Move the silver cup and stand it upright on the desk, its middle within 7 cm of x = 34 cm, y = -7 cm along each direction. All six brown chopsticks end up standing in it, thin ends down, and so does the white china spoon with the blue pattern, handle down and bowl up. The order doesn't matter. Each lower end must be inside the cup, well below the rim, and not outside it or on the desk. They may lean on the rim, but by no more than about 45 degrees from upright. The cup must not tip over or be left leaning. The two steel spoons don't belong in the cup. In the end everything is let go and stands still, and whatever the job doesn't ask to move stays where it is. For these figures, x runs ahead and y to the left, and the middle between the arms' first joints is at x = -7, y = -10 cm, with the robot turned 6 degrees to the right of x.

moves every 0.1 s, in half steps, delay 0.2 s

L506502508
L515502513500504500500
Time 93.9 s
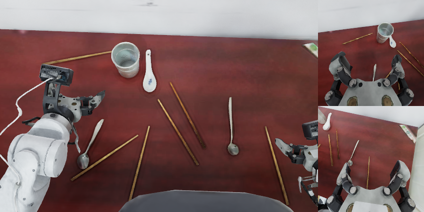C574 R594714291482560578598501522121e599688164 L450706324517558580598498480120e406692206

L529508529500510498500
L540512542500512498500
L546512550498512500500
L548512552498514500500
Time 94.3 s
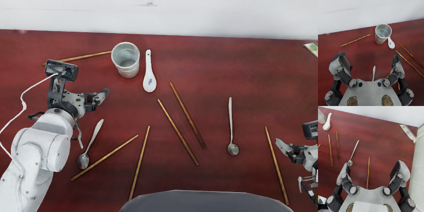C574 R594714291482560578598501522121e599688164 L454708328521558579597497476120e407693210

L544512550496514502500
L540514546494512504500
L538512540492512506500
L536512536490510506500
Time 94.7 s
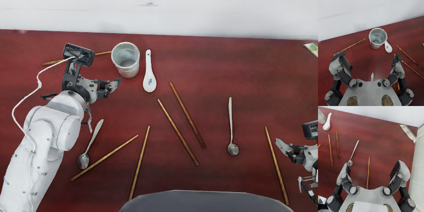C574 R594714291482560578598501522121e599688164 L463711337527560575595498467120e411693221

L532510535492508504500
L529510531492506504500
L525512525494504504500
L523508523496504504500
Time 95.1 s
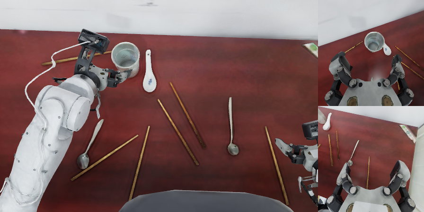C574 R594714291482560578598501522121e599688164 L469713344529566569592499462120e416692232

L513506513
L511504512
L511508512498502500500
L513506511
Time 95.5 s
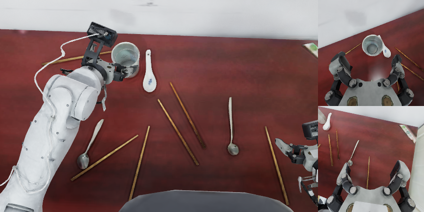C574 R594714291482560578598501522121e599688164 L473715348529568567592500460120e419691237

L508502510
L508504508498502502500
L508508510
L508508510
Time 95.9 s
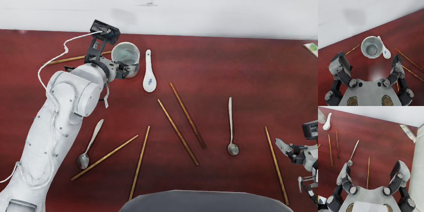C574 R594714291482560578598501522121e599688164 L474716350530569566591500459120e420691239

L508508508
L504502504
hold
hold
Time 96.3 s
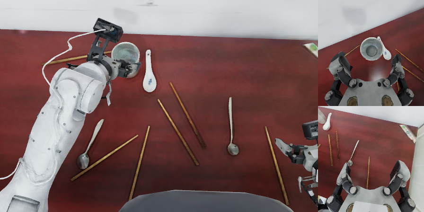C574 R594714291482560578598501522121e599688164 L475718351529570565591500459120e422690241

hold
L506508508
L509520514500502500500
L511528516
L509528516
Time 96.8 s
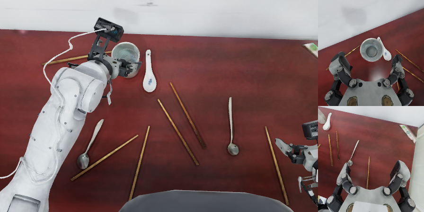C574 R594714291482560578598501522121e599688164 L476719352530569566591500458120e422690241

L509526516
L509524514
L506514508
L506512506
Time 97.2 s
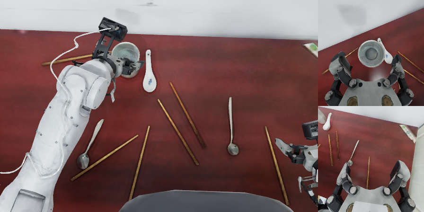C574 R594714291482560578598501522121e599688164 L478724355530570565591500458120e425690243

L504512510
L504514508
L504508506
L504508506
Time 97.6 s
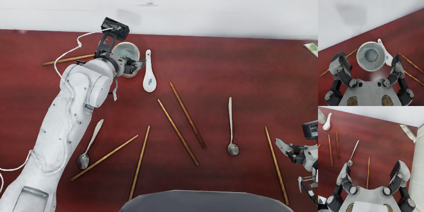C574 R594714291482560578598501522121e599688164 L479727357530570565591500458120e426690244

L504510508
L504512506
L504510504
L502504502
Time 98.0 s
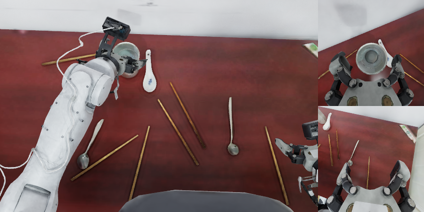C574 R594714291482560578598501522121e599688164 L479729358530570565591500458120e427689245

hold
hold
hold
L502500500500500500460
L502500500500500500460
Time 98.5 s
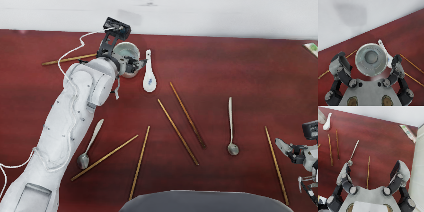C574 R594714291482560578598501522121e599688164 L479730358530570565591500458120e428689245

L500500502500500500460
L500500502500500500460
L500500500500500500460
L500500500500500500460
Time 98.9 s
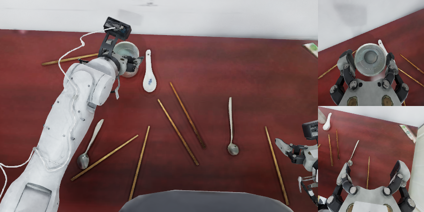C574 R594714291482560578598501522121e599688164 L480729359530570565591500458089e428689245

L500496496
L500488492500502500490
L501476474500508500490
L500468460500510500490
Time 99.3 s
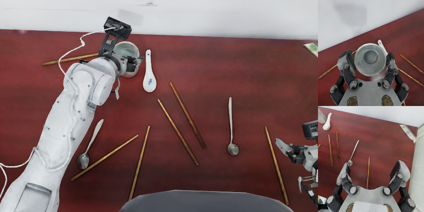C574 R594714291482560578598501522121e599688164 L480729358530570565591500458089e427689245

L500466448500516500490
L501466442502520498490
L497474438502526500490
L499484432500532500490
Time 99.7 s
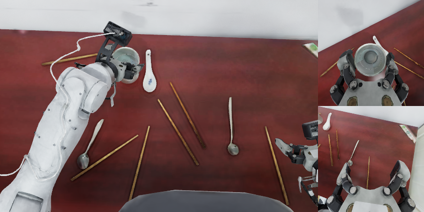C574 R594714291482560578598501522121e599688164 L481723350536570562586500449089e422690241

L497490434500528500490
L495494438500524500490
L497498440500522500490
L495498444500518502490
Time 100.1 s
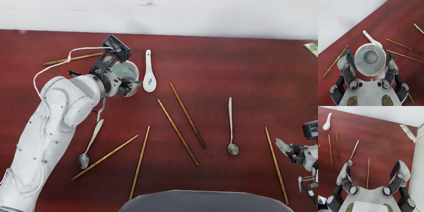C574 R594714291482560578598501522121e599688164 L481720337549569553574500433089e414690235

L498498450500516502490
L498496452500516500490
L496498458500514500490
L496498462500512500490
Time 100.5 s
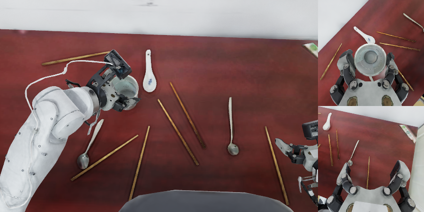C574 R594714291482560578598501522121e599688164 L481719326555570546564500423089e408689229

L501498468500510500490
L499498472502508500490
L499498482
L499500484500504500490
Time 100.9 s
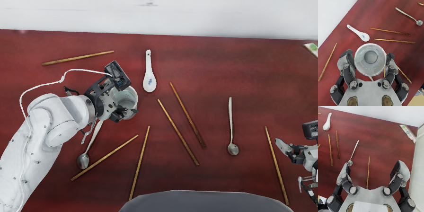C574 R594714291482560578598501522121e599688164 L481719318558570541558500418089e404688226

L499500484500506500490
L499500484500506500490
L500500490
L500500490500504498490
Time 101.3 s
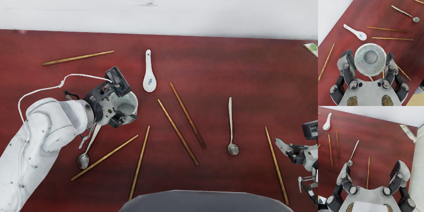C574 R594714291482560578598501522121e599688164 L481720315560570539554500416089e402687224

L499502488500506498490
L497504486
L500504490500502500490
L500500496
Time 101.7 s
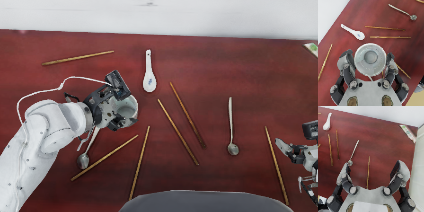C574 R594714291482560578598501522121e599688164 L481720313561570537552500414089e401687223

hold
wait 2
L500506500
L500512500
L498522498
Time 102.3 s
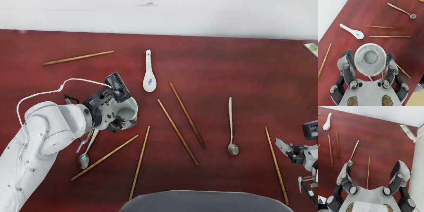C574 R594714291482560578598501522121e599688164 L481721312562570537551500414089e401687222

L500526498
L502518498
L502516498
L500516500
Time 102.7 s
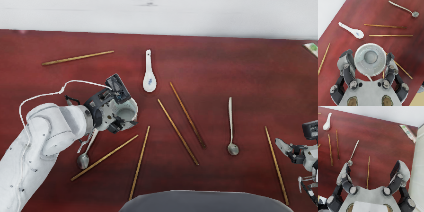C574 R594714291482560578598501522121e599688164 L481724312562570537551500414089e401687221

L500516498
L500514498
L502516498
L500514498
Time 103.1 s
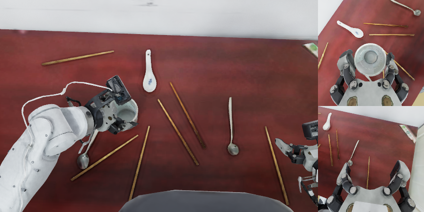C574 R594714291482560578598501522121e599688164 L481726312562569537551500414089e402687221

L502512498
L500510500
L500508498
L500504498
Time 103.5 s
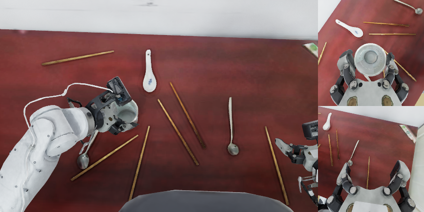C574 R594714291482560578598501522121e599688164 L481728312562569537551500414089e402688220

hold
hold
hold
L500502500500500500518
L500500500500500500518
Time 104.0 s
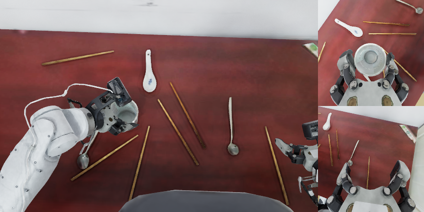C574 R594714291482560578598501522121e599688164 L481729312562570537551500414089e402688220

L500498500500500500516
L498498498
L494484496498498502500
L488470495496494504500
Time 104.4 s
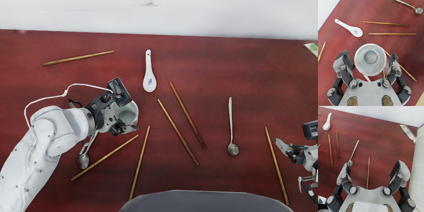C574 R594714291482560578598501522121e599688164 L481729312562569537551500414106e402688220

L502454504488486509500
L519448513481480515500
L539450524479480515500
L546462532475482513500
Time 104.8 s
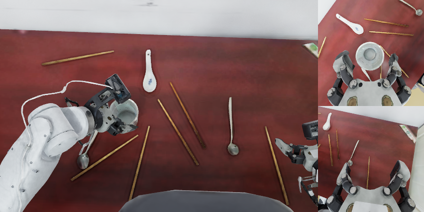C574 R594714291482560578598501522121e599688164 L480724311555576535558496419106e403687224

L546480538473484513500e549474608
L544488546471486513500e545458610
L532506551473484515500
L533518555475480515500
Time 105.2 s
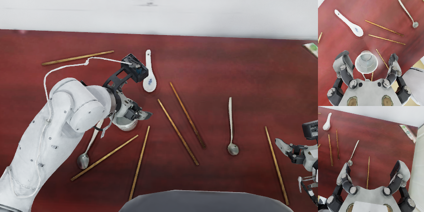C574 R594714291482560578598501522121e599688164 L488719316543587525569487429106e414686241

L524532551479474515500e551460568
L518534547485468513500e539458556
L504538544493466514500
L504538536495466514500
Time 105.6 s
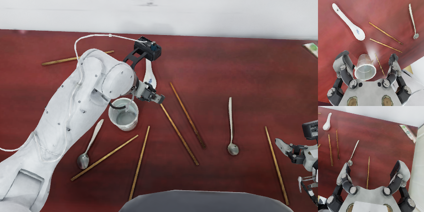C574 R594714291482560578598501522121e599688164 L494724326531594516581483444106e426680256

L503538528497464512500
L501536526499464512500e527480523
L501534520499466512500e523476523
L495530522501470514500
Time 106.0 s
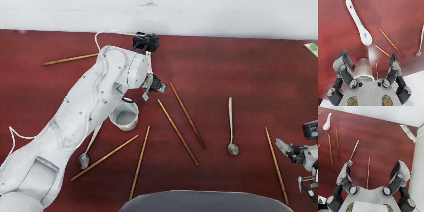C574 R594714291482560578598501522121e599688164 L495732333518597519594489467106e433677261

L499526516500474510500
L501524512498476508500
L500514508498486504500
L500512506500488504500e508488510
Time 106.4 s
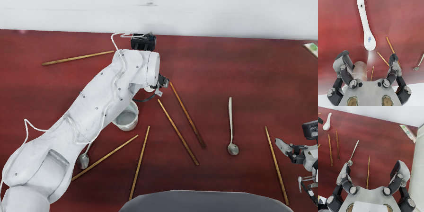C574 R594714291482560578598501522121e599688164 L495738336506598521599496488106e438674264

L496514508500486504500e508488510
L494514508500488506500
L498508504500492502500
L498508502500496502500
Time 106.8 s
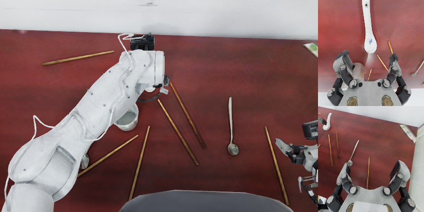C574 R594714291482560578598501522121e599688164 L495741337502598521600499497106e442673265

L498510504500494502500
L498514502498494502500
L498510502
L498504502
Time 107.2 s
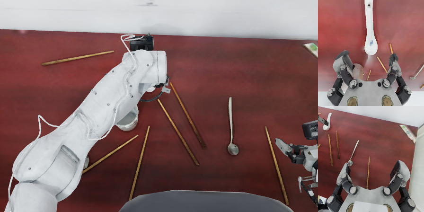C574 R594714291482560578598501522121e599688164 L495743338500598520600500501106e444672265

hold
hold
hold
hold
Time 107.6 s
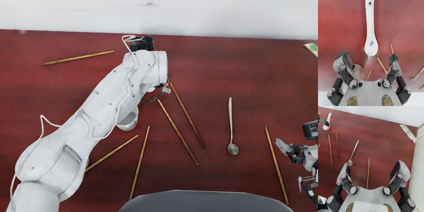C574 R594714291482560578598501522121e599688164 L495745338499598520600501502106e445673265

L500498502500498500460
L500500502500498500460
L502504500500498500468
L502510498500498500487
L504516498
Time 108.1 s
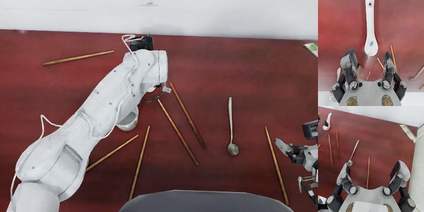C574 R594714291482560578598501522121e599688164 L495745338499598520600500503071e445672265

L502520496
L502518496
L500516496
L502518496
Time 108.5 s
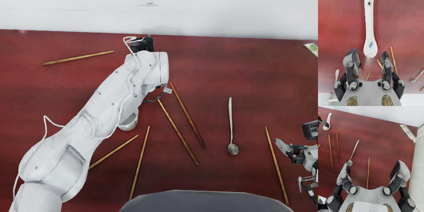C574 R594714291482560578598501522121e599688164 L495747338499598520600500503063e447673265

L500516496
L500514496
L500514498
L502510496
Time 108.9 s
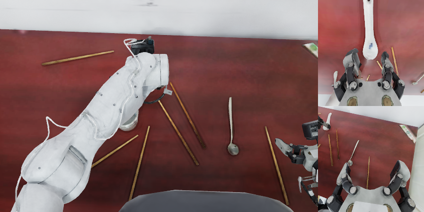C574 R594714291482560578598501522121e599688164 L495749338499598520600500503063e448674264

L500506496
L500504498
hold
hold
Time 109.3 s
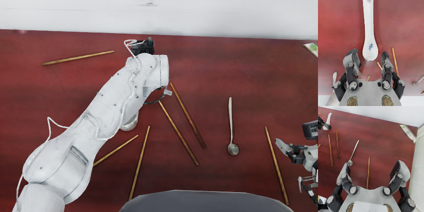C574 R594714291482560578598501522121e599688164 L495750338499598520600500503063e448674264

hold
hold
L500504498
L500508498
L500508498
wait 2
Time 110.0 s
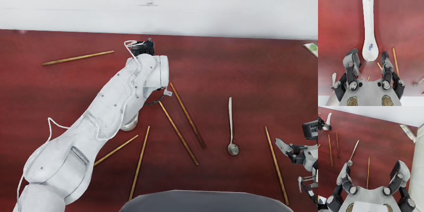C574 R594714291482560578598501522121e599688164 L495752338499598520600500503063e448674264

hold
hold
R500504494500496498460 L500500502500500500460
R499506486502490498460 L500500502500500500460
R505518470504480492460 L500498502500500500460
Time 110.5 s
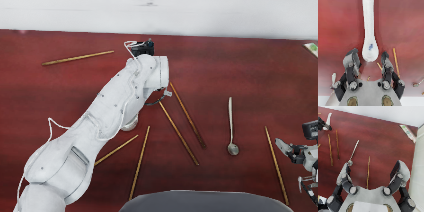C574 R593714291482560578597501523115e599687164 L495752337499598520600500503057e449674264

R506526458503470488460 L500498502502500500460
R508534452501466486460 L500488500500500500460
R510532453501466486460 L498478498498498498460
R508532456501466486475 L498456492490494496490
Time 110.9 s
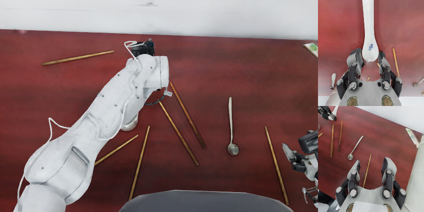C574 R592717285471559575592494540057e599683159 L496752337499598520600500503044e448674264

R508530458501464486489 L497440488484490493490
R508528460499464486500e546452496 L497428488479486487490
R508526464499466484500e554446500 L495426484475482483490
R504528462499462484500 L493428484475482479490
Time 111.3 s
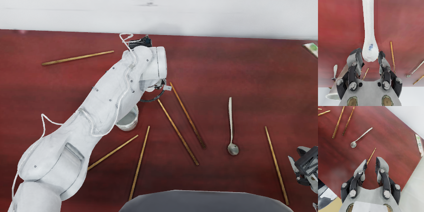C574 R593723276458561567577485562025e603678157 L495743334502599510600497509044e446671266

R504526466499462486500 L495430484475484475490
R507522472501464486500e551454518 L493436484475484473490e447452522
R505518476501464486500e561438523 L483438489479484477490
R505522470497462484500 L482444491481484477490
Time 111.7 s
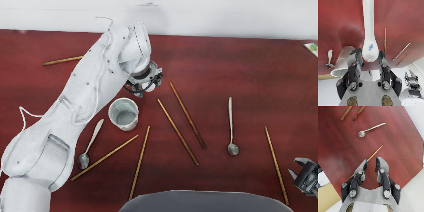C574 R593728269448565555556477580025e611671158 L496730329520598491596482523044e439665269

R505520472499462484500 L489444484479486473490
R503516476499462486500e556434543 L487448485481486471490
R503516478499462486500e561426553 L485450487483486471490
R503518476497460486500 L487450485484486467490
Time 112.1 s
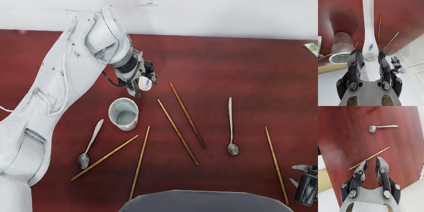C574 R593731264442570541530472591025e621661164 L494718326540589479588469536044e429659271

R505516478497460486500 L489452482484486467490
R505512484499460486500 L489454482486486465490
R503512486499462488500e527464555 L487456483488486465490
R503512486499462488500e522470553 L485458483488482465490e444516463
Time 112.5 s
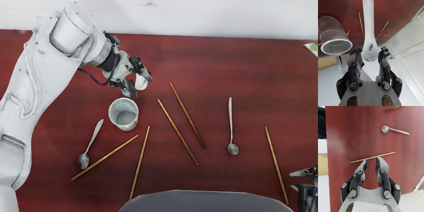C574 R594734260439576524500470596025e630650174 L493707323562574475574454549044e420660267

R503512484497460488500 L485460483490480466490e442516459
R501510488497460488500 L479470481491478472490
R502510490499460488500 L483468479489476472490
R502508490500462490500 L483474481487472477490
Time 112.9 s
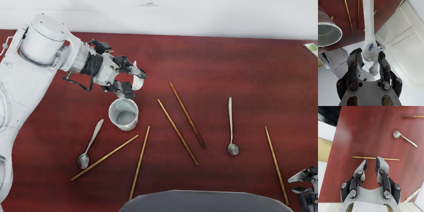C574 R594736257442581506471472592025e635645184 L491698320582554480554441561044e409665259

R503508488498462490500 L483478483485468481490e445516436
R504508490500460490500 L483488481483468487490e437492443
R502508490500460490500 L483498481480470493490
R502508490500460490500 L487504479478474495490
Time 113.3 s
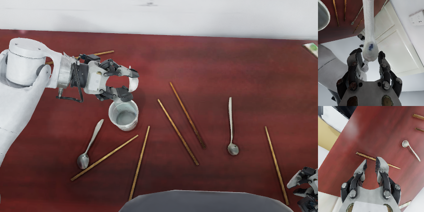C574 R595738254448585490445476580025e637642193 L488691317593537494528441576044e401671248

R502508492500460490500 L489502482478476495490
R502510492500460490500 L489502484478474495490
R500510490500460490500 L491502484476472495490
R499508488500460490500 L491504482474472493490e462478460
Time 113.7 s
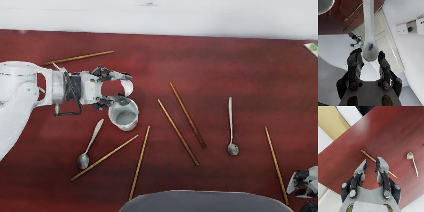C574 R595740252460588476423481561025e637641201 L485690315594533508509453588044e393670238

R499510486500460490500 L491504484474474491490e456460466
R499510486500460490500e496480546 L491512482472476495490
R499512484498460492500e494476550 L495508482472476493490
R506508490500460490500 L495508480473474489490
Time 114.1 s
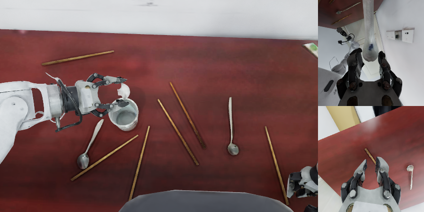C574 R596742250474591467408488537025e637640209 L484690313593530522487471595044e387667230

R503510488502460490500 L495506482473474487490
R499512486502462490500 L497506484482482491490
R499510486500468492500e488476547 L498502490492490494490
R499508488500474494500e488474545 L498500494496494496490
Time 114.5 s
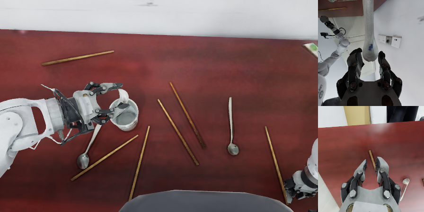C574 R597744248491592463401494510025e636636218 L483691311590527533468490594044e383664223

R504506492500478494500 L500498496
R502508496502480496500 L502498496
R500510494502480498500
R500512492500482498500e480474543
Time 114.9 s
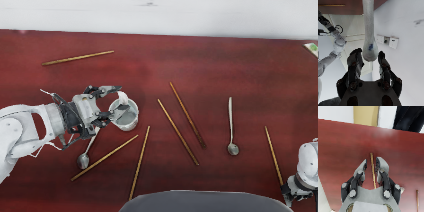C574 R597746246502593463400499492025e633633225 L482691310589527536464494593044e382664221

R500508494498490498500e484474539
R506500498500496496500
hold
hold
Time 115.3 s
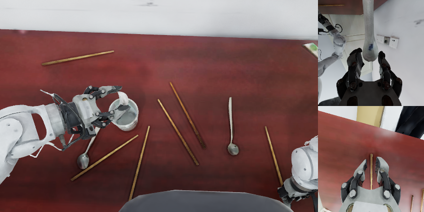C574 R597747246506593464401500483025e631630231 L482691310589527536464494593044e382663221

hold
hold
R502502496 L500526500
R500506496498502500500 L498552500
R500510496e489488521 L498574498
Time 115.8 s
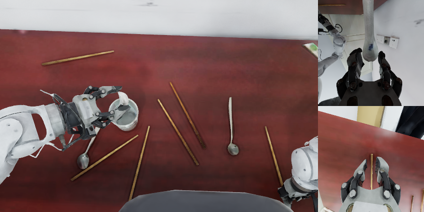C574 R597747245507593464401500483025e631629231 L482691310589526536464493593044e382664221

R500512500e485486527 L500576498
R504508498 L500568498
R502506498 L500548498
R500506498 L500540500
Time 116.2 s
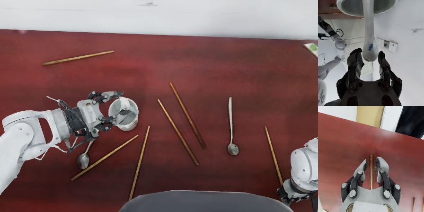C574 R597749245506593463401500484025e629628234 L482704310589526536464493593044e385669221

R500506498e489490519 L500536500
R498506500e487486521 L500536498
R504504500 L500528498
R502504500500502500500 L500524498
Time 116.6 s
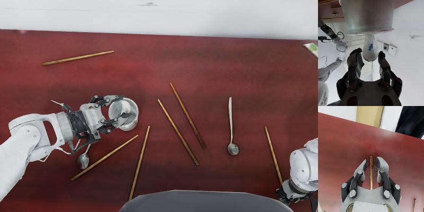C574 R596751244506593463401500484025e628628236 L482711310589526536464493593044e387672221

L500516498
Re492492510 L502514498
Re491490512 L502514498
R502500502 L502516498
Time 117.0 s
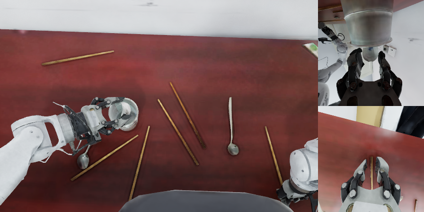C574 R597751244506593463401500485025e628627237 L482715310589526536464493593044e388674221

L500514498
R498502500 L500514498
L500512498
L502508498
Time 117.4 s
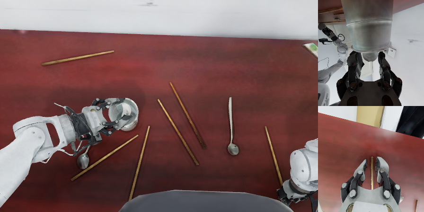C574 R597751244506593463401500485025e627626238 L482717310589526536464493593044e389674221

L502504498
L502504498
L502504498
L502504498
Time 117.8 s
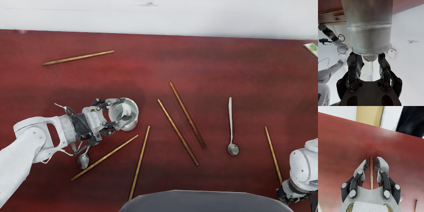C574 R597751245506593463401500485025e626626238 L482718310589526536464494593044e389675221

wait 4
R500502500
R500504500
R500504500
R500504502
R498504502
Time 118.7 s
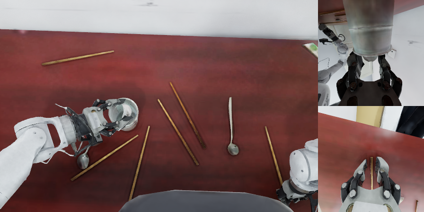C574 R597752244506593463401500485025e626627239 L482718310589526536464494593044e389675221

R498504504
R498504504
R498504504
R496504502
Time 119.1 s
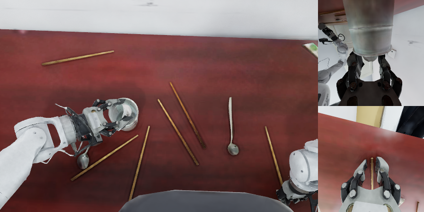C574 R597753244506593463401500485025e626627239 L482718310589526536464494593044e389675221

R500500500
hold
R500498500
hold
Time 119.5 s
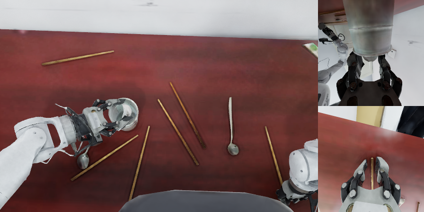C574 R597753244506593463401500485025e626627239 L482718310589526536464494593044e389675221

hold
hold
hold
R500500500498500500476 L500498500500500500517
R500500498498500498476 L500498500500500500517
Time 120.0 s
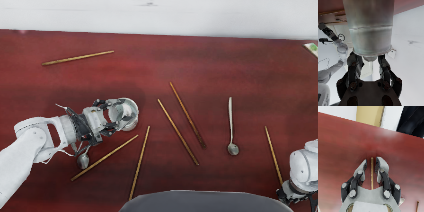C574 R597753244506593463401500485025e626627239 L482718310589526536464494593044e389675221

R500500500500500500486 L496496498500500500516
L494494498
R494490506 L478486495
R492482506498502502500 L466480492498500502500
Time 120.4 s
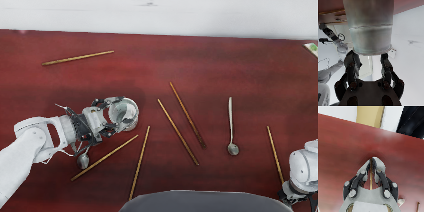C574 R597753244506593463401500485005e626627239 L482718310589527536464494593060e388674221

R475468515494508508496 L446478500498498508500
R459458524493512512496 L434478507501500514500
R465466528496508510496 L446484506501500512500
R463464528496510510496 L449494516501498514500
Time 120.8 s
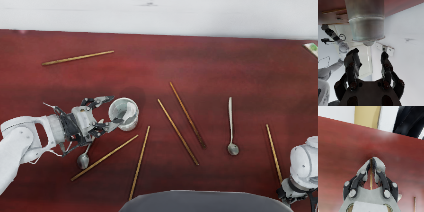C574 R594748245501591459401496488005e626626239 L474714309589530536464494593060e385669220

R455458528492514510496 L443500525499500518500
R457460532492512510496e489486513 L439500531501498518500
R457458530492512508496 L442504537501498520500
R455454530490514506496 L440514539501498524500
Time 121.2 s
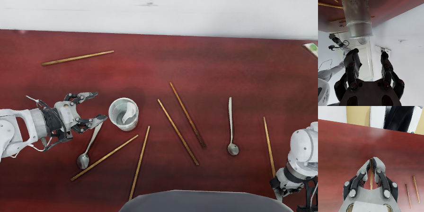C574 R585741250490589455401488497005e626624239 L463713312585539536465490593060e381663220

R459458528492512506496 L444512539501498522500
R459458528492512506496 L448516536499498524500
R453454526488516507496 L446522541499498526500e501486528
R457458528490514504496 L452518540501498522500e501486528
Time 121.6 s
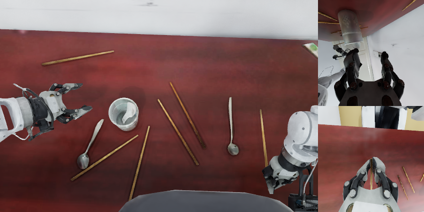C574 R577732254481585450402483508005e623622242 L451716319577552536467485593060e381661223

R459458526490512504496 L450522540501498526500
R455452526488514505496 L448526542499498530500
R459458524490514504496 L458522540499498524500
R459458524488514505496 L458522542499498526500
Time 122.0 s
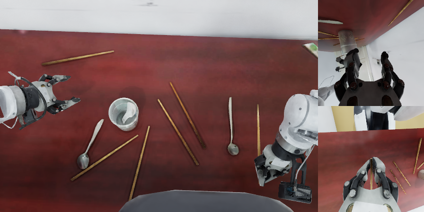C574 R568723259473580446404480520005e621620245 L441721327566566537469479593060e382659229

R455454524486516505496e475486523 L454528544499496532500e514490539
R463462522490512504496 L466520538501496524500e510484534
R467462522488512503496 L462522538499498526500
R459454524484516503496 L454528544497496532500
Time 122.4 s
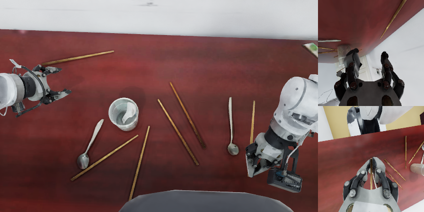C574 R559714263464573443407479532005e617618248 L432727335551578537472474592060e385660235

R465464522490510502496 L470518535499496524500
R465464520490512504496 L472518533501496522500
R457454522484516505496 L462526538499496530500e522490539
R465462520488514505496e475480517 L470522533499496524500e520486537
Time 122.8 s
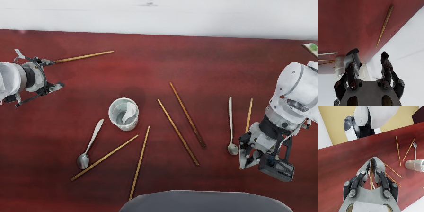C574 R552706267457568440411481542005e614617251 L425731342534586538476470592060e389659242

R463462520488514505496e471478517 L474516533499496524500
R463458524484518503496 L466522534499494526500
R461458524486516505496 L475520531501494522500
R459458524486516507496 L475518527501494520500
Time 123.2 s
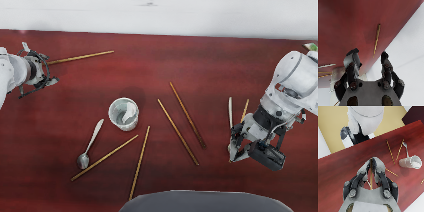C574 R544698271448559439417483554005e610614254 L418736349516591537479466592060e393659249

R453452524482518509496e473484515 L475518527499496522500e528492533
R457456522484516507496e469478513 L479516525499496518500e527488531
R461462524484518505496 L481512523501496518500
R457456526482522507496 L479514521501494518500
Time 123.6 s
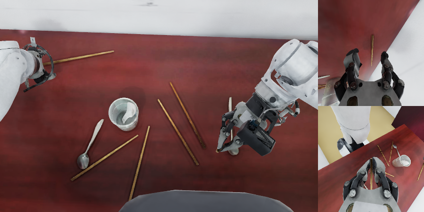C574 R535688276437549440426485565005e607613256 L413740354501593538481463591060e399659255

R461462524484518507496 L485514517501496514500
R457460524484518511496e478486509 L487514515501496512500
R451458526483522513496e476484509 L485516517501496514500
R465470520486518507496 L489514515501496512500
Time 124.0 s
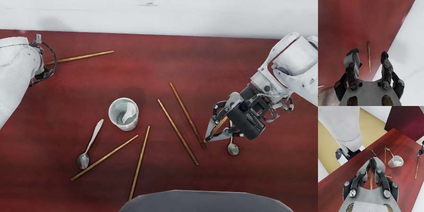C574 R526680281426538444437490577005e604611257 L409743358490592538483461590060e404659259

R465470522486518507496 L492508508500498508500
R455462526482524511496 L494506502500498506500e508492510
R463470520486518511496 L496504502e504490508
R463470518486518511496e478484505 L496500502
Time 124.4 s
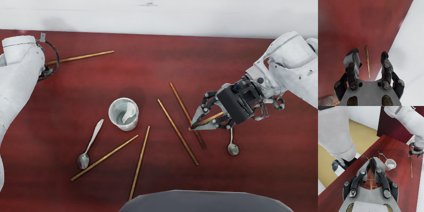C574 R518672286416527453450495586005e601609258 L408745360483591538484460590060e409660262

R451464526485524515496e472480505
R467480518488516509496
R467482518488518511496
R453472528485526515496
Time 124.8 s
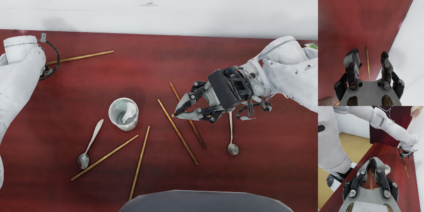C574 R509665291408514464464500593005e598607259 L407745360481591537484460590060e409659263

R467484516490516510496
R467486518492518510496
R453480532489528517496e472492509
R443482531487530521496e469498513
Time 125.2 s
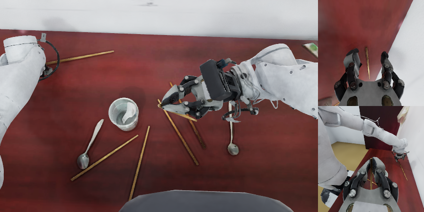C574 R502660296403503478478504597005e595606260 L407745360481591538484459590060e409659263

R441488531489530521496
R441494533491530518496 Le500488506
R441494531493528518496 Le500488506
R463498514495516512496 L494498500
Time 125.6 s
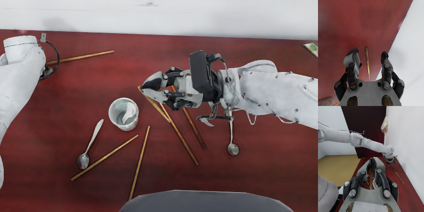C574 R491656304401488501500509600005e591607262 L408745360482591538484460590060e409658263

R468504511496512510496
R469504521499516512496 L500504496
R473504513498512508496e493528512
R478504511500510506496e496526510
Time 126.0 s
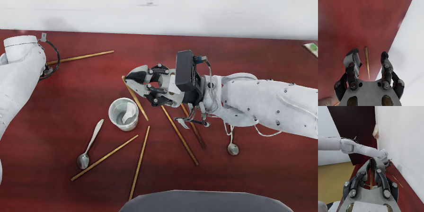C574 R483656309403479516513513598005e587610265 L407745360481591538484459590060e409657263

R481502515500512508496
R481504513500510508496
R486502505500506504496
R490502506500506504496
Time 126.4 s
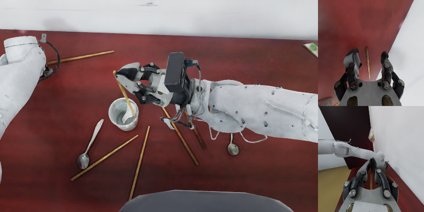C574 R479657312406475524521513597005e585615267 L407745360481591538484460590060e409657263

R488502507500506504496
R488504505500506504496 Le500490506
R490500504500506504496 Le500488506
R490502506500506506496 L498498502
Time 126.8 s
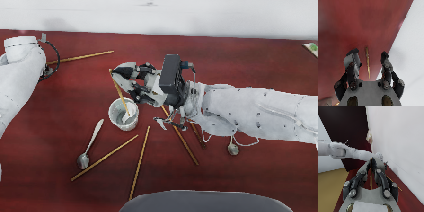C574 R477658314408472528525513596005e583617269 L407746360482591538484460590060e409657263

R488502507502506506496
R492502504
R496498500
hold
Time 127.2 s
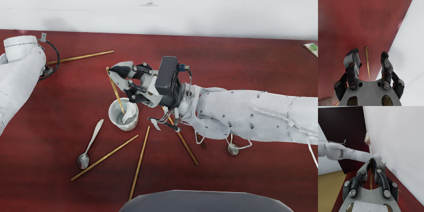C574 R475658315410470531529513595005e582620270 L407745360481591538484459590060e409656264

hold
hold
hold
hold
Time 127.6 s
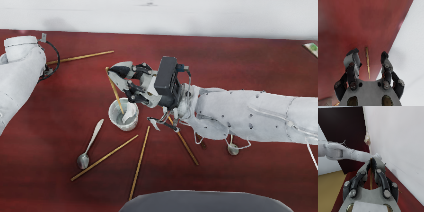C574 R475658315410469531529513595005e581620270 L407745360481591538484460590060e409656264

hold
hold
R500530498 L500500500500500500460
R500560496 L500500500500500500460
R500564496 L500500500500500500467
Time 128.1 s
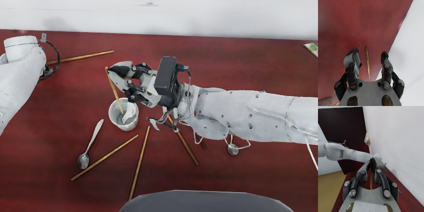C574 R475658315410469531529513595005e581621270 L407745360481591538484459590055e409656264

R502566496 L502508500500500500486
R504570496 L506516500500498500495
R504576494 L506520498
R502554496 L504518496
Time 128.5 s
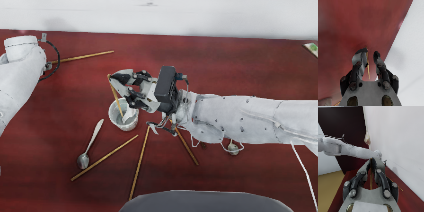C574 R475669314411468531529513595005e578628272 L408746361481591538484459590016e410656264

R502542496 L500516496
R502538496 L500518496
R502538496 L500518496
R502532496 L500516496
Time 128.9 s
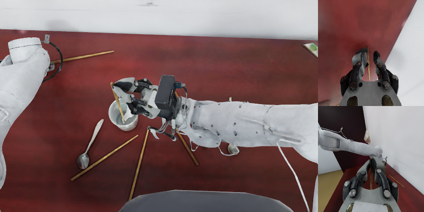C574 R475679313411468532529513595005e576636273 L409749361481591538483459590016e412657265

R502526498 L500512496
R502520498e486502503 L498510496
R502516498e486500503 L498508496
R502516498 L498508496
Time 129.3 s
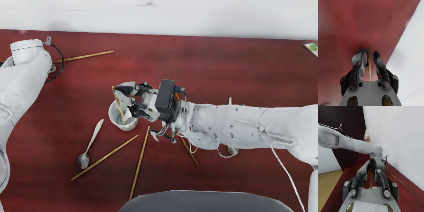C574 R475684313411468532529513595005e575639273 L409751360481591538483459590016e413658265

R502514500 L500508496
R502516498 L500508498
R502516496 L500506498
R502516498 L498506496
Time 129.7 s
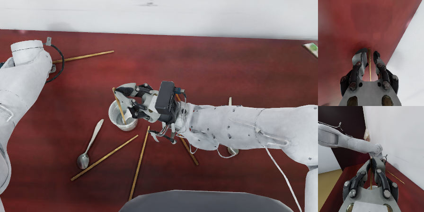C574 R475686313411468532529513595005e573640273 L409752360481591538483459590016e414659265

R502510498 L498506496
R502506498 L498504496
R502504498 L498504496
R502504498 L500504498
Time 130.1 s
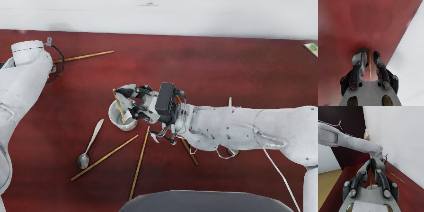C574 R475687313411469532529513595005e573641273 L409752360481591538483459590015e414659265

R502504498 L500504498
L500502498
L500502496
L500502496
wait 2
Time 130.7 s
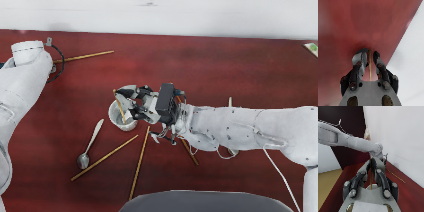C574 R475688312410469531529513595005e573641273 L409752360481591538483459590015e414659265

hold
R500500500500500500520 L500502498498500500486
R500500500500500500520 L500502498498500500486
R506494496500498500516 L500500502500500500494
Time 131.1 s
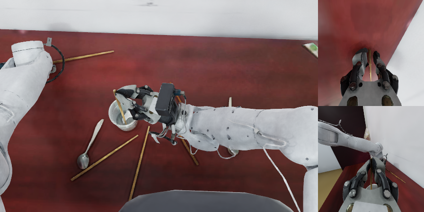C574 R475688312410469531529513595006e573641273 L409752360481591537483459590011e414659265

R514486493500496498500 L500498502500500500495
R518482491500492498500 L500494502502500500495
R516484491500490498500 L500490502502500500495
R514486493502492498500 L500488502
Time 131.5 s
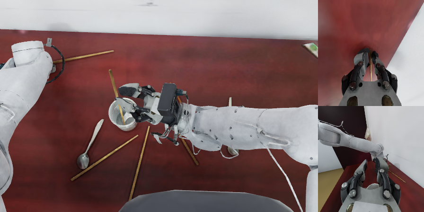C574 R477686311409470529526513596024e574639273 L409753360481591537483460590006e414659265

R512488495502494498500 L502488504
R510490496 L502488506
R508492496500496498500 L502488506
R508492496 L502488506
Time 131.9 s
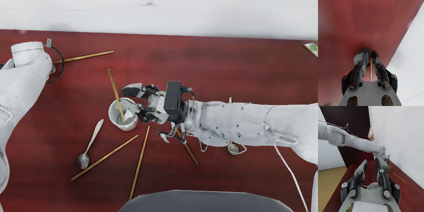C574 R479684309407471524521512597024e576635273 L409752359481591537483460590006e412659265

R508492498502496498500 L502488506502502500495
R508494496 L502488508
R506496500e516504497 L500488508
Re514506497 L500490506
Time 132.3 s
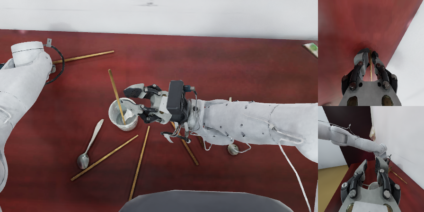C574 R480682308406472521518512598024e577633272 L409751359481591537484460590006e412658265

L500492506
L500492506
L500492506
L500496504
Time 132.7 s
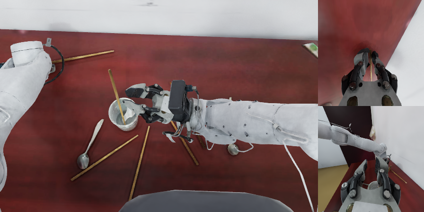C574 R481682308406472521518511598024e579633272 L409751359481591538484459590006e412658265

hold
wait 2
R517484483502482496500 L508472498510508502495
R534470466504468490500 L514448497518514503495
R547466472509466486500 L520434491524522507495
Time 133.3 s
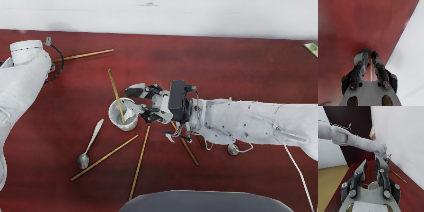C574 R481681307406472518515512598024e580633272 L409749360481590539485458589006e410657264

R547470470511464485500e539462484 L530432489528526509495
R547480474513466483500e541476484 L533436482527528511495
R545480480515470485500 L535438480527528513495
R541486478517468485500 L537438480527526511495
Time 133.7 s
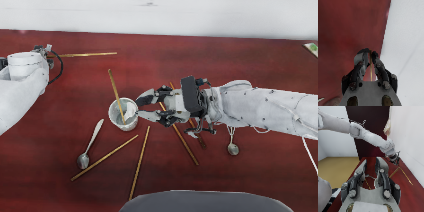C574 R489676299402481491490506599024e584625270 L413736359483580557501442581006e396652256

R543494480517468483500e522490491 L537440478525526511495e462490458
R543506482519470481500e524498491 L537440478525524511495e468492459
R541504486521472485500 L537444476524522509495
R537510486521472485500 L539446476522522507495
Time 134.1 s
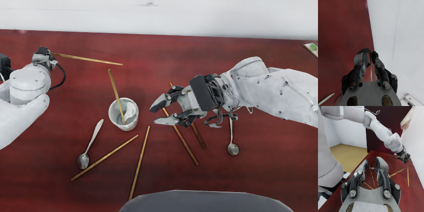C574 R498675293406496466466498594024e588621268 L420723356489566574522429567006e388648248

R537516488523474483500 L537448474520522507495
R535526486525474483500e502498500 L539446474520522507495
R537532488525474483500e502500500 L539444474520520507495
R536534492525476485500 L541444474518520505495
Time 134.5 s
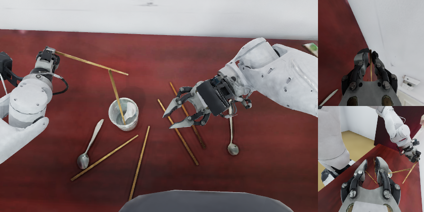C574 R506679289415513448447489584024e589620268 L427711353498552585536421549006e383646241

R534540492527476485500 L541444474518520505495
R534548494529476485500 L541444474518520505495
R536552496529478483500 L541446472516520505495
R534558496529478483500 L541446472516518507495
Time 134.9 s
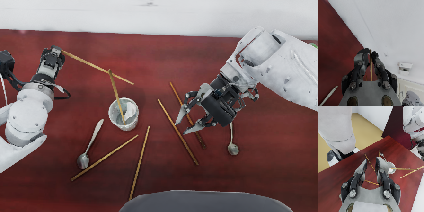C574 R514687287428533439431480570024e587619268 L435699348509540591546417532006e380642236

R534560496529478485500e498498500 L541444472516518507495
R532566497529478485500e498502500 L543446470516520507495
R528562499529478487500 L543446470516522507495e489496472
R526564499529476485500 L543448468518522509495e491496474
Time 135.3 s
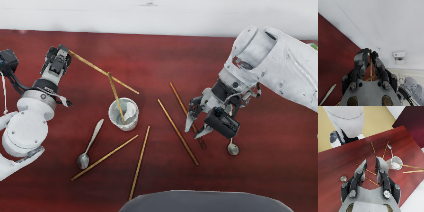C574 R521699286443554438419475553024e585618268 L443688343519529594554417515006e378640232

R526566501529476485500 L540452466519520511495
R526568501527476485500 L542456464519524513495
R526568501527476485500 L544452464521526515495
R524568501527474485500 L538456464523524515495
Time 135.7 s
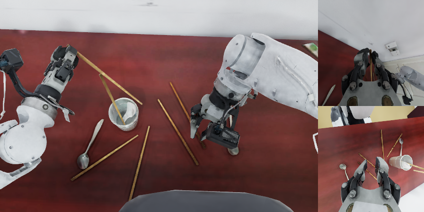C574 R526712287459572444409474533024e583617269 L452677337533518593561421494006e376638228

R522566499527474487500 L538458464525526515495
R520562499525474487500 L536466466525526517495
R520558497523474487500 L533468468525524517495
R518554499521472487500 L531474469525524515495
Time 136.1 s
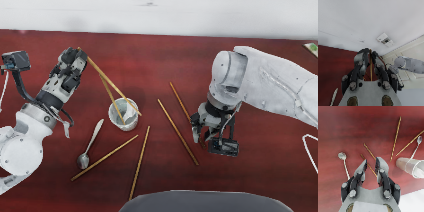C574 R530726288476586455403479511024e580617269 L461668330548507587567432469006e375636224

R516552497521472487500 L527476471527524515495
R514546497520474489500 L521482475525522515495
R514540495518476491500 L517486479523520515495
R514536497518478491500 L515488479523518515495
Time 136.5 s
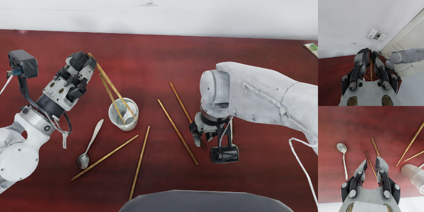C574 R533736289491594467402487489024e575617270 L467662323563497578566448445006e374635222

R512532497516478493500 L513490479523518515495
R508520496508486496500 L505496488512510509495
R508516498508490496500 L504496492512508507495
R508518500510488496500 L507496488516512509495
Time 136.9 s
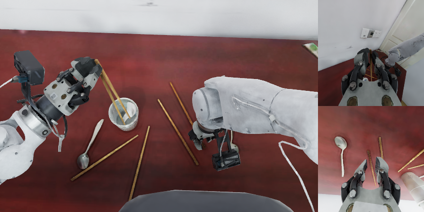C574 R535743289499597477404493473024e571618271 L471659319573493568562465430006e374634222

R510518498508486494500 L508496490514512509495
R508512498506490496500 L506498494508508506495
R506510500504492498500 L504498494506506504495
R508512500504492498500 L504498494506506502495
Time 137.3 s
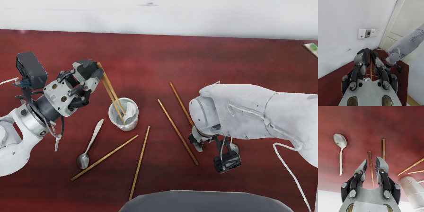C574 R535746289503599483406496465024e569618271 L472658317578492562559476423006e374634222

R506512500506492498500 L504496496506506502495
R506512498506492498500 L504496496506506502495
R506512498506492498500 L502496496506506502495
R508508500
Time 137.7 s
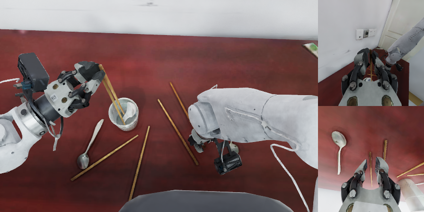C574 R535748289504599487408498460024e569618271 L473658316581491558556481419006e374635223

R508504498
R506502500
R506500500
R506500502
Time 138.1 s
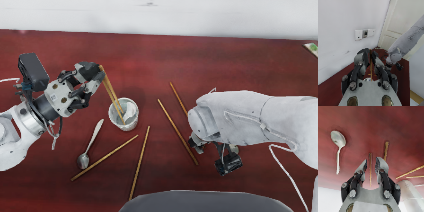C574 R536749289504599489410499457024e568619271 L473658315582490556554483418006e374635223

R506500502
R504500502
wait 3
R500502500500502500500 L502530500
R500506498 L502560498
R500506496500504500500 L502572496
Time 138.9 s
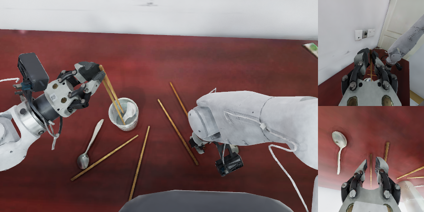C574 R536749289505599489410500457024e568619271 L474658315582490556554483417006e374635223

R500508496 L500572496
R500510496 L502572496
R500512496 L502574496
R500508498 L500554498
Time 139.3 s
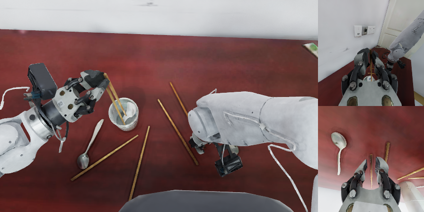C574 R536750289505599490409500459024e568619271 L474670315582489556554484417006e376639227

R500508498 L500544498
R500506500 L500538498
R500506498 L500538496
R500506498 L500532496
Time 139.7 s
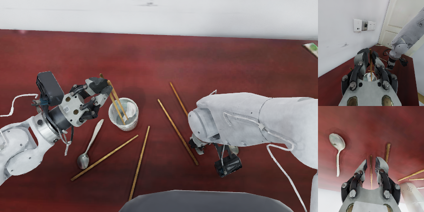C574 R536751288505599489409500459024e568620272 L475679315582489556554483417006e377642230

R500506498e488500501 L500528496
Re486498501 L500520498
L500516498
L500516498
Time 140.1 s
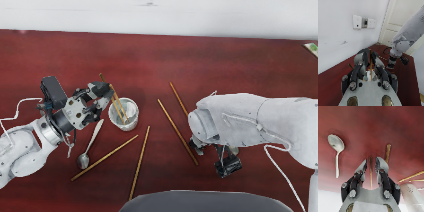C574 R537753288505599489409500459024e567621272 L475684314582490556554483417006e378645232

R498502500 L500518498
L500518498
L500516498
L498514498
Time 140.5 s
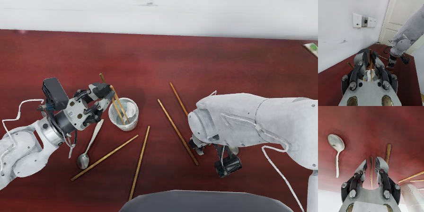C574 R537753288505599490409500459024e566621272 L475686314582490556554483417006e379646232

L498510498
L500506498
L500504498
L500504498
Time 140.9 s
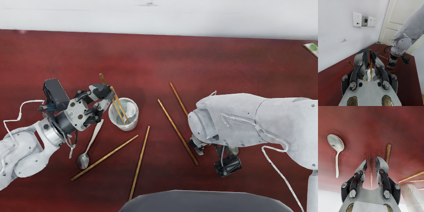C574 R536753288505599489409500459024e566621272 L475688314582490556554483418006e379646233

L500504498
hold
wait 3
R500502500500500500476 L500500500500500500519
R500502500500500500476 L500500500500500500519
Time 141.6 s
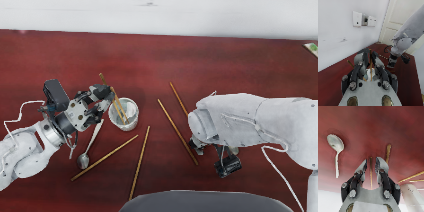C574 R536753288505599489409500459024e566621272 L475688314582490556554483418006e379646233

R500500500498500500487 L494494494500500500515
L488488491
R500490500 L471478477492494494500
R498480500498504500500 L458470468486488491500
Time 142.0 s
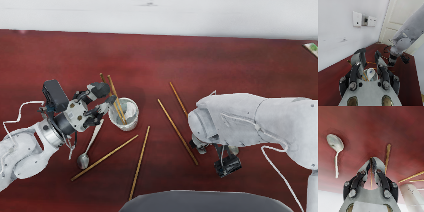C574 R536753288505599489409500459005e566621272 L474688313582490556554483418023e378645231

R490456504494514502496 L452478462477482487500
R480438507490522506496 L454486460471478485500
R475428513488528509496 L460496460469478487500
R475426513486532511496 L464500464469478487500
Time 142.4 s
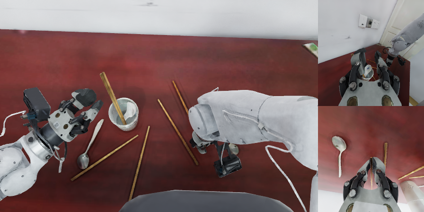C574 R536748288503599485406498465005e568618271 L465683308575492566560469427024e374639222

R473426517487534513496 L468506467467478487500
R473426515485534513496 L471510469467480487500
R471426515485532515496 L473512469469480485500
R471426515487532517496 L473516471469480485500
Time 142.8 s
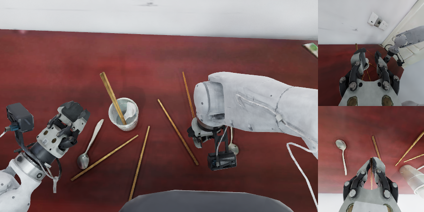C574 R531734289492596475401489488005e573612269 L458684301563502578567448447024e372631212

R473424515487534517496 L475520471467482483500
R473424515487532517496 L475522471467482483500
R471424515487530519496 L475524471469482481500
R471426515487532519496 L477528471469484481500
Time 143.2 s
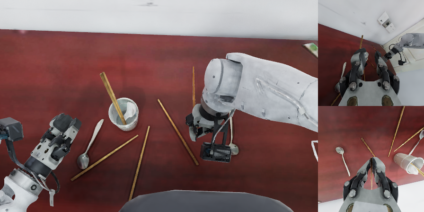C574 R526720291476591468403479514005e580608266 L452688296552514584566431471024e372626205

R473426515489532521496 L477534471469484479500
R473424513491530520496 L477536471471484477500
R474424511491528520496 L477546469471484477500
R472424511491528520496 L475554469471484477500
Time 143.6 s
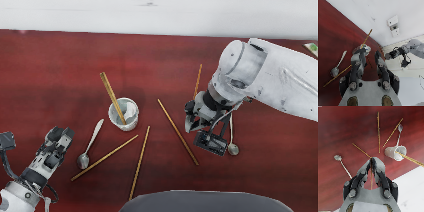C574 R521706293457584467412470537005e587605263 L447694290545526586557418496024e373622201

R473424513491528522496 L477562469473482479500
R472422511493526522496 L477566469473482483500
R482446509497516514496 L487546479481488489500
R480446507497516516496 L487546481480486491500
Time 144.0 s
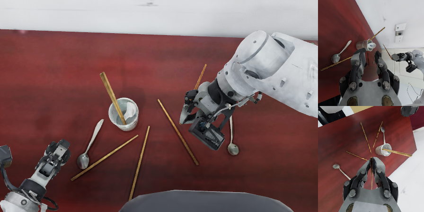C574 R516692295439574472427462557005e595603258 L442705284539537584542412519024e373622201

R474436509495522520496 L487558479473482489500
R482450507497516514496 L491542482482488495500
R482450507497514514496 L493536486480488495500
R476436509495520518496 L491546484472482491500
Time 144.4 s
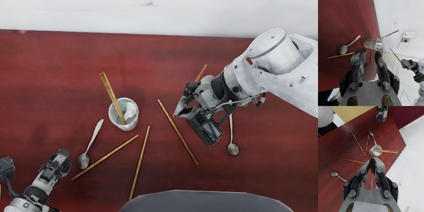C574 R512681297428566479440457567005e600602254 L440715280533548581533413537024e373625204

R472424511497524522496 L497546484469480489500
R472424511497522522496 L499540486470480491500
R472424511495520522496 L502534490469480489500
R471424513497522522496 L502530492471478487500
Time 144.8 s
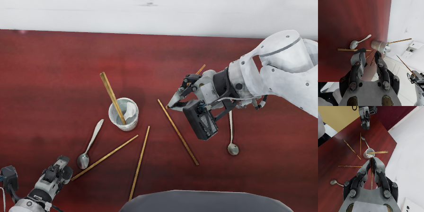C574 R507670299418556488456453577005e604600250 L438725275526563573522422559024e372627206

R470426511497522522496 L502528494473478487500
R468426509495520522496 L502526496471478487500
R467426514493518524496 L500524498473478487500
R467426514493518524496 L500522500475478485500
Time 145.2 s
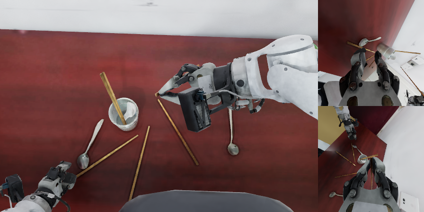C574 R501656301410543500477452584005e607598247 L438733272521577561504437578024e372629208

R467432516491518524496 L500524498473478485500
R465434514487518527496e506510502 L498522500473478485500
R463444514483516527496e502514510 L500520500475478485500
R463450514481514527496 L498520500475478483500
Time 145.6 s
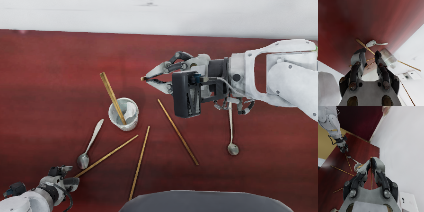C574 R495643305404527511497456590005e608598246 L438738269521586546484456589024e372631210

R463462516477512527496 L500520500475478483500
R463470516475510527496 L496520504477476485500
R465482516473508525496 L498520502477476483500
R467488516471506525496 L498522500477476481500
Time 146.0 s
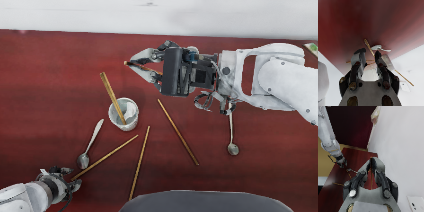C574 R487634308402511518514472595005e607600249 L438743267525591532465478591024e372633213

R469498515471504523496 L496520504483478485500
R473504515473502519496 L496518506489482488500
R480504511481502513496 L498512504494488490500
R484502509488502511496 L496508500496494496500
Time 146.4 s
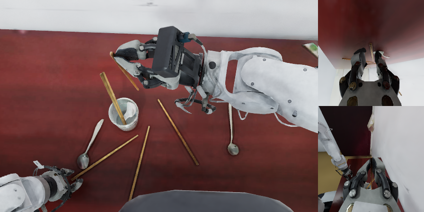C574 R481634311402500521521495598005e603604254 L439747266533592523449497586024e373634215

R488498507490504510496 L496504500
R488500507492504508496
R490498504492502506496
R490498504492502506496 L496502502
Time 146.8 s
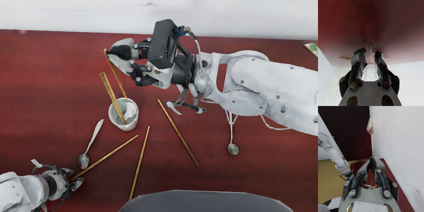C574 R479635313403496524524506597005e601607257 L439748266535591522445500584024e373635215

R490498506494502506496
R490500504494502506496
R494496504496502506496
R496494502
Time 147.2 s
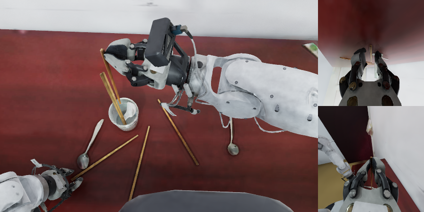C574 R477636314403494525524512596005e600609259 L438749266534591522445500584024e373635215

R498492502
R500492502
R500492502
R500492502
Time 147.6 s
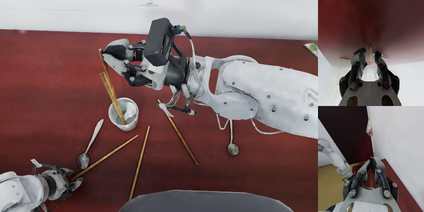C574 R476637314404493526525514596005e599610259 L438749266534591522445500584024e373635215

R500494502
R500496502
hold
hold
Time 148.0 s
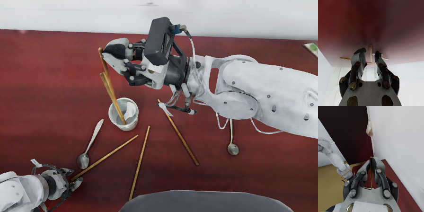C574 R476636314404492526525514596005e599610260 L438749266534591522445500584024e373635215

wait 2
R500530498500492500496
R500560498500484502496 L500502500
R502580500498482500496
R502584502498484500496 L500504500
R502582500500484502496 L500506500
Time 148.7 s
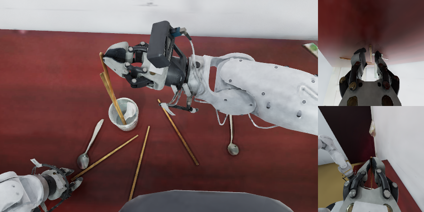C574 R476642314402490518517513598005e598614262 L438749266534591522445500584024e373635215

R502584498498484500496 L500506500
R502584498498488500496 L500506500
R500584498498492500496 L500508500
R500584496498492498496 L500508498
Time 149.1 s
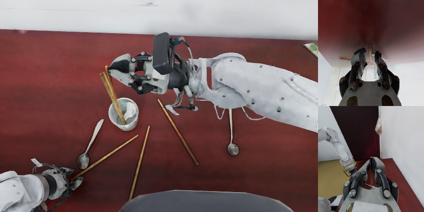C574 R476656313401488507506513599005e594624266 L438749266534591522445500584024e373635216

R502584496498494498496 L500508498
R502580496e465526514 L500506498
R500576494e461518514 L500506498
R500556494 L500506498
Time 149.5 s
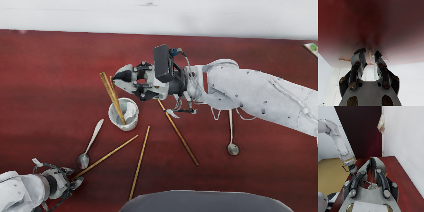C574 R476671313401487503501514599005e589633269 L438751266534591522445500584024e373636217

R502544496 L500506498
R502540498 L500504498
R500540496e466504508 L500504498
R500532496500498498496e462494510 L500504498
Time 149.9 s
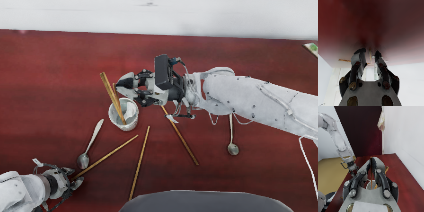C574 R476680313401488503501514599005e584636271 L438751266534591522445500584024e373637217

R500528496 L500504498
R502518500
R502518496
R502516496e474492505
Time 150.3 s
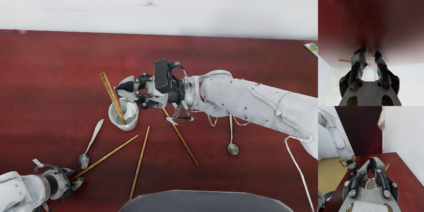C574 R476685313401488502501514599005e580636272 L438752266534591522445500584024e373637217

R502518496e468490505
R500518496 L500502500
R502516498
R502512500
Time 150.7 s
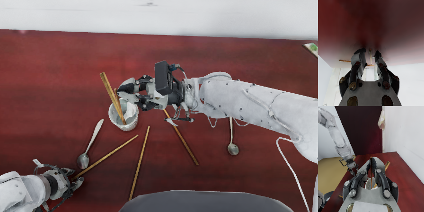C574 R476687312401488502500514599005e576636273 L438752266534591522445500584024e373637217

R502510498e482496503
R500508498e482494503
R500506498
R502504500
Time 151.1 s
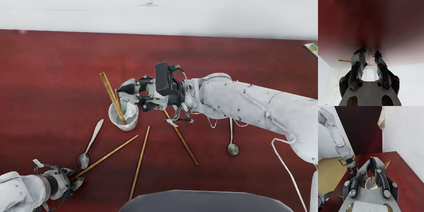C574 R476689312401488502501514599005e575636273 L438752266534591522445500584024e373637217

R502504498
R502504498
hold
hold
hold
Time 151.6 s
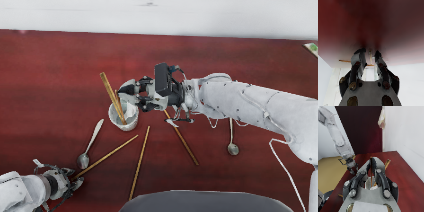C574 R477689312401489502500514599005e574635273 L438752266534591522445500584024e373637217

hold
L500496500
L500492500
L502482502
L506476506
L510478510
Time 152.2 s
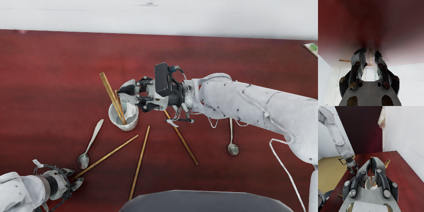C574 R477689312401489502500514599005e574635273 L438752266534591522445500584024e373637217

L515484511
L512498509
L508508508
L502510504
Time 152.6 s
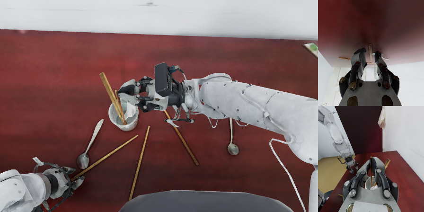C574 R477689312401489502500514599005e574635273 L440749267534591522445500584024e373636217

L498510500
L500512498
L500510498
L500508498
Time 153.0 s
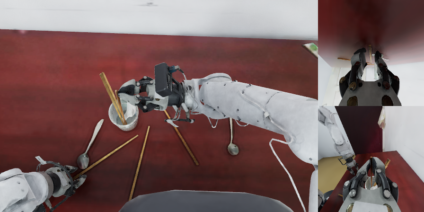C574 R477689312401489502500514599005e574635273 L440750268534591522445500584024e373637218

L500508500
L500506500
hold
hold
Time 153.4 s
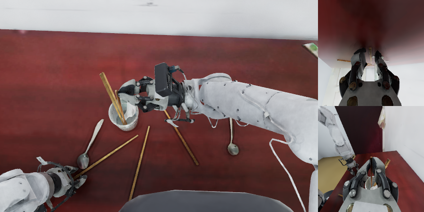C574 R477689312401489502500514599005e574635273 L440752268534591522445500584024e374638219

hold
R500500500500500500520 L500500500500500500477
R500498500500500500520 L500500500500500500477
R502496500500498500516 L500500500500500500487
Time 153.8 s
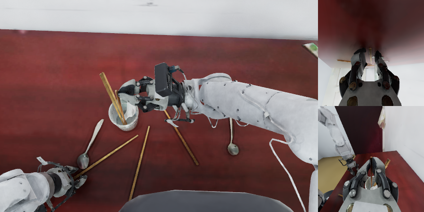C574 R477689312401489502500514599006e574635273 L440752268534591522445500584019e374638219

R506494500e488486501
R510492500e488482501
R508494498 L498500500
R506494498
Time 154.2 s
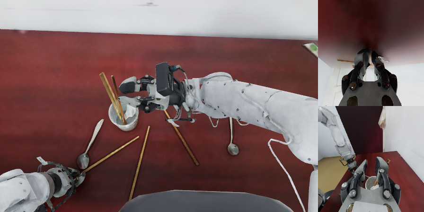C574 R477688312401488501500514599023e573634273 L440752268534591522445500584005e374638219

R504496500
R504498502
R502500504
R502500504
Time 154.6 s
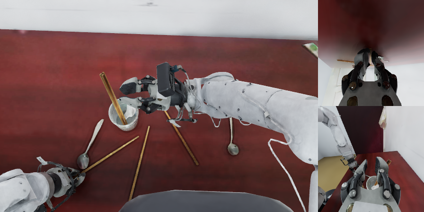C574 R478688311401489501499514599023e573632273 L440752268534591522445500584005e374638219

hold
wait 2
R520482489498496500500 L502490502502502500496
R535466478498490500500 L504480504502506500496
R547458470502484498500 L509456512508516500496
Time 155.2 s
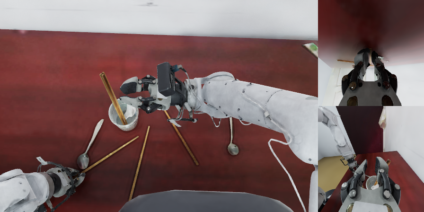C574 R479687311401489500499514599023e573631273 L440752268534591522445500584005e374638219

R548460464506482496500 L507440522514526499496
R550464462510478494500 L509432526516532501496
R550468460512474493500e547474484 L509428530518534505496
R550476460514472491500e549484484 L511426530520534507496
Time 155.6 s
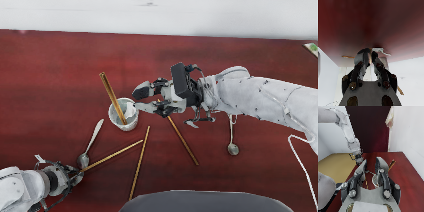C574 R487680304401491488487513598023e579624271 L441744269537590522458495591005e373634215

R548476460518470493500 L511426528520534507496
R544482462522470493500 L513428525520534507496
R542490466524470493500 L513428527522534507496
R541500468524470493500e524504493 L513426525522532507496
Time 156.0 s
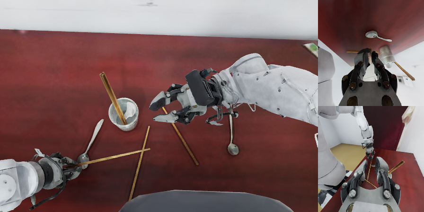C574 R498677294406500466466504594023e587620268 L443730274538589524482482597005e372630210

R537506472526470495500e524508493 L513426525522532507496
R533510474526472497500 L515424525524532507496
R531516475528472497500 L513424525524530507496
R529522477530472495500 L513426523524530507496
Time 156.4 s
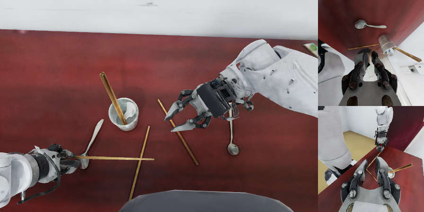C574 R507679287416513448446491584023e590620267 L445717278540588527507468594005e372627206

R527526479530472495500 L515426523524530507496
R527532479530472497500e504504500 L515426523524528507496
R527536481530472497500e508508500 L515426523524526507496
R521538483530474501500 L515426523524526505496
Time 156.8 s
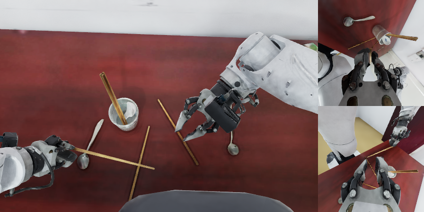C574 R514684282429528436430478568023e589618267 L447703282541585532528454584005e373625203

R521544483530474501500 L517426523524528505496e502484492
R521550483530474499500 L515426523524526505496e502484496
R521554485530474499500 L515430519524524505496
R519558485532476499500 L515430519524524503496
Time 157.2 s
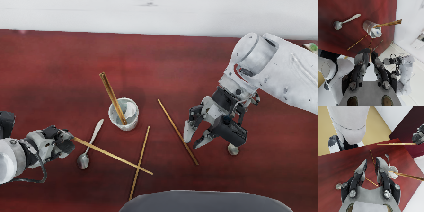C574 R519693279442543431419466547023e589619267 L450688286545581538545443569005e373624201

R519564485532476497500 L517428521524524503496
R519564487530476497500 L515428525522522505496
R518566491530476495500 L519428525522524505496
R516568491530476493500 L521426525524524503496
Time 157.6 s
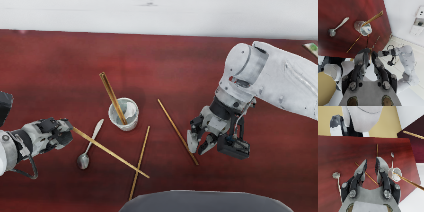C574 R524706276454560434412459524023e589618267 L453675290550576542557435550005e373623201

R514568491530476493500 L521428525524522503496
R512566491530478493500 L521428527526524505496
R510566494530478491500 L523428527526524507496
R508560494528478489500 L525430529526524509496
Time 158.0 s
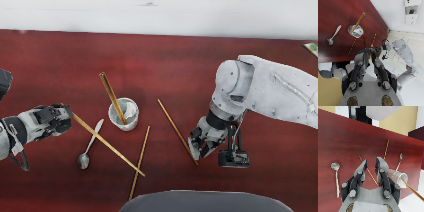C574 R527720276468575443408461500023e586618268 L456662294554571544567431529005e373625205

R506556494527480487500 L527432529527526511496
R506550496527482487500 L527440527529526513496
R506546496525482487500 L529446527531526513496
R504540496523482487500 L529456525529524515496
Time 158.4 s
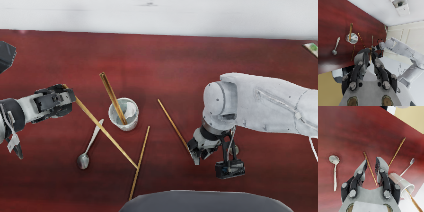C574 R529733275482588457407471480023e582617269 L461650300557568547575434504005e373627214

R502538496521482487500 L527462523529524515496
R502534496521484487500 L525468521531524513496
R502530496520486489500 L523474519531522513496
R502528494520484489500 L523484517531522515496e505514524
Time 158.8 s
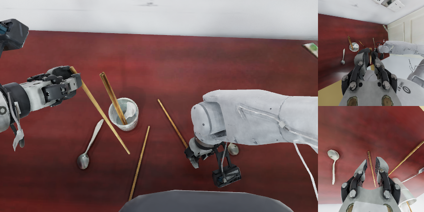C574 R530741276494596471408484465023e576617270 L466642305558564551580445478005e374628222

R502530496520484489500 L523488517531524515496e505514522
R500526492516486493500 L523496515529524513496
R500524494512488495500 L521498517531522511496
R500514496506494498500 L519502515528520509496
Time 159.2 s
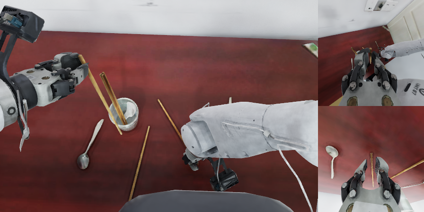C574 R530747276504599486411497455023e570618271 L469638309560558556580461454005e375630226

R498504496 L516506509522518507496
L514506507516514505496
L508504504510508504496
L508502504508508502496
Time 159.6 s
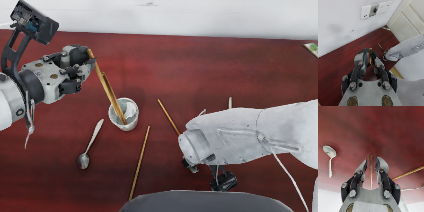C574 R530749275506599489412500452023e568619271 L473638312564551558575477438005e375631227

L510502506508508502496
L508504508508508500496
L510502508510510500496
L506504508508508502496
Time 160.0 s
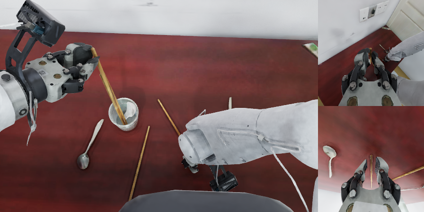C574 R530749275506599489412500452023e568619271 L474639313566549557572482433005e375631227

L504502504
L504500500
L504498498
L504498498
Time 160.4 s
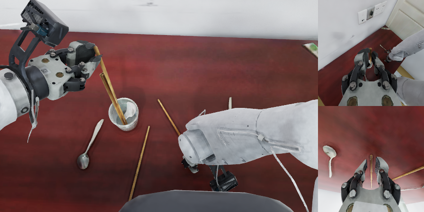C574 R530749275506599489412500452023e568619271 L475640315568547557569486429005e375632228

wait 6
R500502500 L500530500
R500502502 L500560500
R498504502 L498582496
R498506502 L500582496
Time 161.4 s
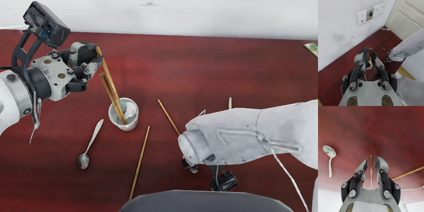C574 R530749275506599490412500452023e568619271 L475642315568545557569486429005e375632227

R500506500 L500582496
R500506500 L500580494
R500508500 L498580494
R500508502 L498580494
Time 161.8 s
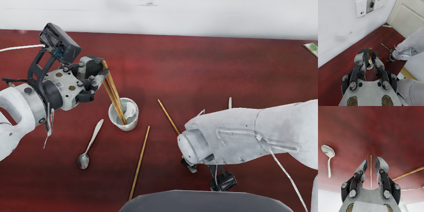C574 R530750276506599490412500452023e568619271 L476657314568546557569486429005e375634224

R502508502 L500580494
R502508502 L500580494
R504508500 L500578496
R504508502e486500501 L498572496
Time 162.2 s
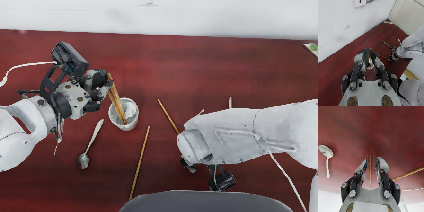C574 R529751276505599490412500452023e567620272 L476672314568546557569486429005e374636224

R504506502e486498499 L498550498
R506504504 L498542498
R506504504 L498536500
R504506502 L498536498
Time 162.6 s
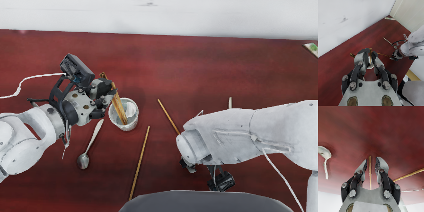C574 R529752276505599489413499452023e565621272 L476683313568546557569486429005e375639225

R504506500 L498530500
R504504500 L498526500
R504504500 L496518500
R504504500 L496514500
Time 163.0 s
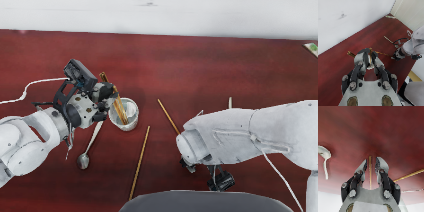C574 R529752276505599490412500452023e565621272 L476689313568546556569486429005e375640225

R506504500e488496499 L498512500
R504502502e488494499 L498514500
R504500504 L498514502e502514498
L496516502e502514498
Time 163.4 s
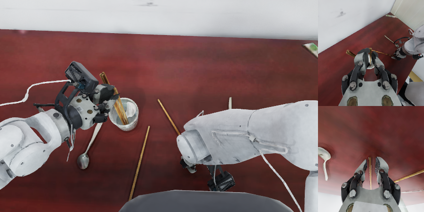C574 R530753276505599489412499452023e564621272 L477691312568546556569485429005e376641226

R500502500 L496512500
L496508500
L498502502
L498502502
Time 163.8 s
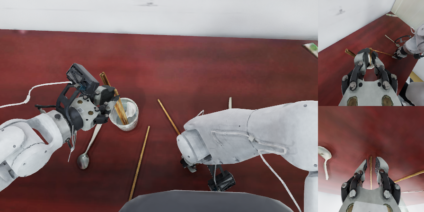C574 R530753276506599490412500452023e564620272 L476693312568546556569485429005e376643225

L496502502
L496502502
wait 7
R500500500500502500476 L500500500500500500520
R500500500500502500476 L500498500500500500520
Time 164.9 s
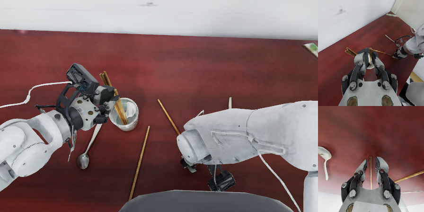C574 R530753276506599490412500452023e564620272 L476693312568547556569485429005e376643225

R500500500500500500487 L496492494500500500516
R500498500 L491488486
R498488500498504500500 L492476464502508508500
R496478502498506500500 L496468446503514514500
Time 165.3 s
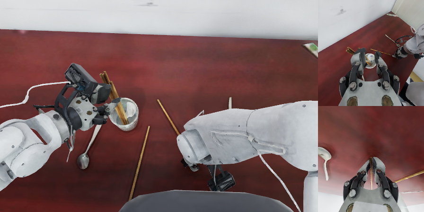C574 R530753276505599489412500452005e564620272 L475693312568547557569486429023e375642224

R488456507494518504496 L501470438505520522500
R480440509488528507496 L505476434507526526500
R477430517486532509496 L509488438509528528500
R473428519486534509496 L509496446509528528500
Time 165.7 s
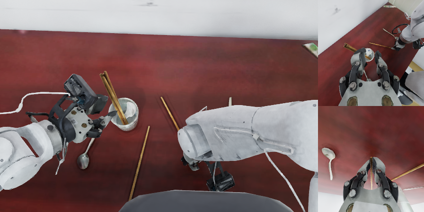C574 R529747276504599485408497460005e566617271 L474689302567554550562495422024e373635219

R473426519486536511496 L514506449507530528500
R473426517485536513496 L512510455509530526500
R473426517485534515496 L514518461509532524500
R473428519487534515496 L512524463509534524500
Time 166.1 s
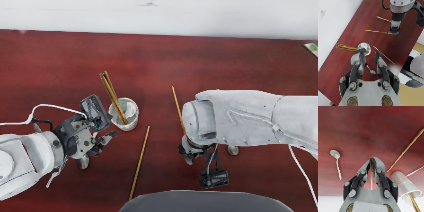C574 R525734278493596474402488485005e573612269 L475690291564565541545511411024e373633217

R473428517487534515496 L512528465509534522500
R473426517487532517496 L512532465509534520500
R473426517487530517496 L513536467507534520500
R475426517487530517496 L511538469507536520500
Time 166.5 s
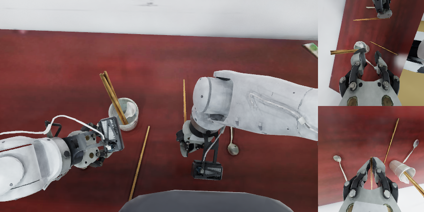C574 R520720280476591467403479511005e581608266 L477695284560573531520524405024e374636221

R475426517489530519496 L509540474507536518500
R475426517489530521496 L507542474507536516500
R475426515489528521496 L507544474507536514500
R475426515491526520496 L509546472505538512500
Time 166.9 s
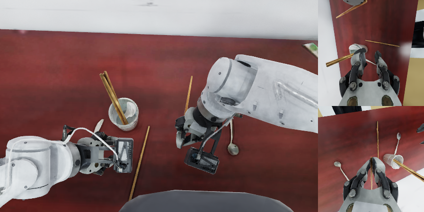C574 R515706283458584465411470534005e589605262 L478703279556580521491531405024e375640225

R475426515491526520496 L507546472505538512500
R475426513491526520496 L507544472505538512500
R475428515493524520496 L505544472503538512500
R475426513493522520496 L505544472503538512500
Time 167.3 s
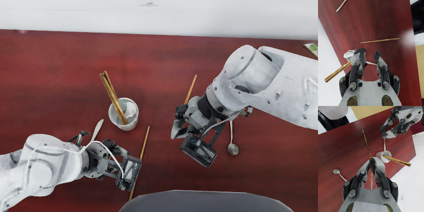C574 R510692286440574469425462554005e596604258 L479712274552585511463533413024e377645229

R475426513493522520496 L505542474505538512500
R475426515493522520496 L507540472502540510500
R475428515495522520496 L505540470502540510500
R473426515495520522496 L503540472502538510500
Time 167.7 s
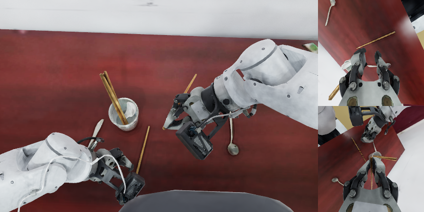C574 R505678289426563477441456568005e602602254 L479720269546589500438532428024e381649234

R473426513495520522496 L503538472504540510500
R473428515495520522496 L501536476505540512500
R473428515493518522496 L501536472503540512500e529476555
R473428517493518520496 L499534474505540512500
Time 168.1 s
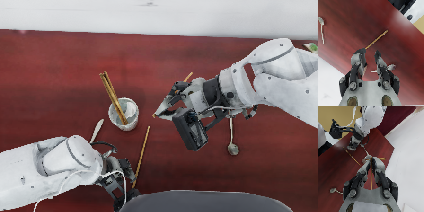C574 R500664293415550487460452578005e606601250 L480729263538592491419529450024e384649242

R473430519493518522496 L499534474507540512500
R471430517491516522496 L499534472504540510500
R469434519487516523496 L499532470504540510500
R467432522485516525496 L499532472505538512500e549470558
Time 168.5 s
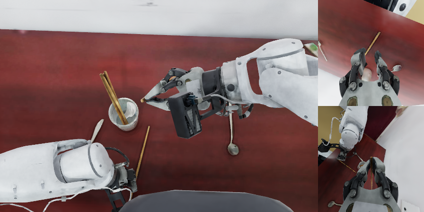C574 R494650297407536496478452585005e608601248 L480736258528595486406524476024e391646252

R465442524481516527496 L501530472504536510500e555466560
R463448528477516527496 L495528480508536510500
R465464526473514523496 L495524478506532510500
R467472526471514523496 L497522478504530508500e554478540
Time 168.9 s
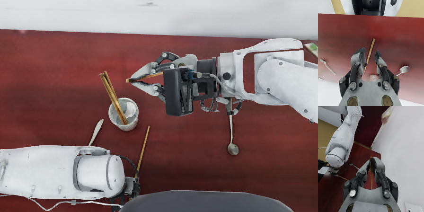C574 R488638302402518505498462592005e607601249 L480742253517597483402518503024e400642262

R471486523469512521496 L497522484504526506500e554472540
R471494523467510522496 L496524492506522504500
R475502521469510517496 L496514496504512502500
R479506517475508515496 L498504498e525478515
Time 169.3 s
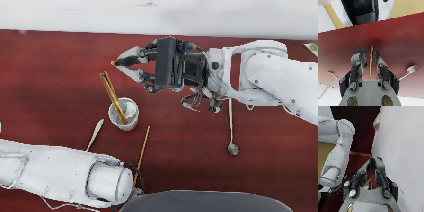C574 R482633308401504513512484598005e604604253 L480747249510598484403514522024e409639268

R483506513479506513496e493524518 Le527472517
R488502507488502507496 L496500504
R490502504492502504496 L496500502
R490500506492504506496
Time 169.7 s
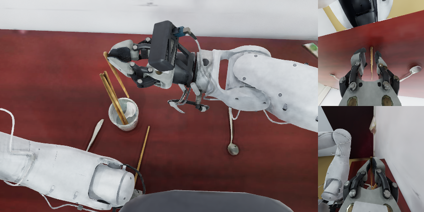C574 R479634311402497518518502598005e602608257 L479748248509598485404513525024e413636271

R490502504492504506496 Le527474513
R490502504492504506496 Le531470515
R490502502492504506496 L496500506
R490502502494502504496
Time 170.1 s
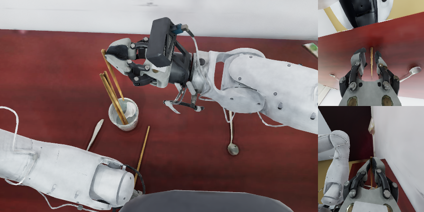C574 R477635313402495521521508597005e601609258 L479748248509598485404513525024e415634272

R492500500494502504496
R494498502 Le524480509
R496496498 Le522480509
R496496498 L498500504
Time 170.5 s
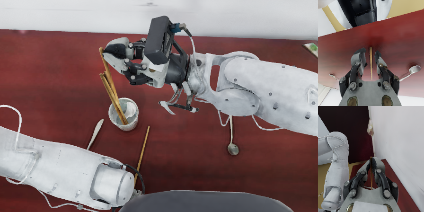C574 R476636314403493524523513596005e600611259 L479748248509598485404513526024e416633273

R498494498
R498494498
R498496498
hold
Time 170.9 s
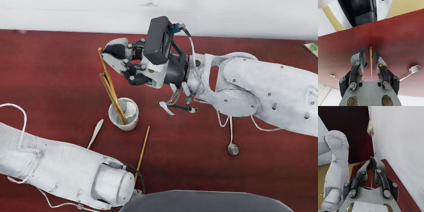C574 R476636314403493524523513596005e600611260 L479748249509598485404513526024e418631274

hold
hold
hold
R500530500
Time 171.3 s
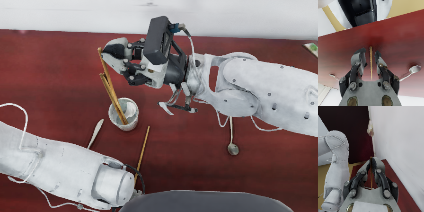C574 R476636314403493524523513596005e600611260 L479748248509598485404513526024e419630274

R500560498 L500502500
R502582500 L500504500
R504584500 L500506502e520490507
R504584500 L500508500e522490507
R502584500 L498506504
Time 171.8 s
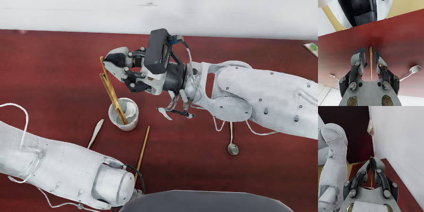C574 R475645313403492524522513597005e598616262 L479748248509598485404513526024e419630274

R502584500 L498506502
R502584498 L500506502
R504584498 L500508500
R504584498 L500508500e516498505
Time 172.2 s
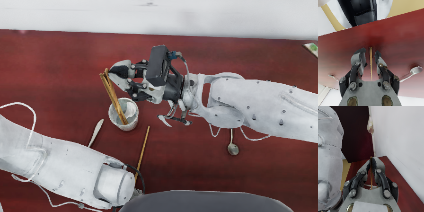C574 R475660313403492524522513597005e596623265 L479749249509598485404513526024e422629275

R504582498 L500508498e518496505
R502576496e469522515 L498506502
R502556498e469504513 L500504502
R502548498 L500504502
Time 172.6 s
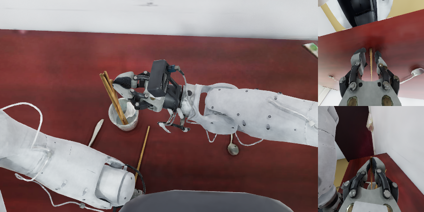C574 R476674312403491524523513597005e593630268 L479751249509598485404513526024e424629275

R504540500 L500506500
R504540498 L500506498
R502534498e472496509 L500504498
R502528498e466488510
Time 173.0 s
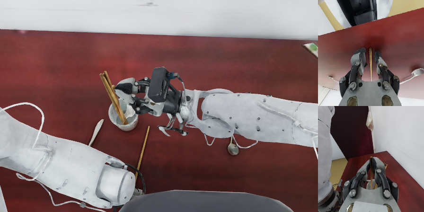C574 R476682312403492524523513597005e588632270 L479752249509598485404513526024e424629276

R502522498
R504516502 L500504498
R504514502 Le510496504
R502518498e476492505 Le510496504
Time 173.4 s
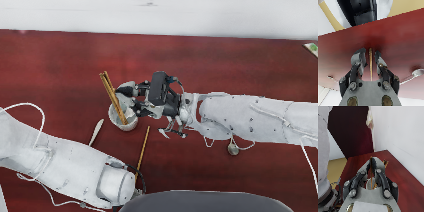C574 R476686312403492524523513596005e584632271 L479752249509598485404513526024e425629276

R502520498e472490505
R502520498
R504514500
R504510500
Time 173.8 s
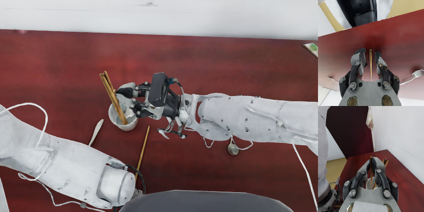C574 R476688312403492524523513596005e581631272 L479752249509598485404513526024e426629276

R502508500e488494503
R502506500e490494502
R502506500
R504504500
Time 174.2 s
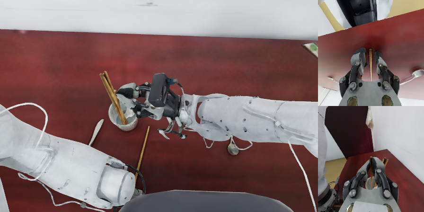C574 R476689312403492524523513596005e580631272 L479752249509598485404513526024e426629276

R502502500
hold
hold
hold
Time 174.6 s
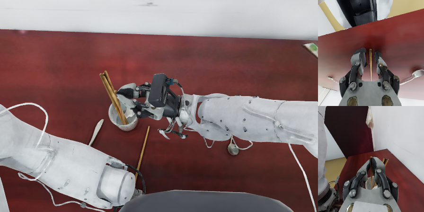C574 R476689312403492524523513596005e579631272 L479752249509598485404513526024e426629276

hold
hold
hold
R500500500500500500518 L500502500500500500477
R500500500500500500518 L500502500500500500477
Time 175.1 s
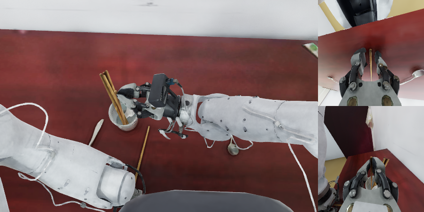C574 R476689312403493524523513596005e579631272 L479752249509598485404513526024e426629276

R508494498500500500514 L500500498500500500487
R516488497e496474498
R538478494e512464493 L500488498
R552474490504498500500 L500478498
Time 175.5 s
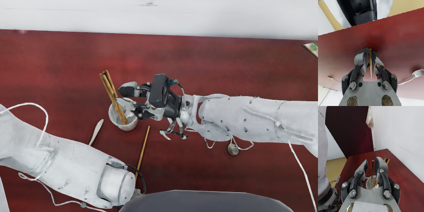C574 R477689311403492524523514596021e580630272 L479752249509599485404513526005e426629276

R568478489 L502454498494498502496
R574488489 L502436496488498503496
R558494489500498500500 L506444502492500500496
R558500489 L504442500488498501496
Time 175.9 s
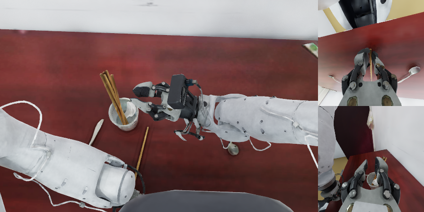C574 R487684309403492523522512597021e585624270 L479746248508598481404512524005e424625275

R563504487 L504432492478494501496
R564508489 L506434498480494499496
R560508491 L508434500478492499496
R560508491 L508428498472488501496
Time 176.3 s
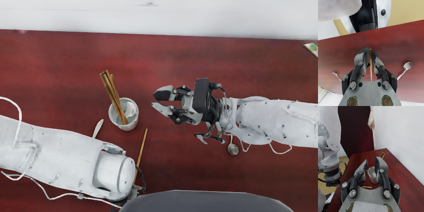C574 R499684306403491522520512597021e592622267 L480734245508595469403514520005e422616273

R544506494e539504482 L508446506480490501496
R540506494498502498500e539506480 L506446508478490499496
R542504494 L504434500470486499496
R530502497 L506454508482488499496
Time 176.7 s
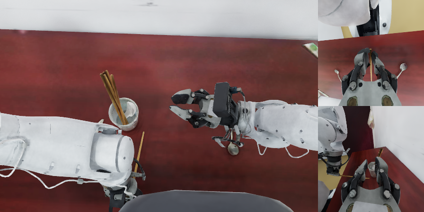C574 R509686304403492522521512597021e599621264 L481722244509588453402517511005e419609270

R528504497 L504454510482486499496
R532504495 L504436504472482497496
R526504497e527508485 L502456510482486499496
R524502499e529508483 L500456510484484499496
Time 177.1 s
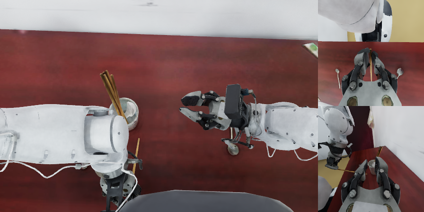C574 R515687303403492522521513597021e603622261 L482710243515577438402518498005e416607268

R526500497500502500500 L502436506474480497496
R518500499 L503456512484484497496
R518502497 L501458514484482497496
R524502495 L501438512476476495496
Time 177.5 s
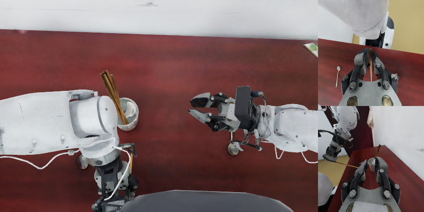C574 R520687303403493523522513597021e608623258 L482699244524567430403519484005e412605265

R520502497 L501456514484484497496
R516502499e519508485 L501458516486482497496
R516500499e521510483 L501440516480474495496e477484475
R512498501 L499456516486480495496e487480481
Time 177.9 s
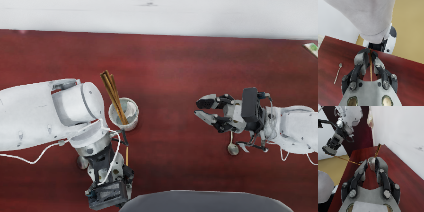C574 R524688302403493523522513597021e610623257 L483690246535556425407518470005e407604262

R502498502 L497458518488480495496
L501442522482474493496
L499458518488480495496
L499458520490480494496
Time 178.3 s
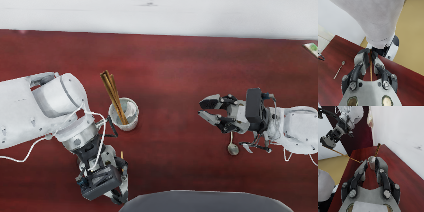C574 R525688302403493523522513597021e612623255 L483679249550545426414517453005e403602258

L499442524484472493496e472486465
L499458518490480494496e487482475
L497460520490478496497
L499444528486470493496
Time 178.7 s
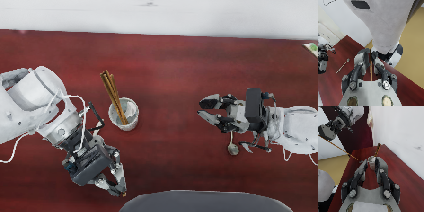C574 R525688302403493523522513597021e612624255 L483670254563535431424516438005e398601252

L497460520492480494496
Re508506494 L495462522492478494497
Re508506494 L497448532488470491496e484480461
L494438542488464491497e484474453
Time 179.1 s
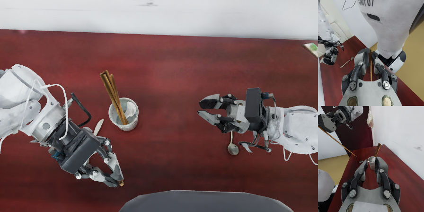C574 R525688302403493523522513597021e612624255 L483661258575527440435513425005e393599246

L494440542488464493496
L494444544488462491497
L494446546490462490496
L492448550490462492496e512454459
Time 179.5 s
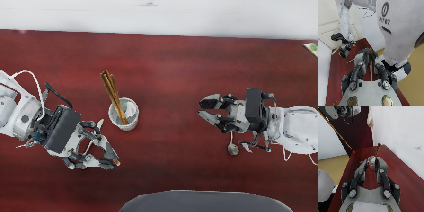C574 R525688302403493523522513597021e613624254 L483649267590516459458508410005e390596237

L490450552492464492496e526442467
L491458556492464494497
L491462560490462492496
L494480534494478496496
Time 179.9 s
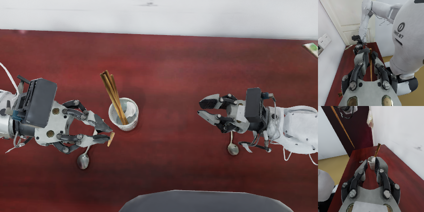C574 R525688302403493523522513597021e613624254 L481638279599507485485503401005e391589230

L494486536496480496496
L493480556494472492496e528470501
L494486542494478496497e528472503
L494494542494480496497
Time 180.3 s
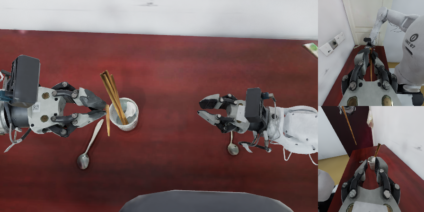C574 R525688302403493523522513597021e613624254 L480633289600502505505498400005e393585227

L493496558494476492497
L494502540496484496496
L496508534496488496497
L496508540496486494497
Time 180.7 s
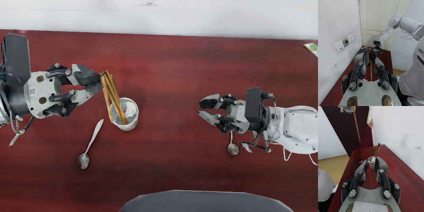C574 R525688302403493523522513597021e613624254 L478631299598498521521493402005e398581229

L497510530498490496497
L499510522498494496497
L497508524498494496496
L497508524500494496496
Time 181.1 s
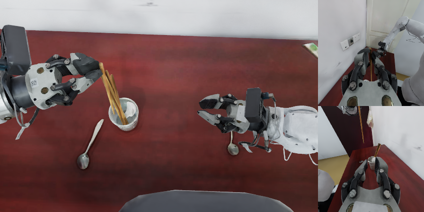C574 R525688302403493523522513597021e613624254 L478632306596496529528490405005e399582232

L499506514
L500504510500498496496
L499502512500496496497
L499504512
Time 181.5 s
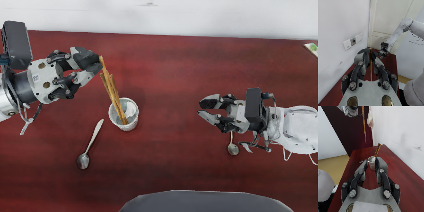C574 R525688302403493523522513597021e613624254 L477634310595494532531489406005e399583235

L498504510500496496497
L499502512
L498502510500496496496
L500502508
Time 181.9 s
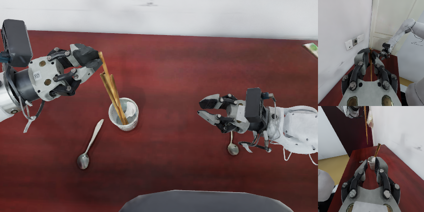C574 R525688302403493523522513597021e613624254 L477635312594492534533488406005e399584237

hold
hold
hold
hold
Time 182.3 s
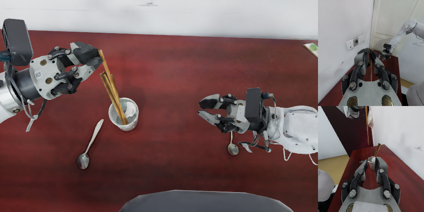C574 R525688302403493523522513597021e613624254 L477636313593491536535488407005e398586238

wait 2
L500528500
L500558500
L498576498
L500576498
L500578498e483556533
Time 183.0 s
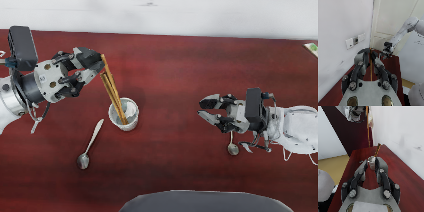C574 R525688302403493523522513597021e613624254 L477642313593490536535489407005e398589242

L500576498e483558531
L498576498
L500576498
L500578496
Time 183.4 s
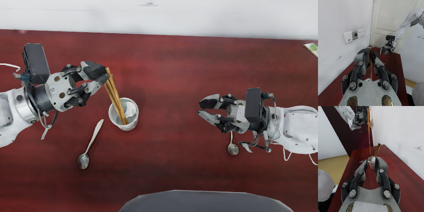C574 R525688302403493523522513597021e613624254 L477657313593490536535488407005e395599248

L502578496e495562526
L502576496e491564520
L500568498
L500546498
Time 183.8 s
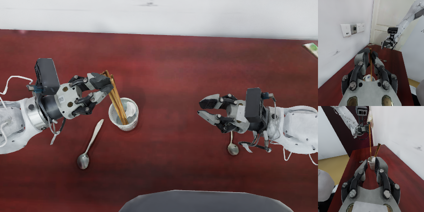C574 R525688302403493523522513597021e613624254 L477671312593490536534488407005e395610255

L502538496
L502534498e494536502
L502534498e490536498
L498526500
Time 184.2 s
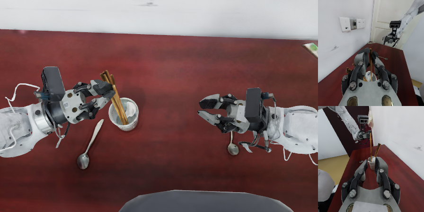C574 R525688302403493523522513597021e613624254 L477681312593490536535488407005e396617258

L500522498
L502516498
L502512498
L502514498e492518494
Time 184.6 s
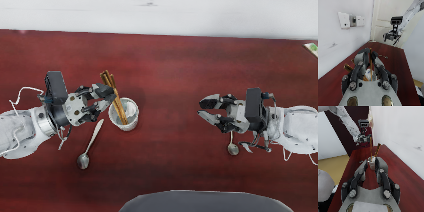C574 R525688302403493523522513597021e613624254 L477686312593490536535488407005e395622258

L502516498e490522494
L498516500
L500510500
L500506500
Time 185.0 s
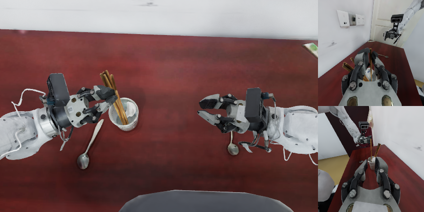C574 R525688302403493523522513597021e613624254 L477688311593490536535488407005e394625258

hold
hold
hold
hold
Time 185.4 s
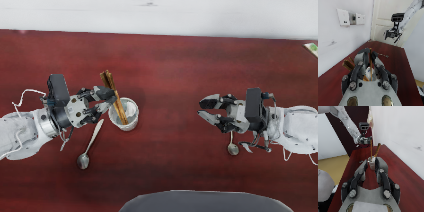C574 R525688302403493523522513597021e613624254 L477689312593490536535488407005e394626258

L502500498500500500519
L502498498500500500519
L498496498500500500515
L494494498
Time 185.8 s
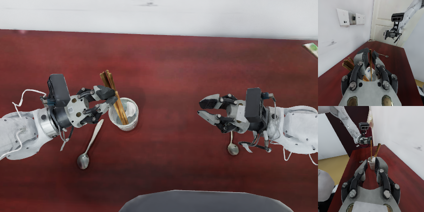C574 R525688302403493523522513597021e613624254 L477689311593491536535488407014e394626258

L484484495
L475476489
L455456484e451480440
L441442479e440476419
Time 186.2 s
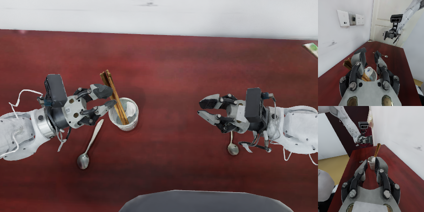C574 R525688302403493523522513597021e613624254 L475687310593490536535488407022e392624255

L435430483
L439432481
L463458490
L488482499
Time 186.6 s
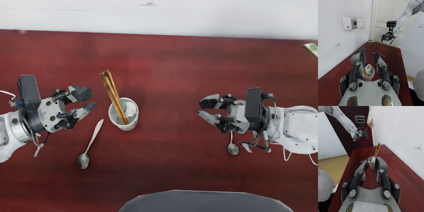C574 R525688302403493523522513597021e613624254 L464677306593491535534487407022e383620242

hold
hold
hold
hold
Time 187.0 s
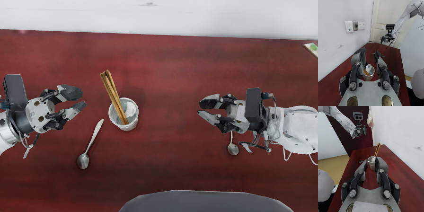C574 R525688302403493523522513597021e613624254 L461673305593490536535488407022e380619236

hold
hold
hold
hold
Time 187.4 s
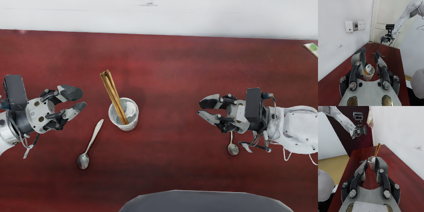C574 R525688302403493523522513597021e613624254 L461673305593490536535488407022e380619236

hold
hold
hold
hold
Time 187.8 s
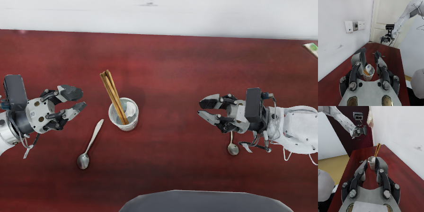C574 R525688302403493523522513597021e613624254 L461673305593491536535488407022e380619236

hold
hold
hold
hold
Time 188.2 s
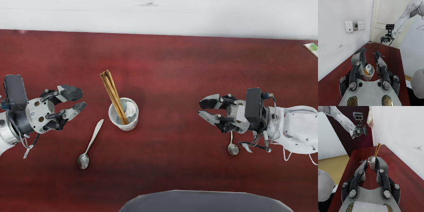C574 R525688302403493523522513597021e613624254 L461673305593491536535488407022e380619236

done
